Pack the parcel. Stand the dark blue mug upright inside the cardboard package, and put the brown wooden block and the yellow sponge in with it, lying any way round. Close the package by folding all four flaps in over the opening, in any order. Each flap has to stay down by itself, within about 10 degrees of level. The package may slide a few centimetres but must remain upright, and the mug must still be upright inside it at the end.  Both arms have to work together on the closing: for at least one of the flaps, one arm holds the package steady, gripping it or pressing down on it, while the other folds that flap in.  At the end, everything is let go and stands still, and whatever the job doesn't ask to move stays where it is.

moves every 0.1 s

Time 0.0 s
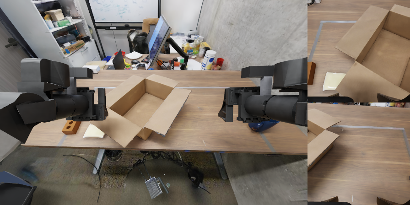C546 R567580312498567574600500503074 L446583316501569572600500499073

R511500503494501500477 L498497504495495499500
R522500506487501501477 L495493509490490498500
R535507506486504501484 L492497509487486497500
R540523499485504502500 L488512504484483497500
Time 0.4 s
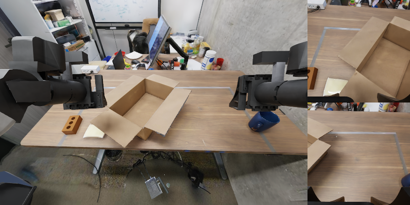C546 R576574318503566575600499496047 L446574322499568574600497505073

R538536489484504503500 L486527493480482497500
R535537489486503504500 L483532488481481497500
R535535492489503504500 L480530490484480497500
R536533494492504504500 L479528490487480497500
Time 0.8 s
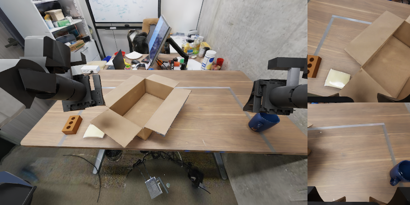C546 R590579316509571570599500487045 L442578322491575566598494520073

R522529495493501504500 L483523492489484499500
R523530498494500504500 L484523493490484499500
R526533500494500504500 L483524494490483498500
R535536501494502504500 L481525495490481497500
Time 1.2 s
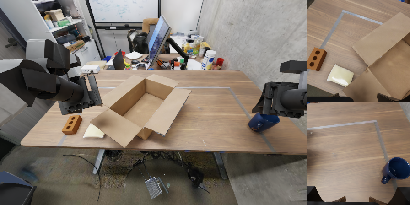C546 R600582316511572569598502482045 L438580322485576563594492533073

R527532500494501503500 L484524494490485498500
R526530500495499503500 L485524494490485498500
R527528501496498503500 L485523494490484498500
R535530502497499503500 L483524494489482498500
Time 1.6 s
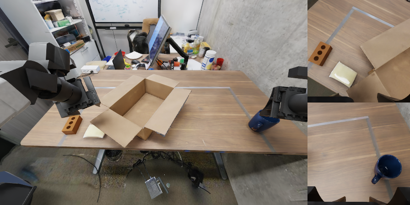C546 R610588315513574566598502478045 L435583323479578558589490545073

R528526502497499503500 L486522494490485498500
R528522503498498502500 L487522493489485498500
R530519505499497502500 L487522493489484498500
R537519507499498502500 L485523494489481497500
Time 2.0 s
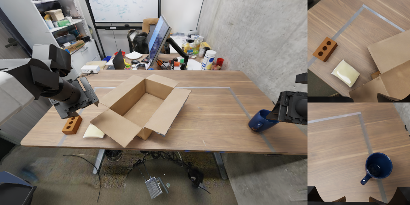C546 R620592315514575565597503476045 L432585323474581553582489556073

R530518504 L487522493490485498500
R529520503498498502500 L488523491489484498500
R529521503499497502500 L488522491489484498500
R537523504499498502500 L487522492488482497500
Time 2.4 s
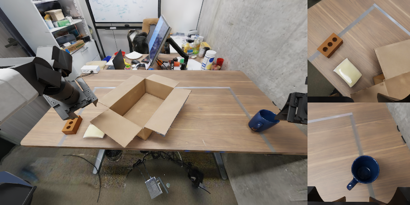C546 R631595316515575565597503474045 L430587324470583548573488567073

R540525501498499502500 L486524492488479496500
R535525501498499503500 L487524491487478496500
R526521502498498503500 L489524490487480497500
R513517503499497503500 L490524490487478496500
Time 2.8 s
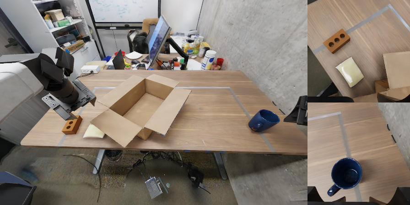C546 R643599316517575564596502472045 L427589325467586539560488579073

R505515502498497503500 L489525489486476495500
R499514501498497503500 L488525490485473495500
R499514501498497503500 L488526489485472495500
R498516500498497504500 L490526488485473495500
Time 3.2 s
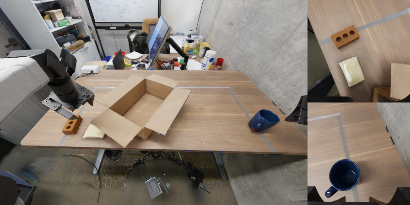C546 R644598316517575564596502473045 L425591326465590528543489590073

R498516500498498504500 L491525485485475495500
R498514499498498504500 L491522486486479496500
R499510498498499503500 L492521486486480496500
R499505498 L492522487486480496500
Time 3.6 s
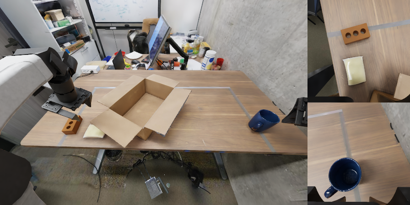C546 R644602317513576564597504475045 L423594326466593514521493597073

R499501498 L493522487486481496500
R499500498 L495520487487486497500
R499500498 L497518486489491498500
R498501498 L498515486490494499500
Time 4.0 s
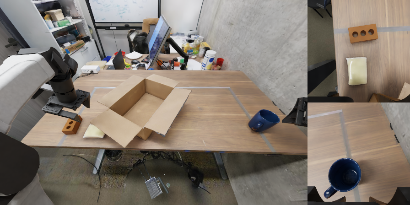C546 R644602317513576564597504475045 L422596326467594507510496599073

R498501498 L498514488491496499500
R498501498 L498514489491497499500
R499501499 L498514489491498499500
L498513491492498499500
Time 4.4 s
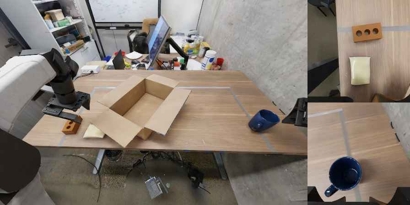C546 R644602316512576563597505475045 L422598324468595502508501600073

L498509494495499500500
L499504497
hold
hold
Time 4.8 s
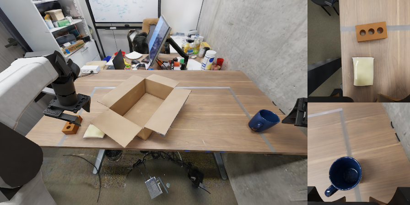C546 R644602316512576563597505475045 L421600323468595499507504600073

hold
R504502511501500498500 L494511503
R508504522503500497500 L488523506
R512507533504501496500 L482535509501499500500
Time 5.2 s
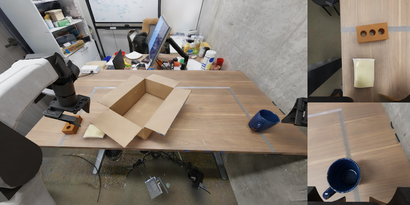C546 R645604318512576563597505475045 L420602323468595497505504600073

R515508541505501495500 L477543513
R516506547507501493500 L477546518503501501500
R513509536507502493500 L479547521504502501500
R511513523506503494500 L480546522505503501500
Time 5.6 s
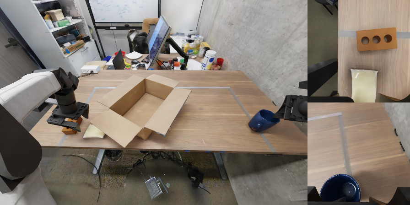C546 R648608328512574566597504477045 L413615325468595495502506600073

R509516513504503495500 L481544522505503501500
R507522507503503497500 L500537515505503501500
R503529504501503499500 L519530508505503501500
R501528502500503499500 L528522503504503501500
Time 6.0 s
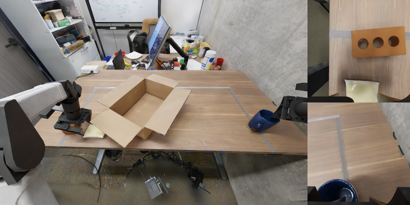C546 R649612330514572568597502477045 L412627325468595494502507600073

R501520502500503499500 L528518506505503501500
R502512503501503499500 L522514512508501501500
R502507503501503498500 L512515513509500502500
R502506503501503499500 L506518511508500501500
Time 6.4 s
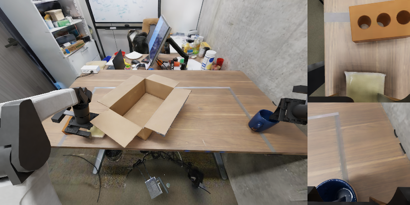C546 R649615330515572568597502477045 L418633324468594495503507600073

R501507502 L505513510507501501500
R500508502 L505513510506501501500
R499508501 L505512510505501500500
R498507500 L505512510505501500500
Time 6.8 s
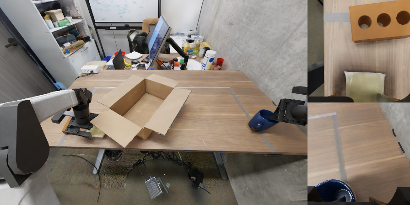C546 R650616330516572567597502475045 L418633324467594496503505600073

R499503501 L505512510505501500500
L505512510505501500500
R500499501500500499460 L505512510505501500471
R499500500500499500460 L505512510505501500471
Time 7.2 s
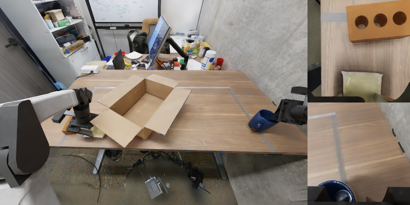C546 R650616331517572568597501474021 L418633326466594498503503600053

R499500500500499500468 L505512506503501500484
R500500499500499500489 L505512505
R501501498500500500492 L505512505
R500501498500500500492 L505512505
R500501498500500500492 L505512505
L505512505
L505512505
R500489499 L504502505
R499478499 L504492505
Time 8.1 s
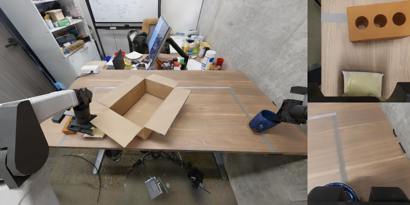C546 R649616331517572568597501474008 L418633326466594498503503600045

R499468499 L489483508
R499457500 L474473512
R500459501 L473474513
R502462504503499498492 L476481509
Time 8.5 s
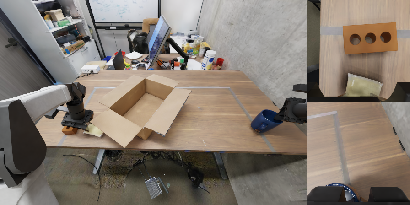C546 R649613330516574565596503474008 L411627330465594502501498600045

R502468505504499497492 L488492500498503498500
R502471504503499497492 L496498497495504497500
R503471505504499497492 L496497500496504497500
R504470506505499497492 L494494503498504497500
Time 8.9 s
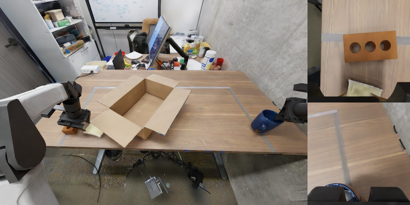C546 R648613329515575564596503474008 L409627329465594500501501600045

R504471507505499496492 L493493502500503498500
R503476506505499497492 L496494501500503498500
R500483504503499498492 L499495501500503497500
R499488501 L501495502500503497500
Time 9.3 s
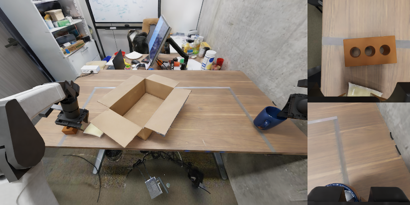C546 R650608331517573566597502474008 L407627330465594499501501600045

R498490501 L502495502500503498500
R499491501 L502495502500503498500
R499491501 L501495502500503498500
R499491501 L501496502500503498500
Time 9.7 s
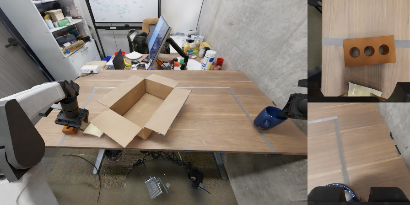C546 R649608331517573566597502474008 L407626330465594500503501600045

R500492501 L502498502500502498500
R500495501
L502502499
R500502501
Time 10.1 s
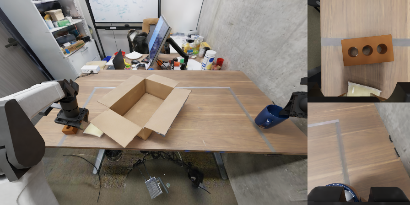C546 R649605331517572567597501474008 L407625330466594500505502600045

R500503501
R500503500
R500503500
R500503500
R500503500
R500503500
R500503500
R500503500
R500502500 L508502501501505500514
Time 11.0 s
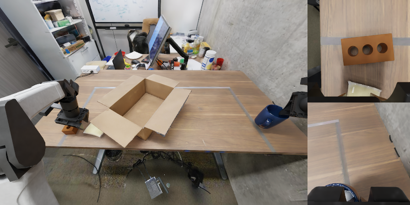C546 R649605331517572567597501475008 L407626330467594500505502600048

R501502500 L515504501501510500514
R501503500 L520506501501513501508
R500502500 L518504502501512501500
R500502500 L518499505503511501514
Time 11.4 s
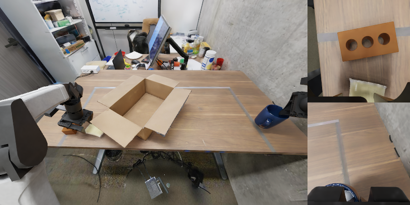C546 R649605331517572567597501475008 L411629329468595499513505599062

R500502500 L515495508505510501515
R500502500 L514496506505510501509
R500502500 L514495504504510501500
R501502500 L515493505505510501500
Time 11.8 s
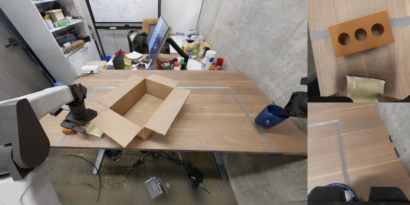C546 R649605331517572567597501475008 L414631329468595501520506598074

R501502500 L514491506506509501500
R500502500 L514490506506509501500
L511488506506507501500
R500502500 L509485506506505502500
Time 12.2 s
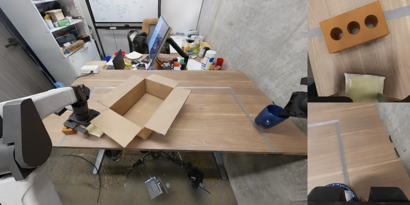C546 R649605331517572567597501475008 L416633329468595502526507596074

R500502500 L507485505506504501500
R500502500 L506485505506503501500
R500502500 L506485505506503501500
R500502500 L506485505506502501500
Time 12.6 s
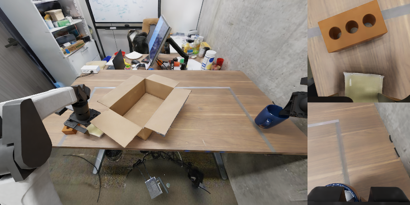C546 R649605331517572567597501475008 L416632329467594504527506596074

L505486505506502501500
L503491504504501501500
R501502500 L501497502
L500502499
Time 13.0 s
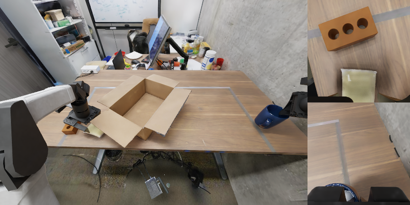C546 R649605331517572567597501475008 L417628331467594509529501596074

L500504498
L500504498
L500503498
L500503498
L500503498
L500503499
L500503499
L500502499
L502504500499503500500
L504505501499506500500
L504510501499505500500
L503514501500504500500
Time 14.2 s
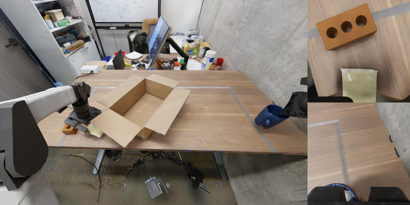C546 R649605331517572567597501475008 L418629330467594509532502595074

L501518502
L500520502
L500520504
L499521505
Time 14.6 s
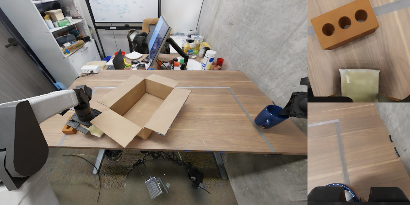C546 R649606331517572567597501475008 L418632330467594510533501595074

L500518504
L500516502
L500512501
L500511500
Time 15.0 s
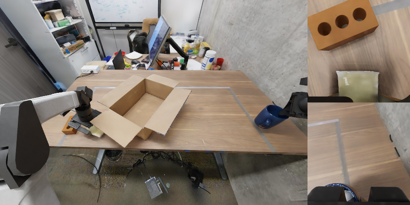C546 R649606331517572567597501475008 L418634331467594512533500594074

L500510500
L500510500
L500509499
L500506499
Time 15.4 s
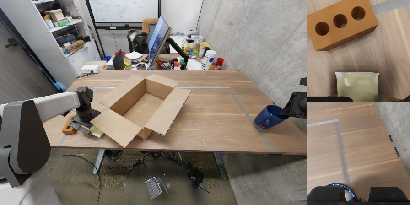C546 R649606331517572567597501475008 L418635331467594511533500594074

L500506499499500499471
L500506499499500499471
L501504499499500499482
L501504500499499499485
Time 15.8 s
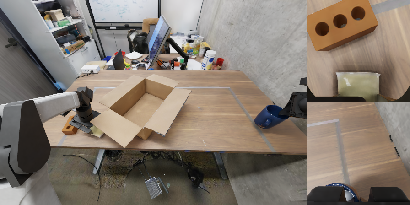C546 R649606331517572567597501475008 L418635331467594511534501594060

L501504500499499499485
L501504500499499499485
L501504500
L501504500
L499493500
L498483501
L497473502
L495463502
L496467502
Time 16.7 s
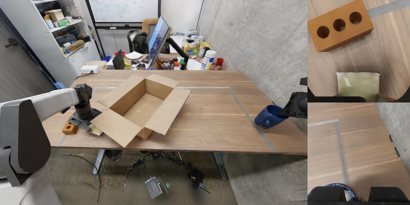C546 R649606331517572567597501475008 L418631332467594511534501594060

L497476498
L498484494
L498485495
L497485497
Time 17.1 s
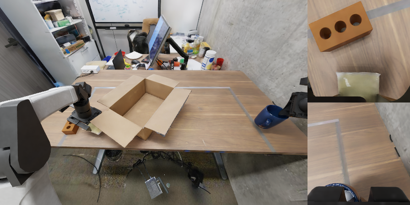C546 R649606331517572567597501475008 L418630331468594509534502594060

L497485499
L496485500
L496487502
L497490502
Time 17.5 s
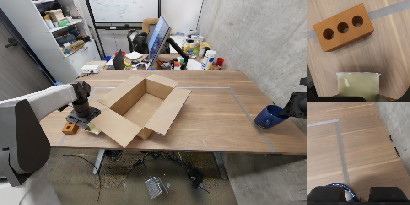C546 R649606331517572567597501475008 L418628331468594508534503594060

L498492501
L499492502
L499493502
L499494503
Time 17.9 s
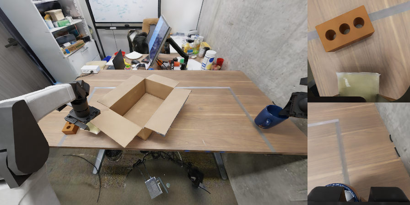C546 R649606331517572567597501475008 L418627331468594509533502594060

L500497502
hold
hold
hold
L495489504502504501490
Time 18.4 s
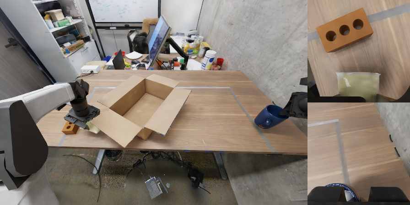C546 R649606331517572567597501475008 L418626331468594510534502594060

L490478507503508502490
L486464511505512503490
L484455512506514503490
L485453510505515503490
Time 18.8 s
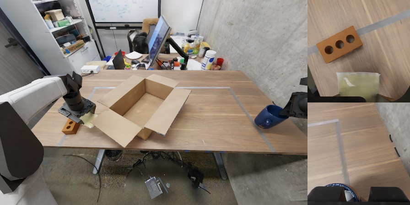C546 R649606331517572567597501475008 L413616336466592520543496590060

L491468504502512502490
L497472502501514502490
L500472502500517502490
L501470504500517502490
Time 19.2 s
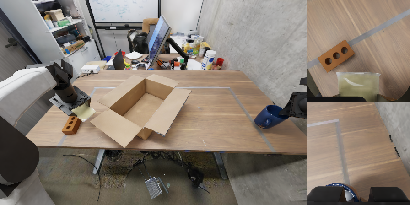C546 R649606331517572567597501475008 L411604339467590529555493584060

L506463509502520503490
L511463510503522503490
L513476505500518502490
L522481505500519502490
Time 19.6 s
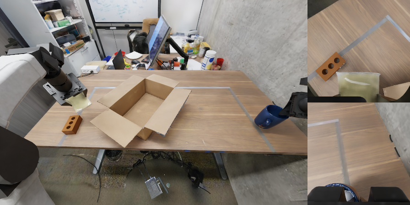C546 R649606331517572567597501475008 L411592343469586540568490573060

L532482507500522502490
L532486506500519501490
L538486509501520501490
L541489508501519501490
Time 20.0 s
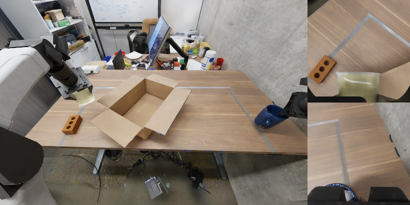C546 R649606331517572567597501475008 L419587346476585548580490559060

L541491507500518502490
L547493508501518502490
L548495508501518502490
L549498508501517502490
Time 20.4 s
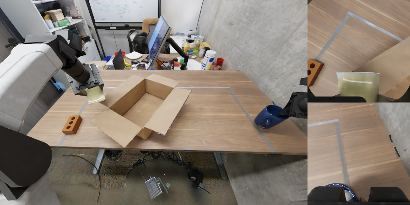C546 R649606331517572567597501475008 L433584349483584552590491543060

L537498507501513501490
L537498508502512501490
L539499510503512501490
L545501511502514502490
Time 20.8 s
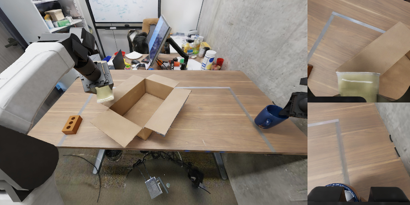C546 R649606331517572567597501475008 L444583350489583555595492532060

L539502512502512501490
L541503514503512501490
L541510515501512501490
L545515516500514502490
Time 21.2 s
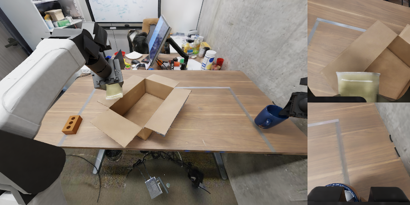C546 R649606331517572567597501475008 L456579351495580560598491519060

L538516516500512502490
L541525517499513502490
L541532519498513502490
L545535524499515503490
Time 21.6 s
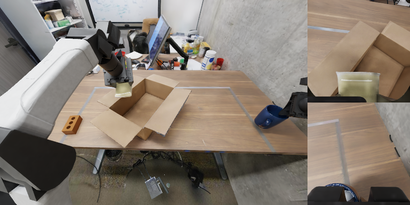C546 R649606331517572567597501475008 L467579353502578562600493507060

L539532522499512502490
L538536522499513502490
L535540524500514502490
L537544528500515503490
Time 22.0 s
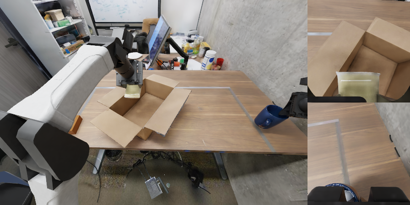C546 R649606331517572567597501475008 L475583357507578562600494496060

L532542524500513502490
L530547524499513502490
L527551523499513502490
L526558526500514503490
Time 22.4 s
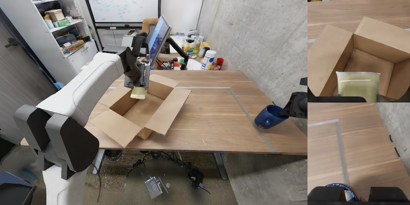C546 R649606331517572567597501475008 L482591363514577563598496483060

L523556522499511503490
L523561520498512503490
L523566519497512503490
L523572521496514503490
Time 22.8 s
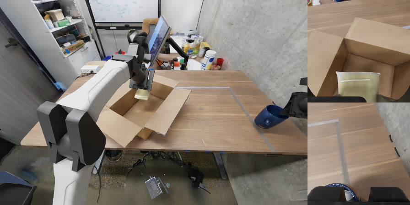C546 R649606331517572567597501475008 L487599369519575563596498473060

L520568515495511503490
R492493502501498500492 L519568513496511503490
R484487504501497499492 L520561514498510502490
R480483504501496499492 L520557516500510501490
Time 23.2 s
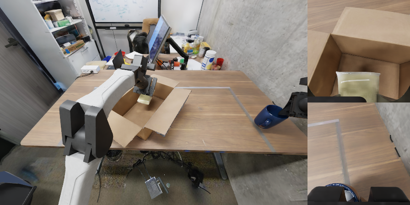C546 R649606331516572567597501475008 L489612373523577560594500465060

R470474507502494499492 L518559511499508501490
R462464507502493499492 L514558505497506502490
R458455505503492499492 L512553501497504501490
R465457500503494499492 L511547499497503501490
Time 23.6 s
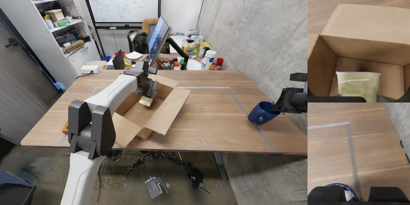C546 R640602336512572569598501482008 L491618375525575561592500461060

R465454499503494499492 L510545497496503501490
R463456498503494499492 L509541496495502502490
R457457498502493500492 L509538496496502502490
R461464497501493501492 L509538496495502502490
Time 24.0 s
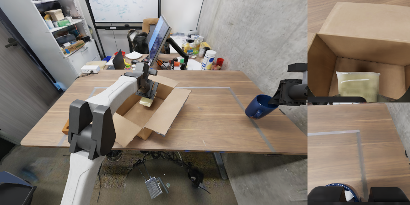C546 R632593339509569572599499489008 L491619376526575561592501461060

R459464497502493501492 L509538495495502502490
R459464496502493501492 L507537494494502502490
R454463496502493501492 L503528494495501502490
R460467495502494501492 L500514497
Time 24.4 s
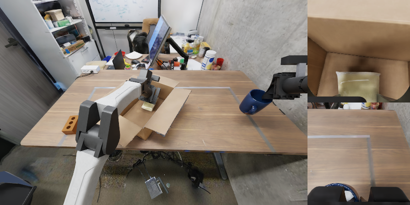C546 R622587342504568573600498496008 L494630374526579556591500459060

R458466496503494501492
R458465495503494502492 L498493503
R455464496503493502492 L498493503
R461468495503495502492 L498493502
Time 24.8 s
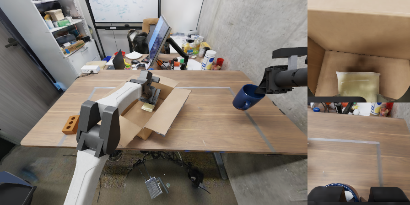C546 R612582345499566575600497504008 L494631374525579556591500459060

R458468494503494502492 L499493502501499499515
R457469493503494503492 L499493501501500499515
R453468495504493503492 L500493501501500499513
R460471494503495503492 L500494501
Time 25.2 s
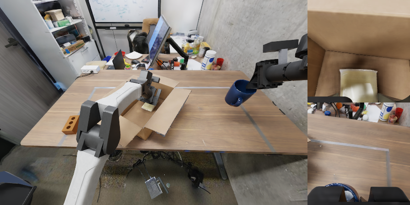C546 R601577347493564577599497512008 L494631374525579556591500459075

R458471494504495503492 L500494501
R457470494504494502492 L501494501
R453470494505493502492 L500494501
R462472493505495502492 L500494501
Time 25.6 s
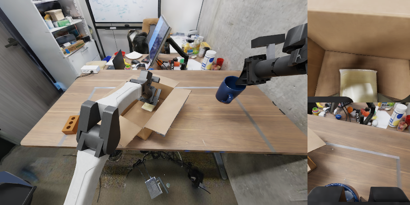C546 R588573349486562577598497521008 L494631374526579556591500458074

R462472494505495502492 L500494501
R462472495506495502492 L500494501
R457471498507494502492 L500495501
R464472497507495502492 L500495501
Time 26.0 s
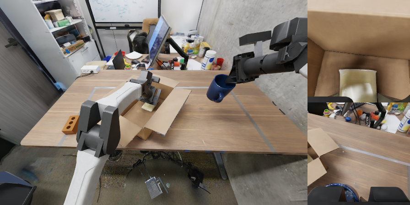C546 R577572350479561576596497529008 L494631374526579556591500458074

R463470499508495502492 L499487501
R463467501510495502492 L500479501
R459465503511494502492 L500472501
R467465502511496502492 L499472501
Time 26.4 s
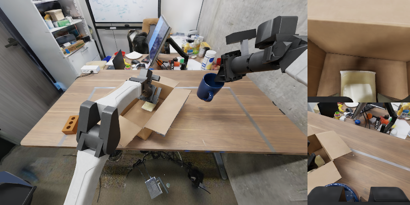C546 R565570352472559576593498536008 L494627375527578557591500458074

R465465503511495502492 L498466498502499500500
R465466504511495502492 L496463493501499500500
R460466506512494502492 L495455492502499500500
R467471505510496502492 L495460494
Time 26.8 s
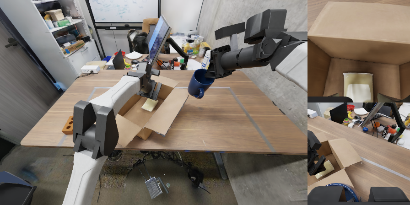C546 R553565353465554577590495544008 L494618375527576559591500458074

R465474506509496502492 L495455495504499499500
R465477508508496502492 L494454494504499499500
R461478511509495502492 L493453493504499499500
R469485511507496502492 L493462494
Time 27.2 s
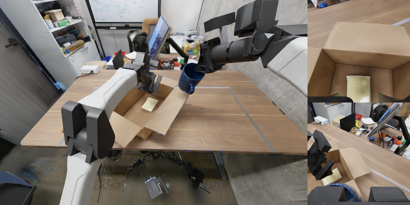C546 R541559355458548577586492551008 L494605375529571564591501458074

R467492511505496502492 L492461494503499499500
R466495512504496502492 L490459493503499499500
R460493514505494502492 L489456491503499499500
R467492511505496502492 L491463492
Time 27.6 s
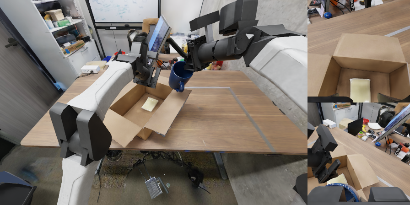C546 R532559357453546576582491556008 L493595375530568567591501459074

R464493509505495502492 L486462489503498499500
R463495508504494501492 L481463486503498500500
R458497511504493501492 L475464483502497500500
R466499508503495501492 L478475486
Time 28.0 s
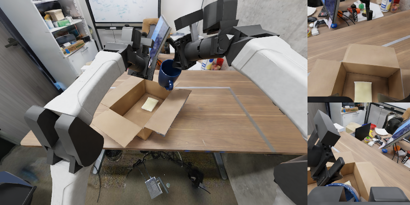C546 R518558359446543573577489563008 L488578373530560574592502461074

R467509504501494499492 L473488485498497501500
R468515503499494498492 L468501481495496502500
R464517504499493498492 L461507478494495502500
R470515502499494498492 L469504486496496501500
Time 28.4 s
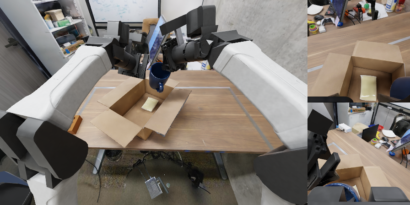C546 R508562361441544568572489569008 L478576367526562574594502466074

R472523497496493497492 L468502489498496501500
R475528495495493496492 L468503489499496501500
R474533494493493495492 L464510484497496501500
R478529493494494495492 L471508489498497501500
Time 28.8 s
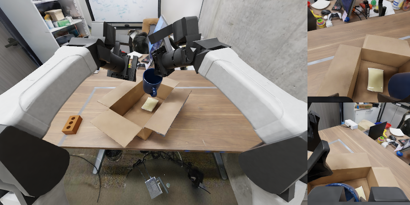C546 R500569361439547563568489573008 L467576363522564574596501471074

R479535490492493495492 L469507491499496501500
R481539487490493494492 L469508491499496501500
R481543486489493494492 L464512486498496501500
R485538488490494494492 L470509490499497501500
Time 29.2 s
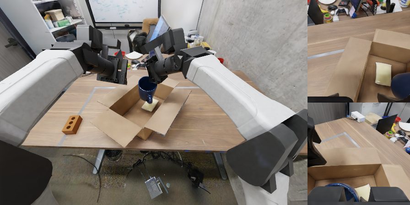C546 R494578359438554557563491577008 L457578359517565574597501476074

R484541485489494494492 L469509490499497501500
R483542484489493494492 L469509490499497501500
R482543483489493494492 L465512487498496501500
R485535485490494495492 L471510490498497501500
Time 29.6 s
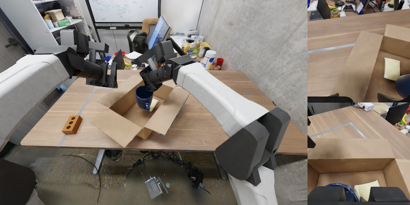C546 R489590357438561550559494581008 L446580355513566574598501481074

R485538484490494495492 L470511489498496501500
R486540484489493494492 L469513488497497501500
R485544483488493494492 L464516483496496501500
R488537484490494495492 L471513488497497501500
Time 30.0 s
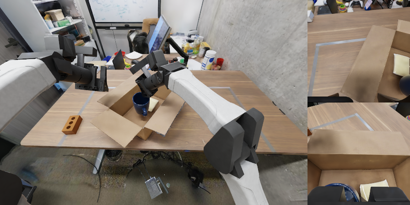C546 R485599356439566543555497583008 L435583351509568573599501487074

R493536483491496496492 L471515487497497501500
R498532484492497497492 L472516486497498501500
R499533487494497498492 L468519482496497501500
R499524489495498499492 L473516486497497501500
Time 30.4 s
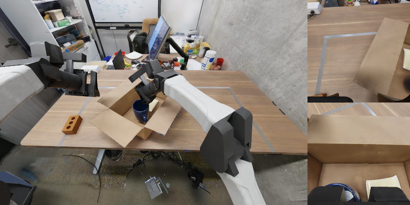C546 R484610353441571537554501584008 L425586346505570571600501491074

R498517492498498500492 L473517486497497501500
R496512495 L474518485497498500500
R496515495 L469522482496498500500
R497510493 L474518486497498500500
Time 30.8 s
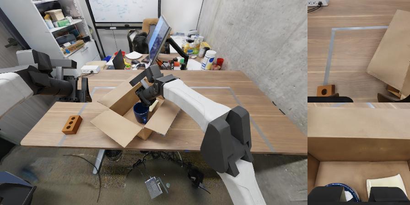C546 R484614354440571537553500585008 L416591341502572569600501496074

R498508492 L475520485497498500500
R499508492 L477521484497499500500
R499508491 L473525481496498500500
R500509490498499499492 L477520485496498500500
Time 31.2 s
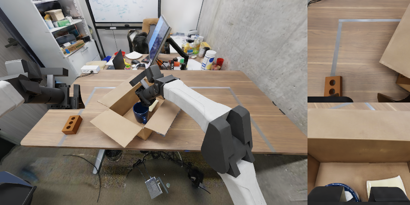C546 R484613354439570538553500585008 L407596336500574567600500500074

R500509490497499499492 L477522484496498500500
R500509491497499499492 L478524484496499500500
R500509491497499499492 L475532479495499499500
R500509492497499499492 L479527482495499499500
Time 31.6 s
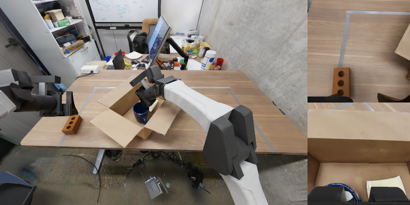C546 R484613354439569539553499585008 L399602330498576565600500503074

R500509492496499498492 L480527483496499499500
R500509492496499498492 L483528485496500499500
R500509493496499498492 L484532484495500499500
R500508493496499498492 L483531484495499498500
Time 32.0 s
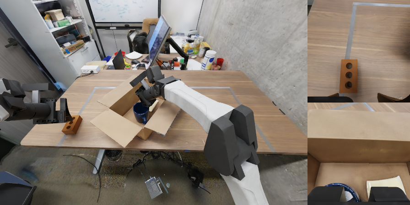C546 R484613354439569539553499585008 L393607325496577563600500506074

R500508493496499498492 L487527489495500499500
R500508493496499498530 L491526491495500498500
R500508493496499498530 L494527492495501498500
R500508494496499498527 L495530491494500497500
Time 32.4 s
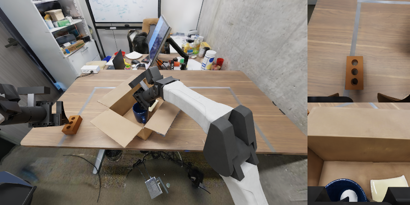C546 R483614351439571536551501586036 L390608323495577563600501506074

R503504501499501499505 L495530491494500497500
R506502506 L495529492494500497500
R506501506 L495530492494500496500
R505501506 L495531492494500496500
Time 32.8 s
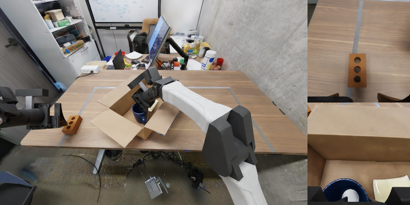C546 R482615350439571535550501586038 L388609322494577563600502507074

R504501505 L497532492494500496500
R503501504 L499530493494500496500
R502501504 L501527495494501496500
R502500504 L501525497494501496500
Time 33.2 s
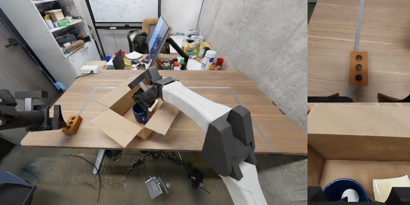C546 R483615350439571535551502586038 L387611321495578563600501507074

R502500504 L501525497494500496500
R501500503 L501525496494500496500
R501498503 L500520497495500497500
R501498503 L500512497497500498500
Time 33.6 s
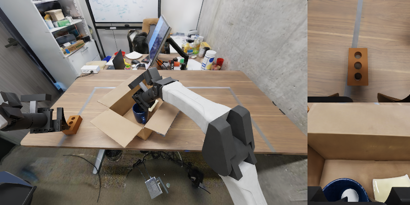C546 R483615350439571534551502586038 L387616320497580560600499507074

R501499503 L500505498
R501498503 L500501498
R501499503
R501499503 L501501499
R501499503 L501501499
R501498503
R501499503
R501499502
R500499502
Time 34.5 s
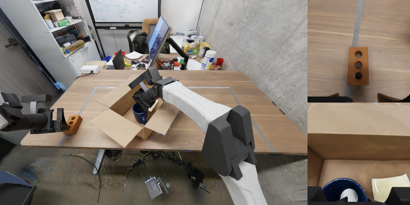C546 R483615351440571535552501586038 L387617320497581559600499507074

hold
hold
hold
R498499499
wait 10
R503489498
R506478496
R509466493
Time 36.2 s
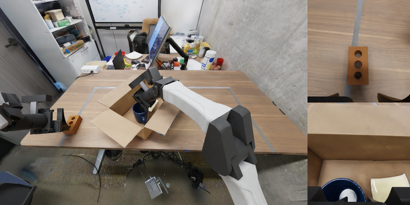C546 R483615351440572536552501585038 L387617320497581559600498507074

R511454491
R513447491
R516443490
R514452491
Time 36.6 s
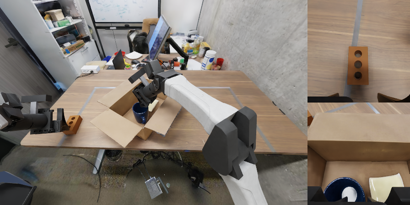C546 R485607351440572536553501585038 L387617320497581559600498507074

R512463490
R509470490
R507473490
R515467501502499506500
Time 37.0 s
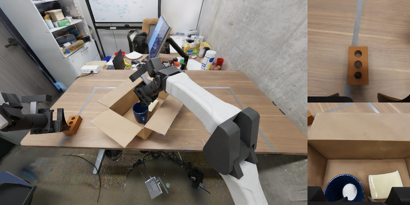C546 R486606350441573534553503585038 L387617320497581559600498507074

R524461510504500511500
R532458520506502515500
R536458526507503518500
R532462530508502519500
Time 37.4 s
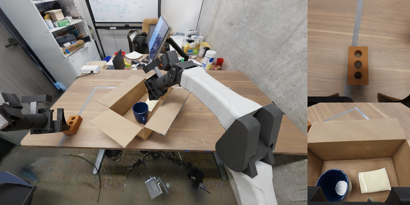C546 R498599356435565539556507583038 L387617320497581559600498507074

R526465529508500520500
R522468526508500520500
R522469524507500520500
R512473516506499515500
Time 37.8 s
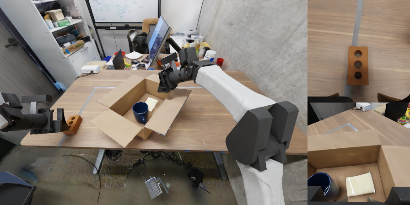C546 R509594366427553544557512581038 L387617320497581559600498507074

R514470517508499515500
R517471519509499515500
R524472522509499516500
R520478517507499513500
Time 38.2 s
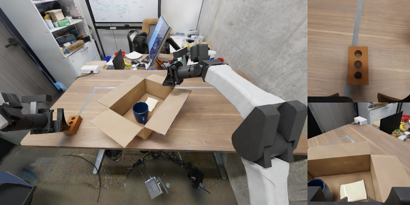C546 R515588372422540548557513581038 L387617320497581559600498507074

R524482518508500512500
R524486519508499511500
R527488521509498512500
R519491516507498509500
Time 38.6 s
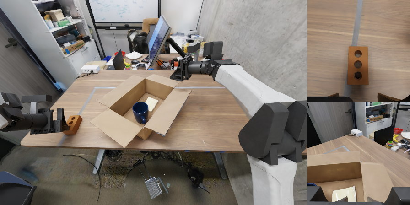C546 R525581378419528552557511582038 L387617320497581559600498507074

R524497520507498509500
R526501521508498509500
R530500524510498509500
R524499519508498507500
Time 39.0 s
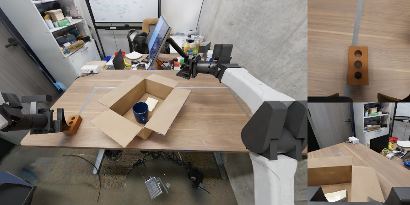C546 R534581383418518554556509582038 L387617320497581559600498507074

R526500520508499508495
R526502521509498510495
R529506523510498511500
R527520520505498513490
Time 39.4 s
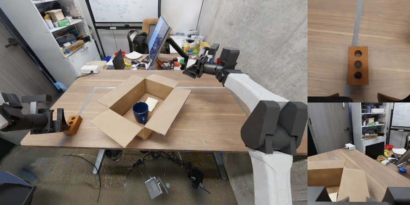C546 R543583390418507556557508582029 L387617320497581559600498507074

R524531516500499513488
R517536512497499514494
R506539507494498513494
R499539503493498512488
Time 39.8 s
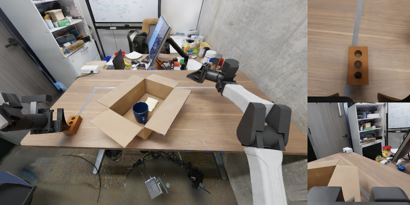C546 R550594394418499558557518581007 L387617320497581559600498507074

R496536500492498510500
R496532498493498509505
R497529497493498507500
R497530497493499506491
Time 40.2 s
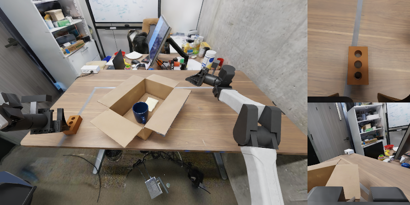C546 R549599394418496557555525580004 L387617320497581559600498507074

R497532497493499505491
R497532497493499505500
R498532498493499504500
R498532498493499504500
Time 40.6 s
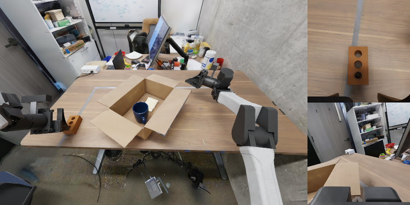C546 R549603394418495557554529579000 L387617320497581559600498507074

R498530498493499504500
R498529497493499504500
R498525498494499503500
R498521498496499503500
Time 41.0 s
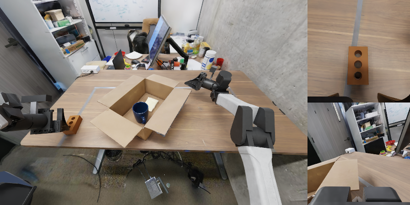C546 R549606394418496557553533578000 L387617320497581559600498507074

R498518498497499502500
R498517498497499502500
R498516498497499501500
R498516498497499501500
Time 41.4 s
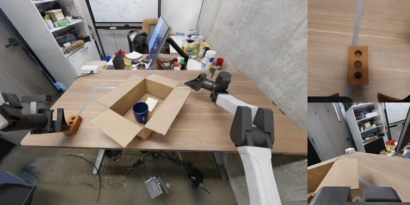C546 R549607394418495557553534578000 L387617320497581559600498507074

R498515498
R499512498
R499506498
R499502498
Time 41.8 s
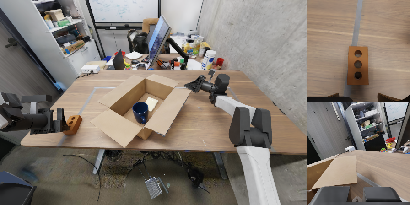C546 R548611394418496557552536577000 L387617320497581559600498507074

hold
hold
R500498500
R500497500
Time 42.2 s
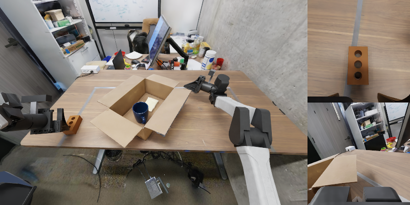C546 R548612393418496557552537577000 L387617320497581559600498507074

R500496500
R500496500
R500497500
R500497500
R500496500
R500497500 L499503510
R501496501 L498506520
R501496501 L497508534501500501500
R500496501 L494504547504500503500
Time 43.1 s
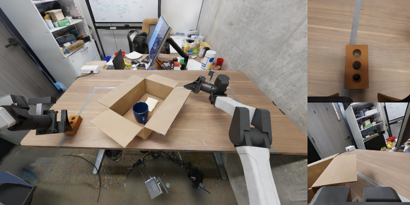C546 R548612393418497557552537577000 L388623323501583555600494506074

R500496501 L491496551506500505500
R500496501 L488503544507499507500
R500496501 L486513536506498507500
R500496501 L487513525505497506500
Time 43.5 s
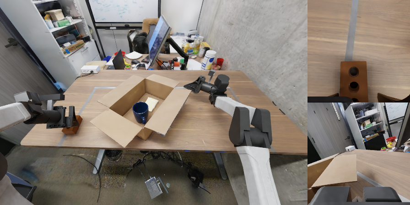C546 R548612393418497557552537577000 L389629332502582557600494504074

R500496501 L488515519504497506500
R500496501 L490512516505498506500
R500496501 L491505514505498506500
R500496501 L494503511504498505500
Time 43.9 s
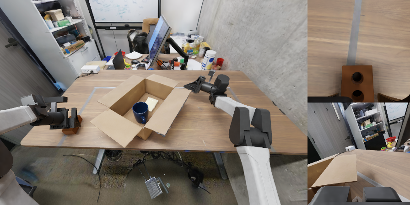C546 R548612393418497557552537577000 L387633334500581558600496505074

R501496501 L495500509503498504500
R501497501 L495498508502498504500
R500498500 L496498507502498504500
L496499507501499503500
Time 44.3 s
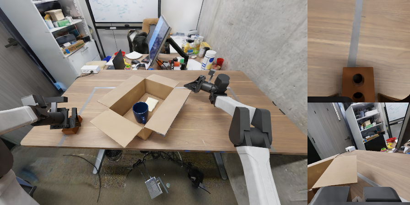C546 R548611394418496557552536578000 L387633335499581559600497506074

L497499506501499503462
L497500504501499502462
L497499502501499501475
L498498502501500501486
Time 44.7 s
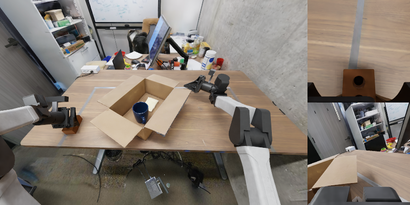C546 R548611394418496557552536578000 L386634336497580560600499506050

L499499501500500500486
L500499500500500500486
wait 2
L500488500
L500476500
L500465500
L499455501
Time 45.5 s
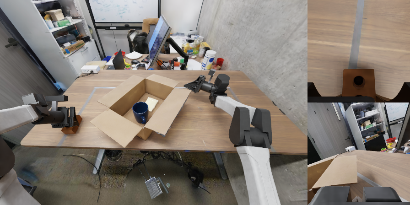C546 R548611394418496557552536578000 L386632336498581558600498507050

L499458502
L500465500
L502472497
L502474497
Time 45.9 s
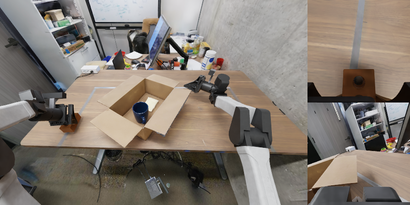C546 R548611394418496557552536578000 L386629337498582558600498507050

L501473499503500502490
L500472500503500502490
L499473501504500502490
L499479502503500502490
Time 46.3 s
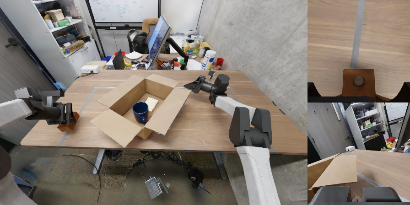C546 R548611393418496557552537577000 L386624336497581559600499507050

L499489503
hold
L501505499
L501506498
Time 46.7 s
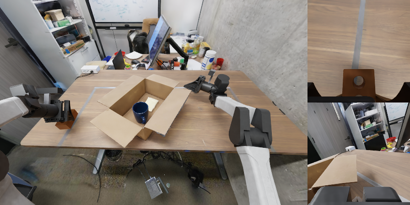C546 R548611393418496557552537577000 L386621337496580560600500507050

L501505499
L500505500
L500505500
L500505500
L500505500
L500505500
L500505500
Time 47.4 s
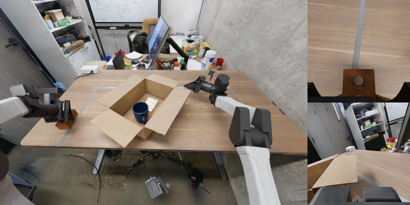C546 R548611393418496557552536577000 L386621337496580560600500507050

L500504500
L500504500
L505493505
L509482511501500500490
L518465520
L525452526503501500490
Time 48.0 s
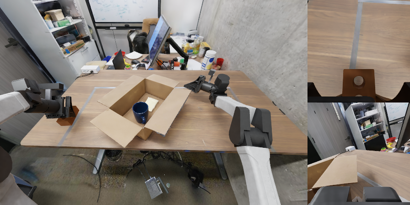C546 R548611393418496557552536577000 L389615341496579561600501506050

L533446527504501500490
L537448524503501499490
L543455519502501498490
L546457517502501498490
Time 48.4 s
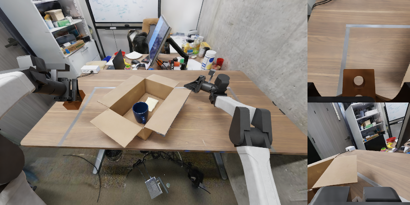C546 R548611393418496557552536577000 L402598352498574567600501501050

L543466514502501498490
L540474510502501498490
L535479509502501498490
L521486504
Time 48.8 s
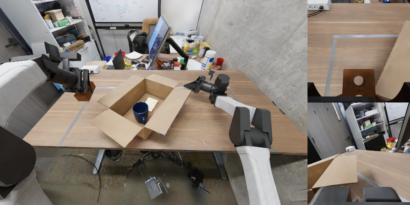C546 R548611393418496557552536577000 L416590358502572569600500497050

L522484506503500499490
L526484508504501500490
L534482510505502500490
L527482509505502500490
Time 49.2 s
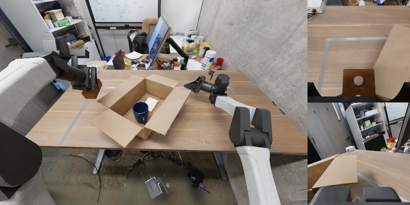C546 R548611393418496557552536577000 L426588360505572569600499494050

L528480511507503500490
L528478513508502500490
L532478515509502500490
L525478514509502500490
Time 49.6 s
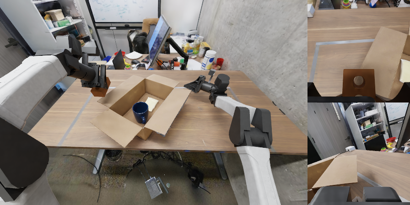C546 R548611393418496557552536577000 L436587362508571570599498490050

L529477516511503499490
L529477518511502499490
L534476520512503499490
L525477517511502500490
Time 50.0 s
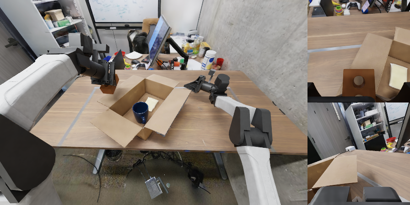C546 R548611393418496557552536577000 L447584365512567573599498485050

L529478518511503500490
L529481519511502499490
L534481521511503499490
L526484519509502499490
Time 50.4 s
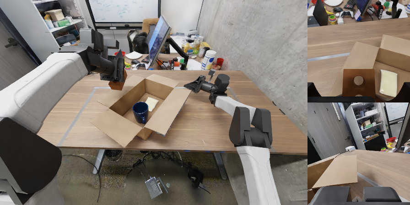C546 R548611393418496557552536577000 L458580367516562577598499480050

L529487520509502499490
L530491520508502499490
L535492522508503499490
L527493519507502499490
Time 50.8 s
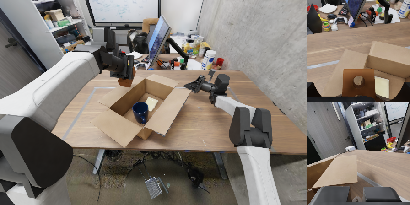C546 R548611393418496557552536577000 L469578371520558579597499476050

L529498518506503499490
L529504517505502500490
L534508520504502500490
L533519518501502501490
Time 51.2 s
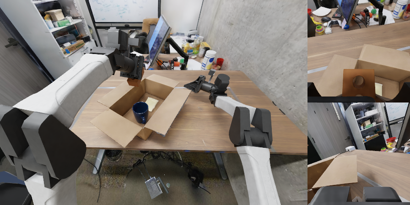C546 R548611393418496557552536577000 L479581374523557579596500472050

L531528515499502501490
L524535512496501501490
L512524510
L506525510497499501490
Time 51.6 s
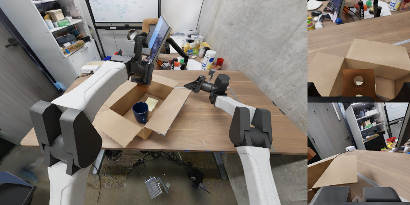C546 R548611393418496557552536577000 L488592376524562575595500469050

L503528506496499502490
L505535506494499502490
L505531504494499502490
L506537502493499502490
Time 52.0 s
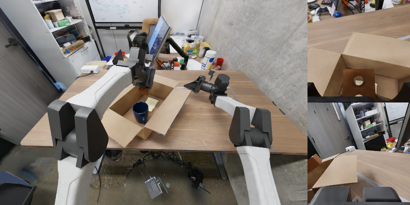C546 R548611393418496557552536577000 L489601378523566571595500469050

L505540499491499503490
L506543499490499503490
L503535499492499502490
L502539497492500502490
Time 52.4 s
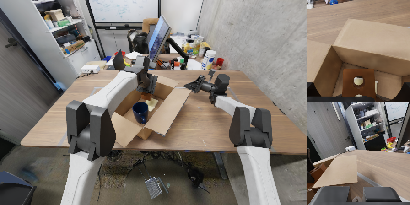C546 R548611393418496557552536577000 L491612378521572566595500470050

L501541496492500502490
L501539498493500502490
L501542499494500502490
L501539499496500501490
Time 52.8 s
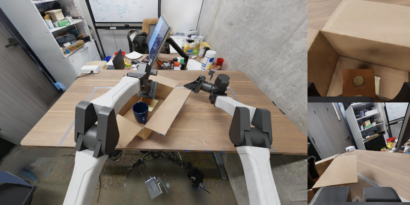C546 R548611393418496557552536577000 L491622377520577561595500469050

L501525500
L501516502
L501510503
L501508504
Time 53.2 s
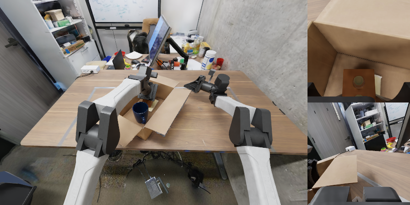C546 R548611393418496557552536577000 L492625376520577560595500469050

L501509502
L500510501
L500509501500499500518
L500507500500500500518
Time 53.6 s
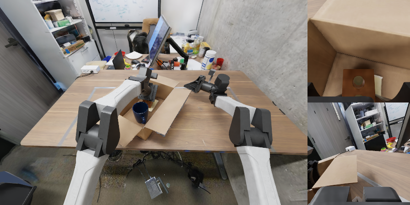C546 R548611393418496557552536577000 L492626377520577561595500470061

L500503501501500500516
L500503500
L499502498
hold
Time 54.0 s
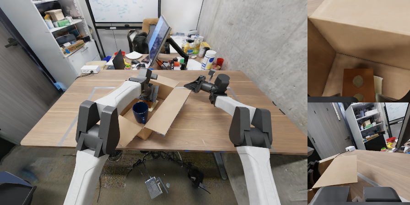C546 R548611393418496557552536577000 L492628377520577561595500470068

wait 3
L500498500
L500498500
L500486500
L500474500502500500500
L499452499505500499500
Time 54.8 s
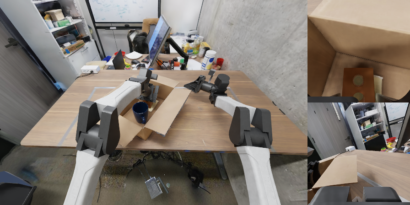C546 R548611393418496557552536577000 L492628377519577561595500470068

L499431498508501498500
L498411494512503496500
L498414496513502496500
L499427498512502496500
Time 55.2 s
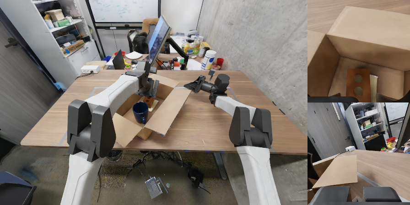C546 R548611393418496557552536577000 L491613376521573566595500470068

L498432495512504496500
L496437489512505496500
L494430483514507496500
L492417476517508495500
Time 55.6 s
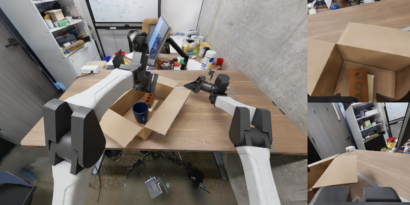C546 R548611393418496557552536577000 L490601371523568570595501468068

L496423485517508494500
L494421481518508494500
L491437477515507495500
L486454466510507497500
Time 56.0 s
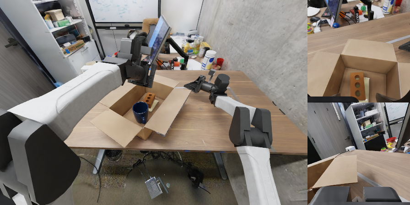C546 R548611393418496557552536577000 L489584366528558577593502464068

L484460463508507497500
L484465463508507497500
L484469461507507497500
L484473459507508498500
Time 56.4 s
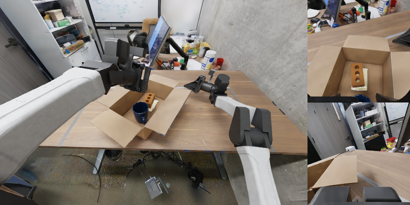C546 R548611393418496557552536577000 L483579351531556577592502461068

L482481461505508499480
L481490462503509499480
L480496464502509499492
L481506471500509500479
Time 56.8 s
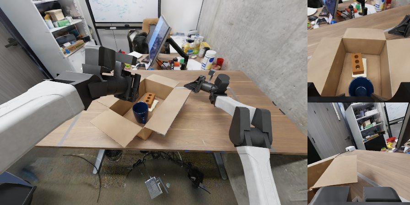C546 R548611393418496557552536577000 L476581339534557574590501457044

L484510478499510500468
L487510485499510500481
L490507487500509500500
L493501489501508499500
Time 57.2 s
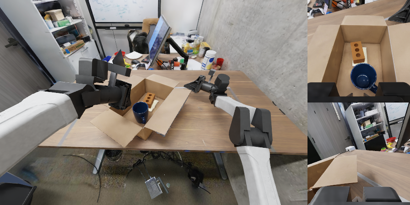C546 R548611393418496557552536577000 L471589334536563569588500453019

L496497492502507499480
L496494495503507499481
L496493495503506499494
L496495496502505498500
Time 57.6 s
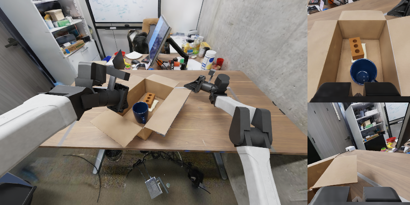C546 R548611393418496557552536577000 L470592333538564567587500450000

L496495496502505498500
L496496496502505498500
L496497497502505499500
L498496497502504499500
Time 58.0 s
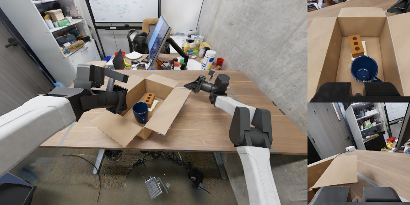C546 R548611393418496557552536577000 L469593333539565565586500449000

L499493498502504499500
L500492498503504498500
L500492499502503498500
L500492499502503498500
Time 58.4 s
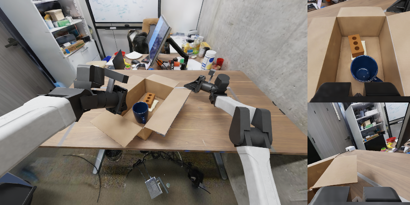C546 R548611393418496557552536577000 L469594332539565565586500448000

L499492499502503498500
L500492499502503498500
L500492499502502499500
L501493499
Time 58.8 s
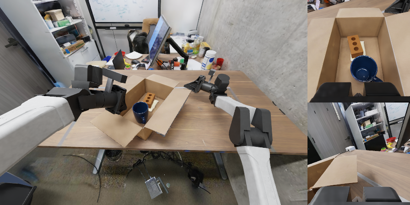C546 R548611393418496557552536577000 L468593332542564565585499447000

L501493499
L500495499
L500497500
hold
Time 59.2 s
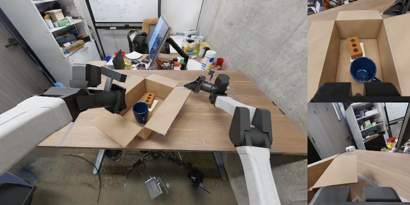C546 R548611393418496557552536577000 L469592332542563565584499446000

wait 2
L500510500
L500519499
L500530499
L500539499
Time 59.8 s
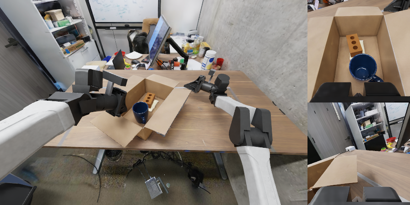C546 R548611393418496557552536577000 L468597331542564564584499446000

R495510500 L500534501
R490521500 L500526503
R481532501501501500500 L500519505503500500500
R472541501 L499517504
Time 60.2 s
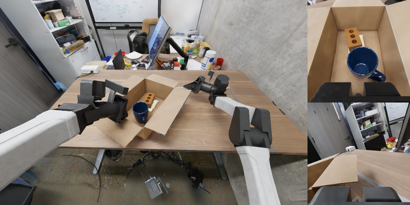C546 R548612393418496557552536577000 L468604330542564564584499446000

R468546502 L499516503
R461542504 L499514502
R458538506 L499513501
R472530506 L498513500
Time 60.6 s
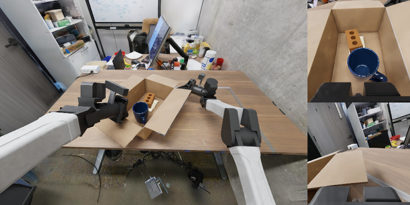C546 R534618393417496555550537578000 L468604331543562566584500446000

R485507508 L498513499
R498488510501503500500 L498513499
R504483511500503500500 L498513499
R507472511500503500500 L498513498
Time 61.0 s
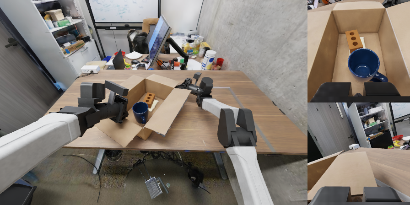C546 R530616394416496554549536579000 L468604331543560567584501446000

R508464510499503500500 L499513498497499500500
R508466508498503500500 L499512497496499501500
R506454505497503499500 L498512496496499501500
R504443501496503498500 L498511495495499501500
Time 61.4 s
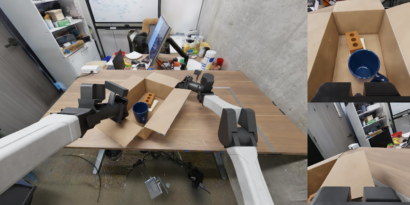C546 R530612395416500555550542576000 L469605332543559568584501446000

R503442500498503498500 L498511495495499501500
R497437493497503497500 L498511495495499501500
R492440487494503496500 L498510495495499501500
R492453487493503496500 L498510494495499501500
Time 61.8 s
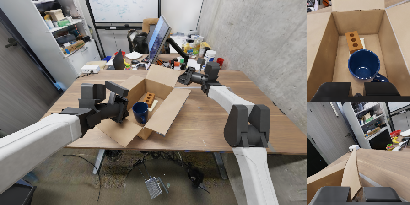C546 R530596393418505556552545573000 L469605332544559568584501445000

R486467479490503495500 L498509494495499501500
R479482471486502494500 L498509494495499501500
R479496473485501494500 L498509494495499501500
R476502469487500489500 L498509494495499501500
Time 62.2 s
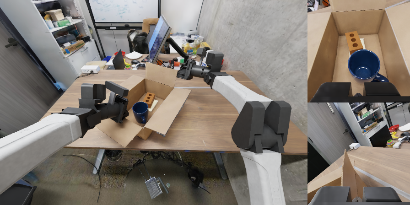C546 R526586386419514557556549567000 L469605332544559568584501445000

R474507465489500485500 L498509494496499501500
R479509470491500486500 L498509494496499501500
R480512471494499483500 L498509494495499501500
R483516473497499479500 L498509494495499501500
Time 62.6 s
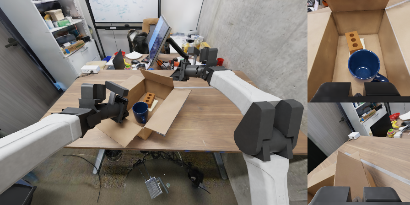C546 R519587378421528554561545565000 L469605332544559568584501445000

R487524473498500475500 L498509494496499501500
R488526472498499473500 L498509494496499501500
R492521479499499479500 L498509494496499501500
R495521482499499481500 L498509494496499501500
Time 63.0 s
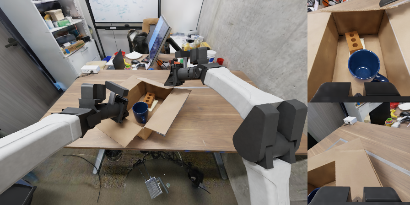C546 R513592371427544552567532566000 L469605332544559568584501445000

R499521484499500482500 L498509494496499501500
R501520485499500483500 L498509494496499501500
R502514488499500487500 L498509494496499501500
R502508492499500491500 L498509494496499501500
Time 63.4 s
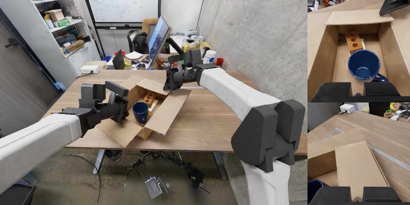C546 R512597368433553551570524567000 L469605332544559568584501445000

R504508495499501493500 L498509494496499501500
R504509496499501494500 L498509494496499501500
R503510496500500494500 L498509494496499501500
R502512496500500494500 L498509494496499501500
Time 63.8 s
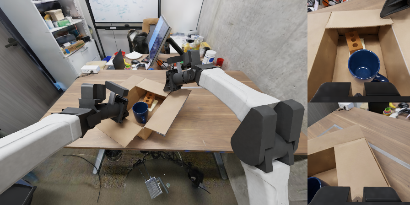C546 R513599367435556551571521567000 L469605332544559568584501445000

R501514496500500494500 L498509494496499501500
R501512498500500494500 L498509494496499501500
R501513498500500495500 L498509494496499501500
R501512498499500495500 L498509494496499501500
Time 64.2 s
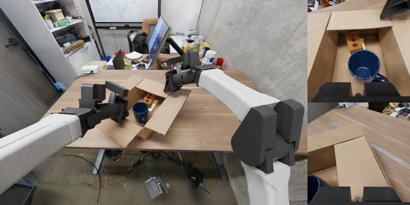C546 R513599367436557551571519568000 L469605332544559568584501445000

R501512498499501496500 L498509494496499501500
R501512497498501496500 L498509494496499501500
R500512497498501496500 L498509494496499501500
R500512497498500496500 L498509494496499501500
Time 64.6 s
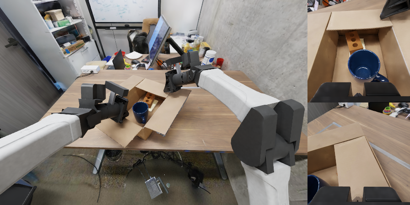C546 R513599367436557552571518568000 L469605332544559568584501445000

R500512497498500497500 L498509494496499501500
R501512497498500497500 L498509494496499501500
R501511497497500498500 L498509494496499501500
R501511497497500499500 L498509494496499501500
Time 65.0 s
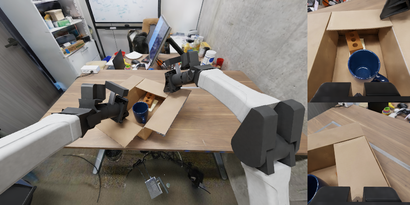C546 R513599367437557552571516568000 L469605332544559568584501445000

R501511497497500499500 L498509494496499501500
R500511497497500499500 L498509494496499501500
R500511497497500499500 L498509494496499501500
R501510497497501499500 L498509494496499501500
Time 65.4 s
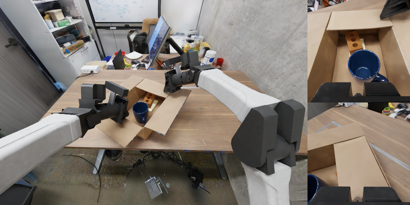C546 R513599367437557552571516568000 L469605332544559568584501445000

R501510497497501499500 L498509494496499501500
R501510497497500499500 L498509494496499501500
R500510497496500499500 L498509494496499501500
R500510497496500499500 L498509494496499501500
R501510497496500499500 L498509494496499501500
R501510498496500499500 L498509494496499501500
R501509498497500499500 L498509494496499501500
R500509498497500499500 L498509494496499501500
R500509498497500500500 L498509494496499501500
R501509498497500500500 L498509494496499501500
R500509498497500500500 L498509494496499501500
R501509498497500500500 L498509494496499501500
R501509498497500500500 L498509494496499501500
R500509498497500500500 L498509494496499501500
R500509498497500500500 L498496494496499501500
R500509498497500500500 L498483494496499501500
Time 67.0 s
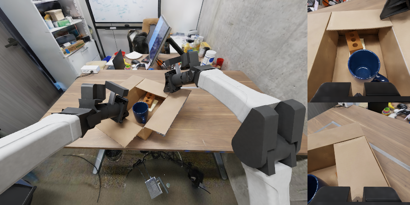C546 R513599367437557553571515568000 L469605332544560567584501445000

R500509498497500500500 L497462486499498498500
R500509498497500500500 L495440479504498496500
R501509498497500500500 L484428470513497491500
R501509498497501499500 L485432478515497491500
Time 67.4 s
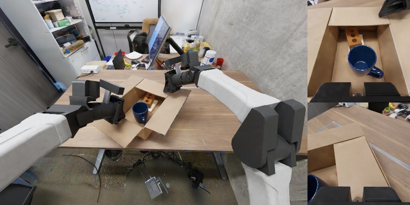C546 R513599367437557552571516569000 L464599325542562567586498448000

R501509498497501499500 L479430478522497487500
R501508498497501499500 L480443483521500487500
R501508498497501499500 L475451482521501486500
R501508498497501499500 L472447488524502487500
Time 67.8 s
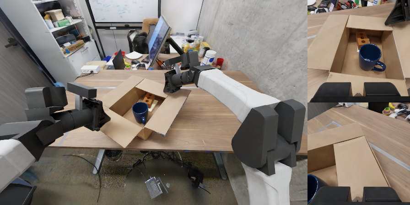C546 R513599367437557552571516569000 L452593317541553574590492456000

R501508498497501499500 L486448495523505490500
R501508498497501499500 L489452494525506492500
R501508498497501499500 L486456491527506493500
R501508498497501499500 L478461484528505493500
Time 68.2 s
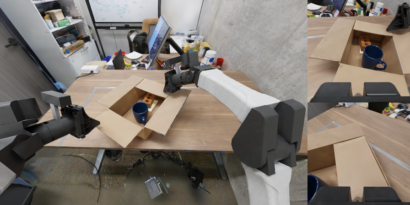C546 R513599367437557552571516569000 L443592311544544579590482460000

R501508498497501499500 L485458491526505497500
R501508498497501499500 L498467494526507501500
R501508498497501499500 L507478493525509504500
R501508498497501499500 L505492488523508505500
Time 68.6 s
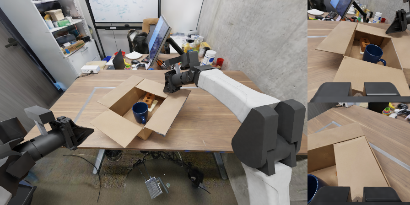C546 R513599367437557552571516569000 L440597305546535582589477460000

R501508498497501499500 L501484494521506506500
R501508498497501499500 L502484499522506508500
R501508498497501499500 L504486501523506510500
R501508498497501499500 L505496498522505511500
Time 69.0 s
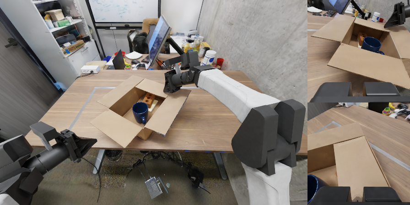C546 R513599367437557552571516569000 L442606300547533582588475459000

R501508498497501499500 L503489501520505510500
R501508498497501500500 L504489509521504511500
R501508498497501499500 L506490516522504512500
R501508498497501499500 L510499518521504511500
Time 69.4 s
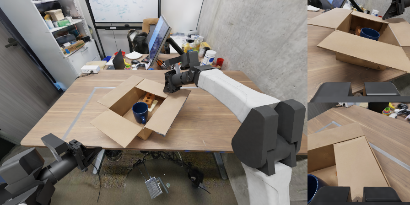C546 R513599367437557552571516569000 L446616296549532581587476457000

R501508498 L506493519519502510500
R501508498497501499500 L509485527519500510500
R501508498497501499500 L515477534521499510500
R501508498497501499500 L518474535521499509500
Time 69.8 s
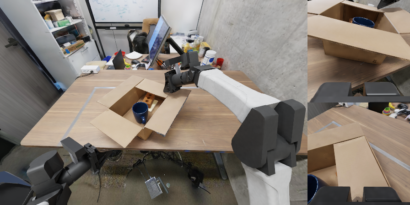C546 R513599367437557552571516569000 L454625296552534578585478452000

R501508498497501499500 L515459535519497507500
R501508498497501499500 L511440537520495506500
R501508498497501499500 L505437536521495505500
R501508498497501499500 L500423535520495503500
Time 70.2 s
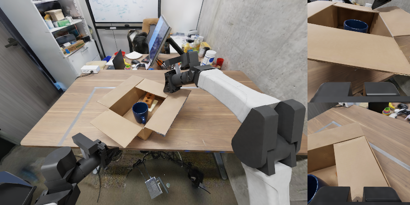C546 R513599367437557552571516569000 L460621300551533579586484452000

R501508498497501499500 L497417530516495501500
R501508498497501500500 L499427524514497501500
R501508498497501499500 L504424523513499500500
R501508498497501499500 L508428520508500500500
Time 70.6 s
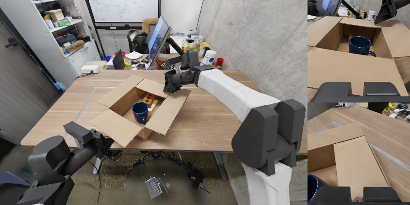C546 R513599367437557553571515568000 L458609305547532582588486455000

R501508498497501499500 L515423529507500499500
R501508498497500500500 L514424529512500500500
R500508497496499500500 L520424535512500499500
R499509496496499501500 L520442536507498499500
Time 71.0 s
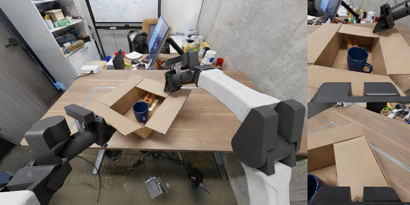C546 R513599367438558554572514568000 L463597311548535581588485454000

R499508496496499501500 L523449542504497499500
R499508496497500501500 L520452539507496499500
R499508496497500501500 L519457540507493503500
R499509496497500500500 L520462542507490506500
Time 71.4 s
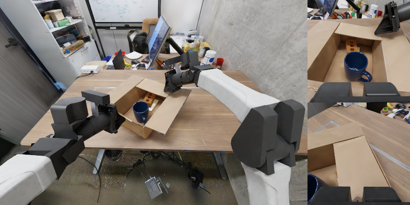C546 R513599367438558553572514568000 L470596321545544578589485457000

R499508496497499501500 L519463540507491507500
R499508496497499501500 L518469541507489509500
R499508496497499501500 L515474539507487511500
R499508496497499501500 L513473536508488509500
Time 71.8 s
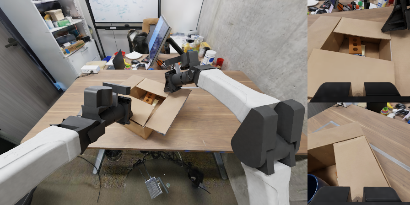C546 R513599367438558554572514568000 L476600329533554577593495464000

R499508496497499501500 L511475533509489508500
R499509496496499501500 L508476529508490506500
R499509496496500501500 L509480527507491506500
R499508496497499501500 L508481522507493503500
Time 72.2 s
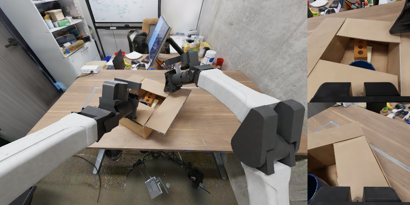C546 R513599368439558554572514568000 L477600335521557580596505471000

R499508496496499501500 L507481516507495501500
R499508496496499501500 L505481511506497499500
R499508496496499501500 L505486511506497498500
R499508496496499501500 L505489511505497498500
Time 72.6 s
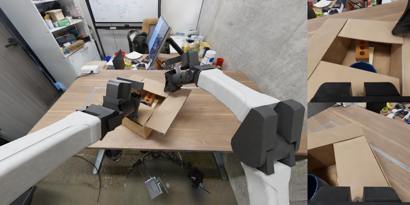C546 R513599368439558554572514568000 L478600336518557580596508473000

R499508496496499501500 L505492511505497499500
R499508496496499501500 L505492511505498499500
R499508496496499501500 L505495511505498499500
R499508495496499501500 L506498510504498499500
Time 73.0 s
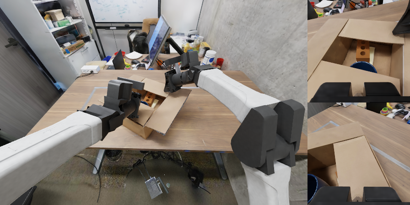C546 R513599368439558554572514568000 L478600336516557581596509474000

R499508496496499501500 L506501510504498499500
R499508496496499501500 L506502510504498499500
R499508496496499501500 L505502510503498499500
R499508496496499501500 L506502509503499498500
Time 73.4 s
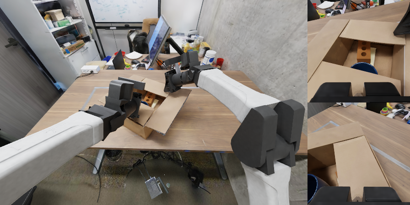C546 R513599368439558554572514568000 L478600337515556582596510476000

R499508496496499501500 L506502508503499498500
R499508495496499501500 L506502508502499498500
R499508496496499501500 L507502508502499498500
R499508495496499501500 L506502508502500498500
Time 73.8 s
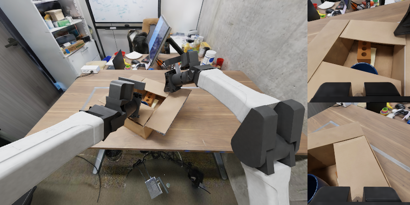C546 R513599368439558554572514568000 L478600337514556582596511476000

R499508496496499501500 L507502507502500498500
R499508496496499501500 L507502507502500498500
R499508495496499501500 L507502507502500498500
R499508496496499501500 L507502507502500498500
R499508496496499501500 L507502507502500498500
R499508496496499501500 L507502507502500498500
R499508496496499501500 L507502507502500498500
R499496496496499501500 L506489507502500498500
R499483496496499501500 L506476507502500498500
R503471489498499503500 L494468508507500497500
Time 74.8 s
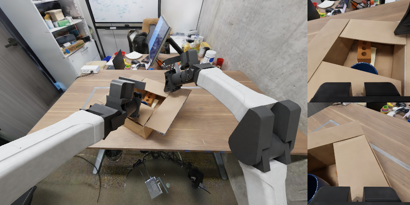C546 R513599368439560552572515567000 L478600337514557581596511476000

R506459483501500506500 L481461509513501496500
R510446477504500508500 L469454509518502495500
R508446479504499508500 L472454509518501496500
R509436480507499511500 L473449510522503496500
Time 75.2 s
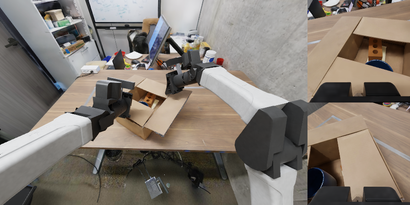C546 R515599362439563548572520566000 L467600337511556582597511479000

R511424483512500514500 L476443512527506496500
R509425487513500513500 L486443512526507495500
R504426497516500511500 L494443513524505496500
R498425510520499510500 L508444515522506497500
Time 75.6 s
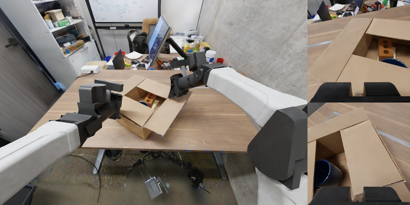C546 R518599355438565544573527563000 L458600336511552585597512481000

R497425512521499510500 L514444513521507496500
R497424513522499510500 L514445512520507496500
R497424514522499510500 L513446512520506496500
R498426515523500508500 L512449511518505496500
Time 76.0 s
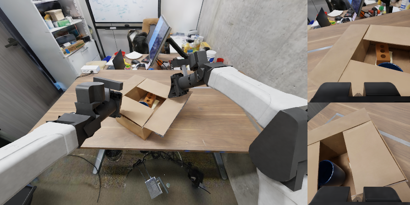C546 R518596354436563544572529563000 L460595337514546588597512478000

R503420508524500510500 L495453511520504496500
R503428507522500509500 L489465510517503497500
R510438499519501510500 L473480508516503497500
R516454494514501510500 L461494506515503497500
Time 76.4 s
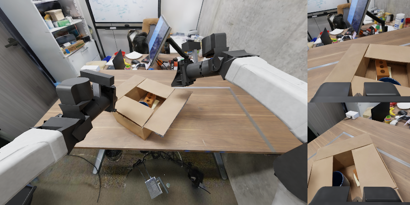C546 R520577352431550553570526567000 L457585339520530593596512476000

R521467488510501511500 L455501504515505496500
R516475494509501509500 L469498504512506497500
R520479496509501510500 L477500505512510496500
R524481497510500511500 L481507506512513495500
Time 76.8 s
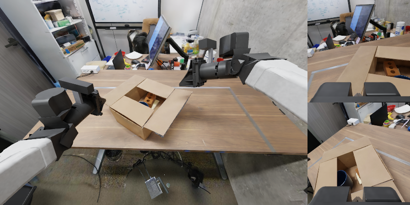C546 R528573347428543555569532565000 L444586339524519595596510474000

R532485494509500512500 L476523504510514493500
R527485498509500509500 L479529503505511494500
R522492497511500508500 L485532502503512493500
R517499494512499508500 L487527503505514492500
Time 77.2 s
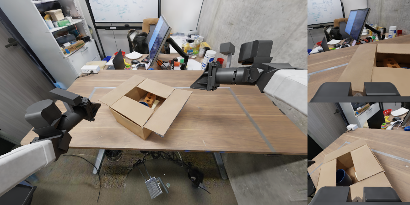C546 R539575343426536557568540562000 L437594340535513593593507464000

R518508488511498509500 L483531503506515491500
R515502495511499507500 L483529501504511492500
R508505497513499504500 L490524501505511492500
R497509494515499502500 L495515504508511492500
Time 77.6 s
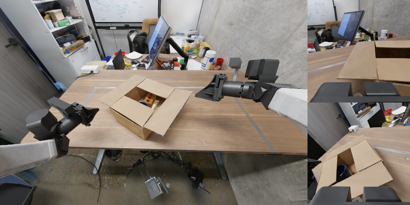C546 R544582338424530558565546561000 L431604340545507589589502455000

R491517489516498501500 L492515508509511492500
R492509495515499500500 L490511507507507493500
R490509498516499500500 L491499507506504496500
R488509498518499499500 L494488507507502499500
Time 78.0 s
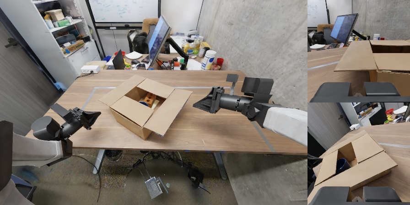C546 R543592333423527558564545562000 L431609341552500585585498448000

R484518492517499499500 L494488507505500500500
R487510497515500499500 L493494506
R487511504515501499500 L493498506
R487512510516502498500 L493499505
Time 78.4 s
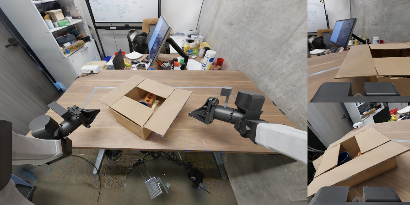C546 R538600328422523558562543566000 L430606342553497585585501447000

R484524511515502498500 L494502503
R488522511511502498500 L496506501
R485526517509503498500 L498506500
R481523522509504498500 L499503500
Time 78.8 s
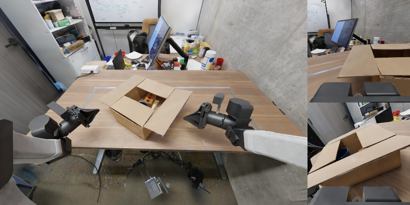C546 R533608328421521558561540568000 L429607342552497585585500448000

R478522523509504498500
R477504522507504498500
R480481524508505498500
R486472524509505499500
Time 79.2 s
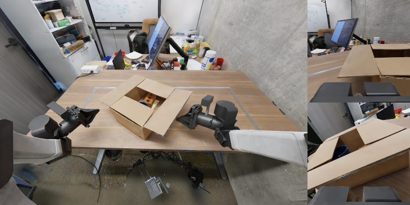C546 R526612331421522557561539569000 L429607342552497585585500448000

R488460524509505499500
R490454520507505498500
R491455517506504498500
R486452518506506496500
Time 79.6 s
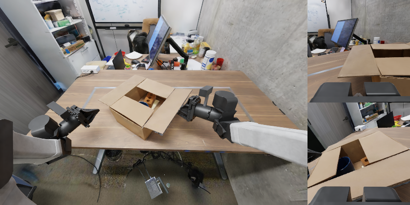C546 R523602335422520559562536569000 L429607342552497585585500448000

R483455519506507494500
R484464517505508493500
R479468520506510490500
R475473523506512487500
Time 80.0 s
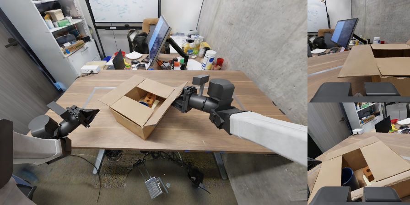C546 R516592339426524563568532566000 L429607342552497585585500448000

R477477523507511487500
R474484526506513486500
R474497530503515486500
R478506530501515486500
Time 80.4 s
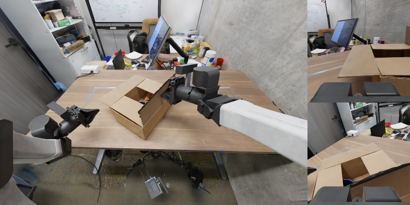C546 R506584344434528569575523562000 L429607342552497585585500448000

R477520531498516486500
R480529529496517486500
R483530527496517487500
R486531523496516488500
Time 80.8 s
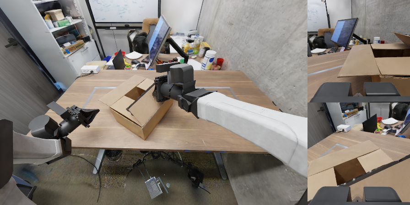C546 R497590350445538574583517553000 L429607342552498585585499448000

R491528519496514489500
R493524518497513491500
R495519515499511493500
R497513512500508495500
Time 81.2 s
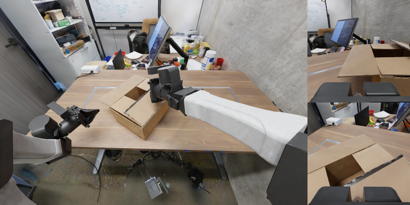C546 R495595353454545577588512545000 L429607342552498585585499448000

R499509509501506497500
R499511509501505497500
R498514508501505497500
R497516508501504497500
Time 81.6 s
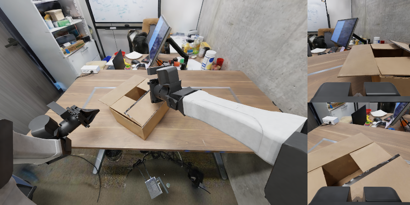C546 R495596354457546578590511543000 L429607342552498585585499448000

R497519508501504497500
R496520507501504497500
R496521507501504498500
R496521506501504498500
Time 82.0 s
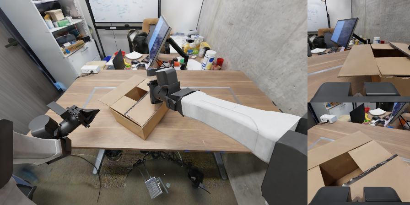C546 R495598354459547578590511541000 L429607342552498585585499448000

R496519506501503498500
R496517506501503498500
R496516506502502498500
R496516506502502498500
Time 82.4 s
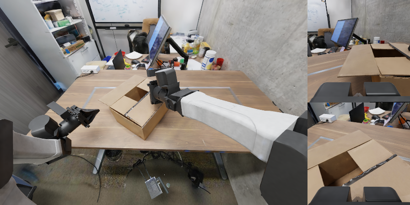C546 R495598354459547578591511541000 L429607342552498585585499448000

R496516506502502498500
R496514505
R497511503
R499511501
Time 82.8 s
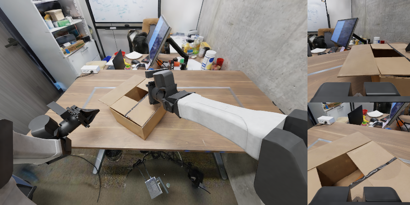C546 R494600356461545581592510539000 L429607342552498585585499448000

R501511499
R502510498498500498500
R502510497497500498500
R502510497497500498500
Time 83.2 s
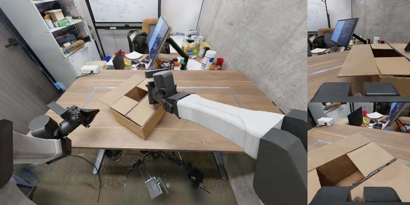C546 R494600356461544581592509539000 L429607342552498585585499448000

R502510497497500498500
R502510497497500498500
R502510497497500498500
R502510497497500498500
R502509497497500498500
R502509497497500498500
R502509497497500498500 L501510507
R502509497497500498500 L502520513501501500500
R502509497497500498500 L505530522
R502509497497500498500 L508535529502502501500
R502509497497500498500 L511529530503502501500
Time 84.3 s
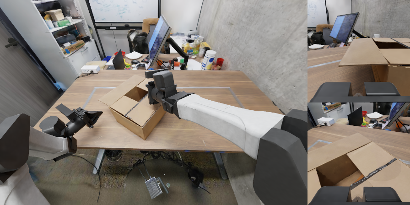C546 R494600356461544581592509539000 L430618347554499584584496446000

R502509497497500498500 L516512536505501502500
R502509497497500498500 L519500540506499502500
R502509497497500498500 L514477532505498502500
R502509497497500498500 L508464521503498501500
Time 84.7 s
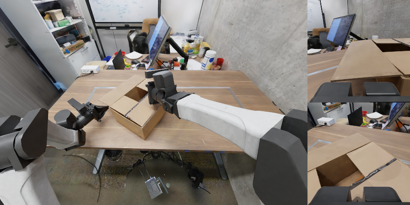C546 R494600356461544581592509539000 L435617357556497583583500444000

R502509497497500498500 L500456510
R502509498497500498500 L496442507500498500500
R502509497497500498500 L500433505501499498500
R502509497497500498500 L504434502499500495500
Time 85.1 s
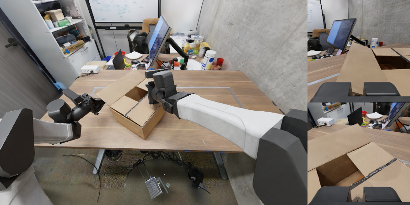C546 R494600356461543581592509539000 L436603358556497583583499444000

R502509497497500498500 L514442494496502491500
R502509497497499498500 L523448488494503488500
R502509497497499498500 L532459481492504488500
R502509497497499498500 L539469477491504489500
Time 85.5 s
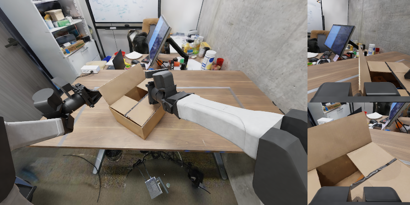C546 R494600356461543581592509539000 L440587355557495582581491443000

R502509497497499498500 L536483479491503491500
R502509497497499498500 L537500477487500493500
R502509497497499498500 L537510477483497494500
R502509497497499498500 L532513479484496496500
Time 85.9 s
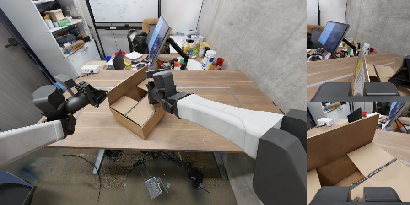C546 R494600356461543581592509539000 L450583348559499581580481442000

R502509497497499498500 L532520479482495498500
R502509497497499498500 L528526480481494500500
R502509497497499498500 L524530481481493501500
R502509497497499498500 L521531482482494503500
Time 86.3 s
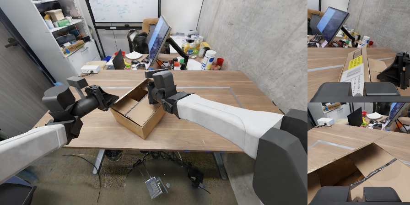C546 R494600356461543581592509539000 L460587343556511582581472448000

R502509497497499498500 L515530485484494503500
R502509497497499498500 L512528487486494503500
R502509497497499498500 L508523489490496503500
R502509496497499498500 L505517491493497502500
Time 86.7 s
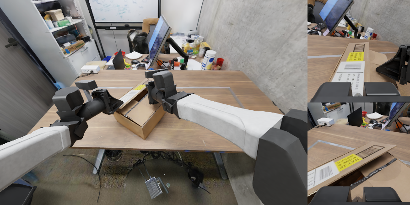C546 R494600356461543581592509539000 L463592341553521582583468454000

R502509497497499498500 L502511492496498502500
R502509497497499498500 L502513494497498502500
R502509497497499498500 L502515494497498502500
R502509497497499498500 L503517494496499502500
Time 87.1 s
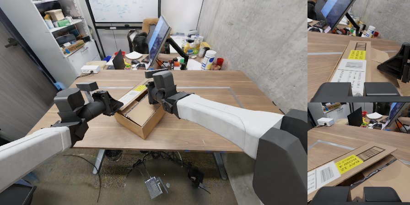C546 R494600356461543581592509539000 L463594340552523582584467456000

R502509497497499498500 L503514495497499502500
R502509497497499498500 L503515496497499502500
R502509497497499498500 L503518495497499502500
R502509496497499498500 L504521495496499502500
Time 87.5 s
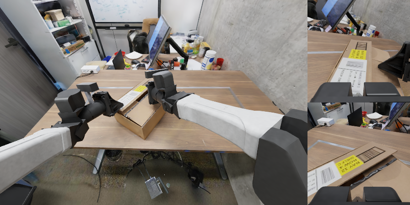C546 R494600356461543581592509539000 L463595340551524582584467457000

R502509496497499498500 L504521496496499502500
R502509497497499498500 L504518497497499502500
R502509497497499498500 L503516498497500502500
R502509497497499498500 L503516498497500502500
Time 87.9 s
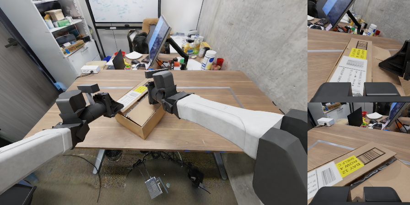C546 R494600356461543581592509539000 L463596339551525582584467458000

R502509497497499498500 L503516498
R502509497497499498500 L503516498497500501500
R502509497497499498500 L503516497497500501500
R502509497497499498500 L503515498
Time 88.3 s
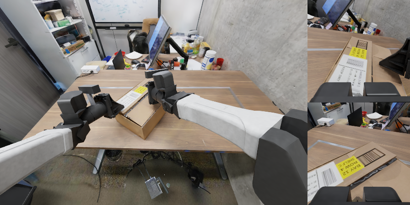C546 R494600356461543581592509539000 L463598339551526582585467458000

R502509497497499498500 L502511498
R502509497497499498500 L501503500
R502509497497499498500 L501503500
R502509496497499498500 L501503500
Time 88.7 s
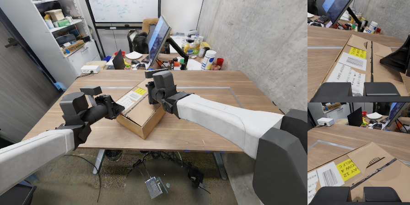C546 R494600356461543581592509539000 L464599339551527582585468458000

R502509496497499498500 L501503500
R502509496497499498500 L500503499
R502509497497499498500 L500502499
R502509497497499498500 L500502499
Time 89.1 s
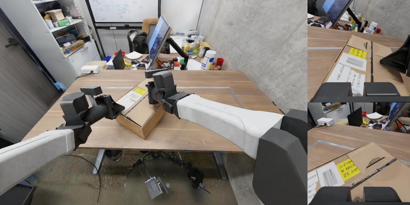C546 R494600356461543581592509539000 L464599339551526582585468458000

R502509496497499498500 L500502499
R502509497497499498500 L500502499
R502509496497499498500 L500502499
R502509497497499498500 L500502499
R502495497497499498500 L500489499
R502482496497499498500 L500476499
R505462491497499498514 L498456493499500500514
R508443485497499499509 L495436487500500500509
R514438474500499500532 L490432475503500500532
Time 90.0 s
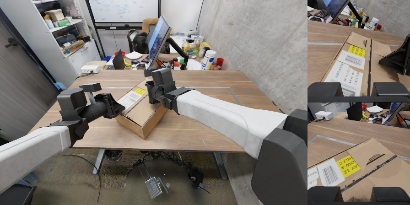C546 R495599354463551578592508538015 L464595336551532580585465460016

R519435466503500502520 L485435468507500500519
R516436472506500504514 L486453474506500500514
R513434478509500506500 L489467477504501500500
R510431481513500508522 L492476473503503499522
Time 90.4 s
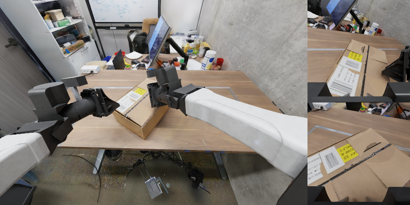C546 R500598345465558574592507538038 L459585330548531582586467462037

R512431476513500508523 L491474468503503499524
R508431483514500508513 L493471473506503499514
R505427487515500509500 L496470475506504499500
R504429491516500510500 L498476478506505499500
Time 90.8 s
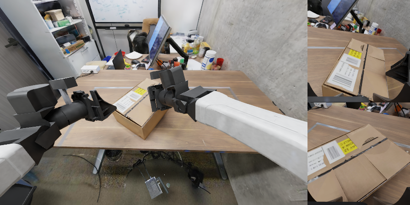C546 R503595338466559573592507538057 L456582324548531582586466463056

R506434488514500509517 L496479476504504499517
R505435489514500509517 L497478477505503500517
R504435491515500509509 L498477479506504500510
R503437492515500509500 L499477481506504500500
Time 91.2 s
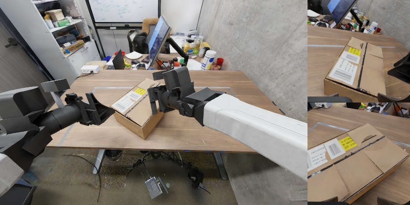C546 R506593334466559573592507538074 L455580319548531582586466462075

R503438493514500509500 L499480483506503499500
R502438494514500509500 L499481484505503499500
R502438494514500509500 L500480484506503499500
R502439493514500509500 L499478485506503500500
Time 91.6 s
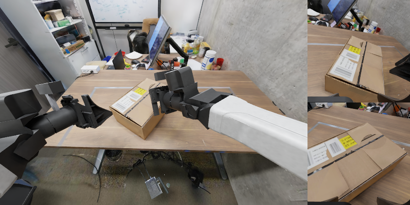C546 R507592332466559573592507538074 L453580316548532582586465463074

R501440495514500509500 L501479487506503500500
R499442498514500509500 L502480490506503500500
R499443500514500509500 L502480492507503500500
R498444501514500509500 L502480493507503500500
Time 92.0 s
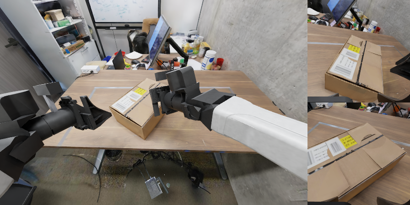C546 R507591331466559573592507538074 L453580315548532581586465463074

R498444501514500509500 L502479494507503500500
R499444501514500509500 L501479494507503500500
R498446501514500509500 L501481495507502500500
R498453502512500508500 L501486497505502500500
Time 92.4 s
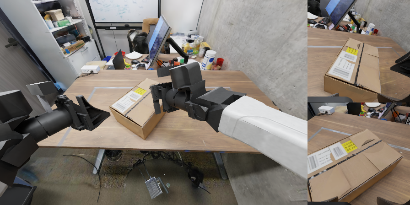C546 R508584330464554576592507539074 L454577313550529582585466460074

R497465503510500506500 L501491500503501500500
R497479504506500504500 L500496502
R497490504503500502500 L499497503
R498494503 L499497503
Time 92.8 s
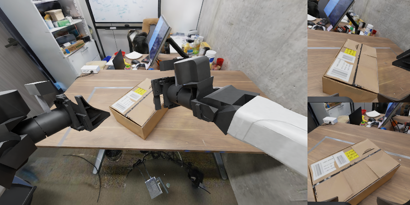C546 R507578331462548579592508539074 L454576313551528582585467459074

R498495503 L499497503
R499496503 L499497503
R499497502 L499497503
L499497503
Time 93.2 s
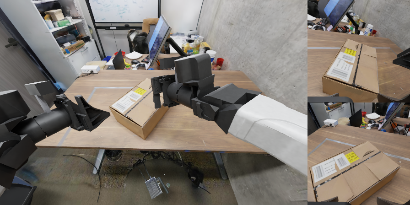C546 R507576331461546580592509539074 L454576313551528582585467459074

R500503500 L499497502
R500503500 L499497502
R500503500 L499497502
R500503500 L499498502
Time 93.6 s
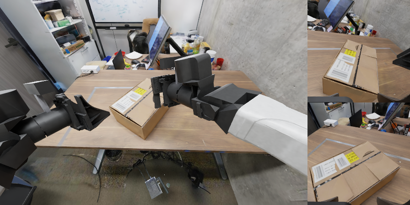C546 R507576331461546580592509539074 L454575313551527582585467458074

R500503500 L499499502
R500503500
R500503500 L499502501
R500503500 L499502500
R500503500 L499502500
R500503500 L500502500
R500503500 L499502500
R500502500
R500502500
R500502500
R500502500
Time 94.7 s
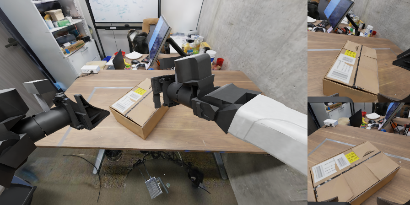C546 R507577331461546580592509539074 L454575314551527582585468458074

hold
hold
hold
hold
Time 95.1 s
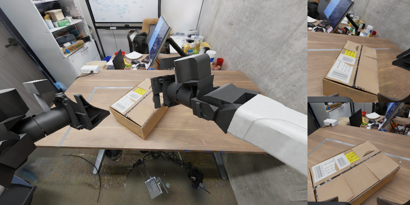C546 R507577331462546580592509539074 L454575314551527582585468458074

hold
hold
hold
hold
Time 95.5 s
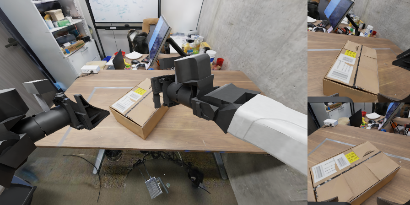C546 R507577331462546580592509539074 L454575314551527582585468458074

done
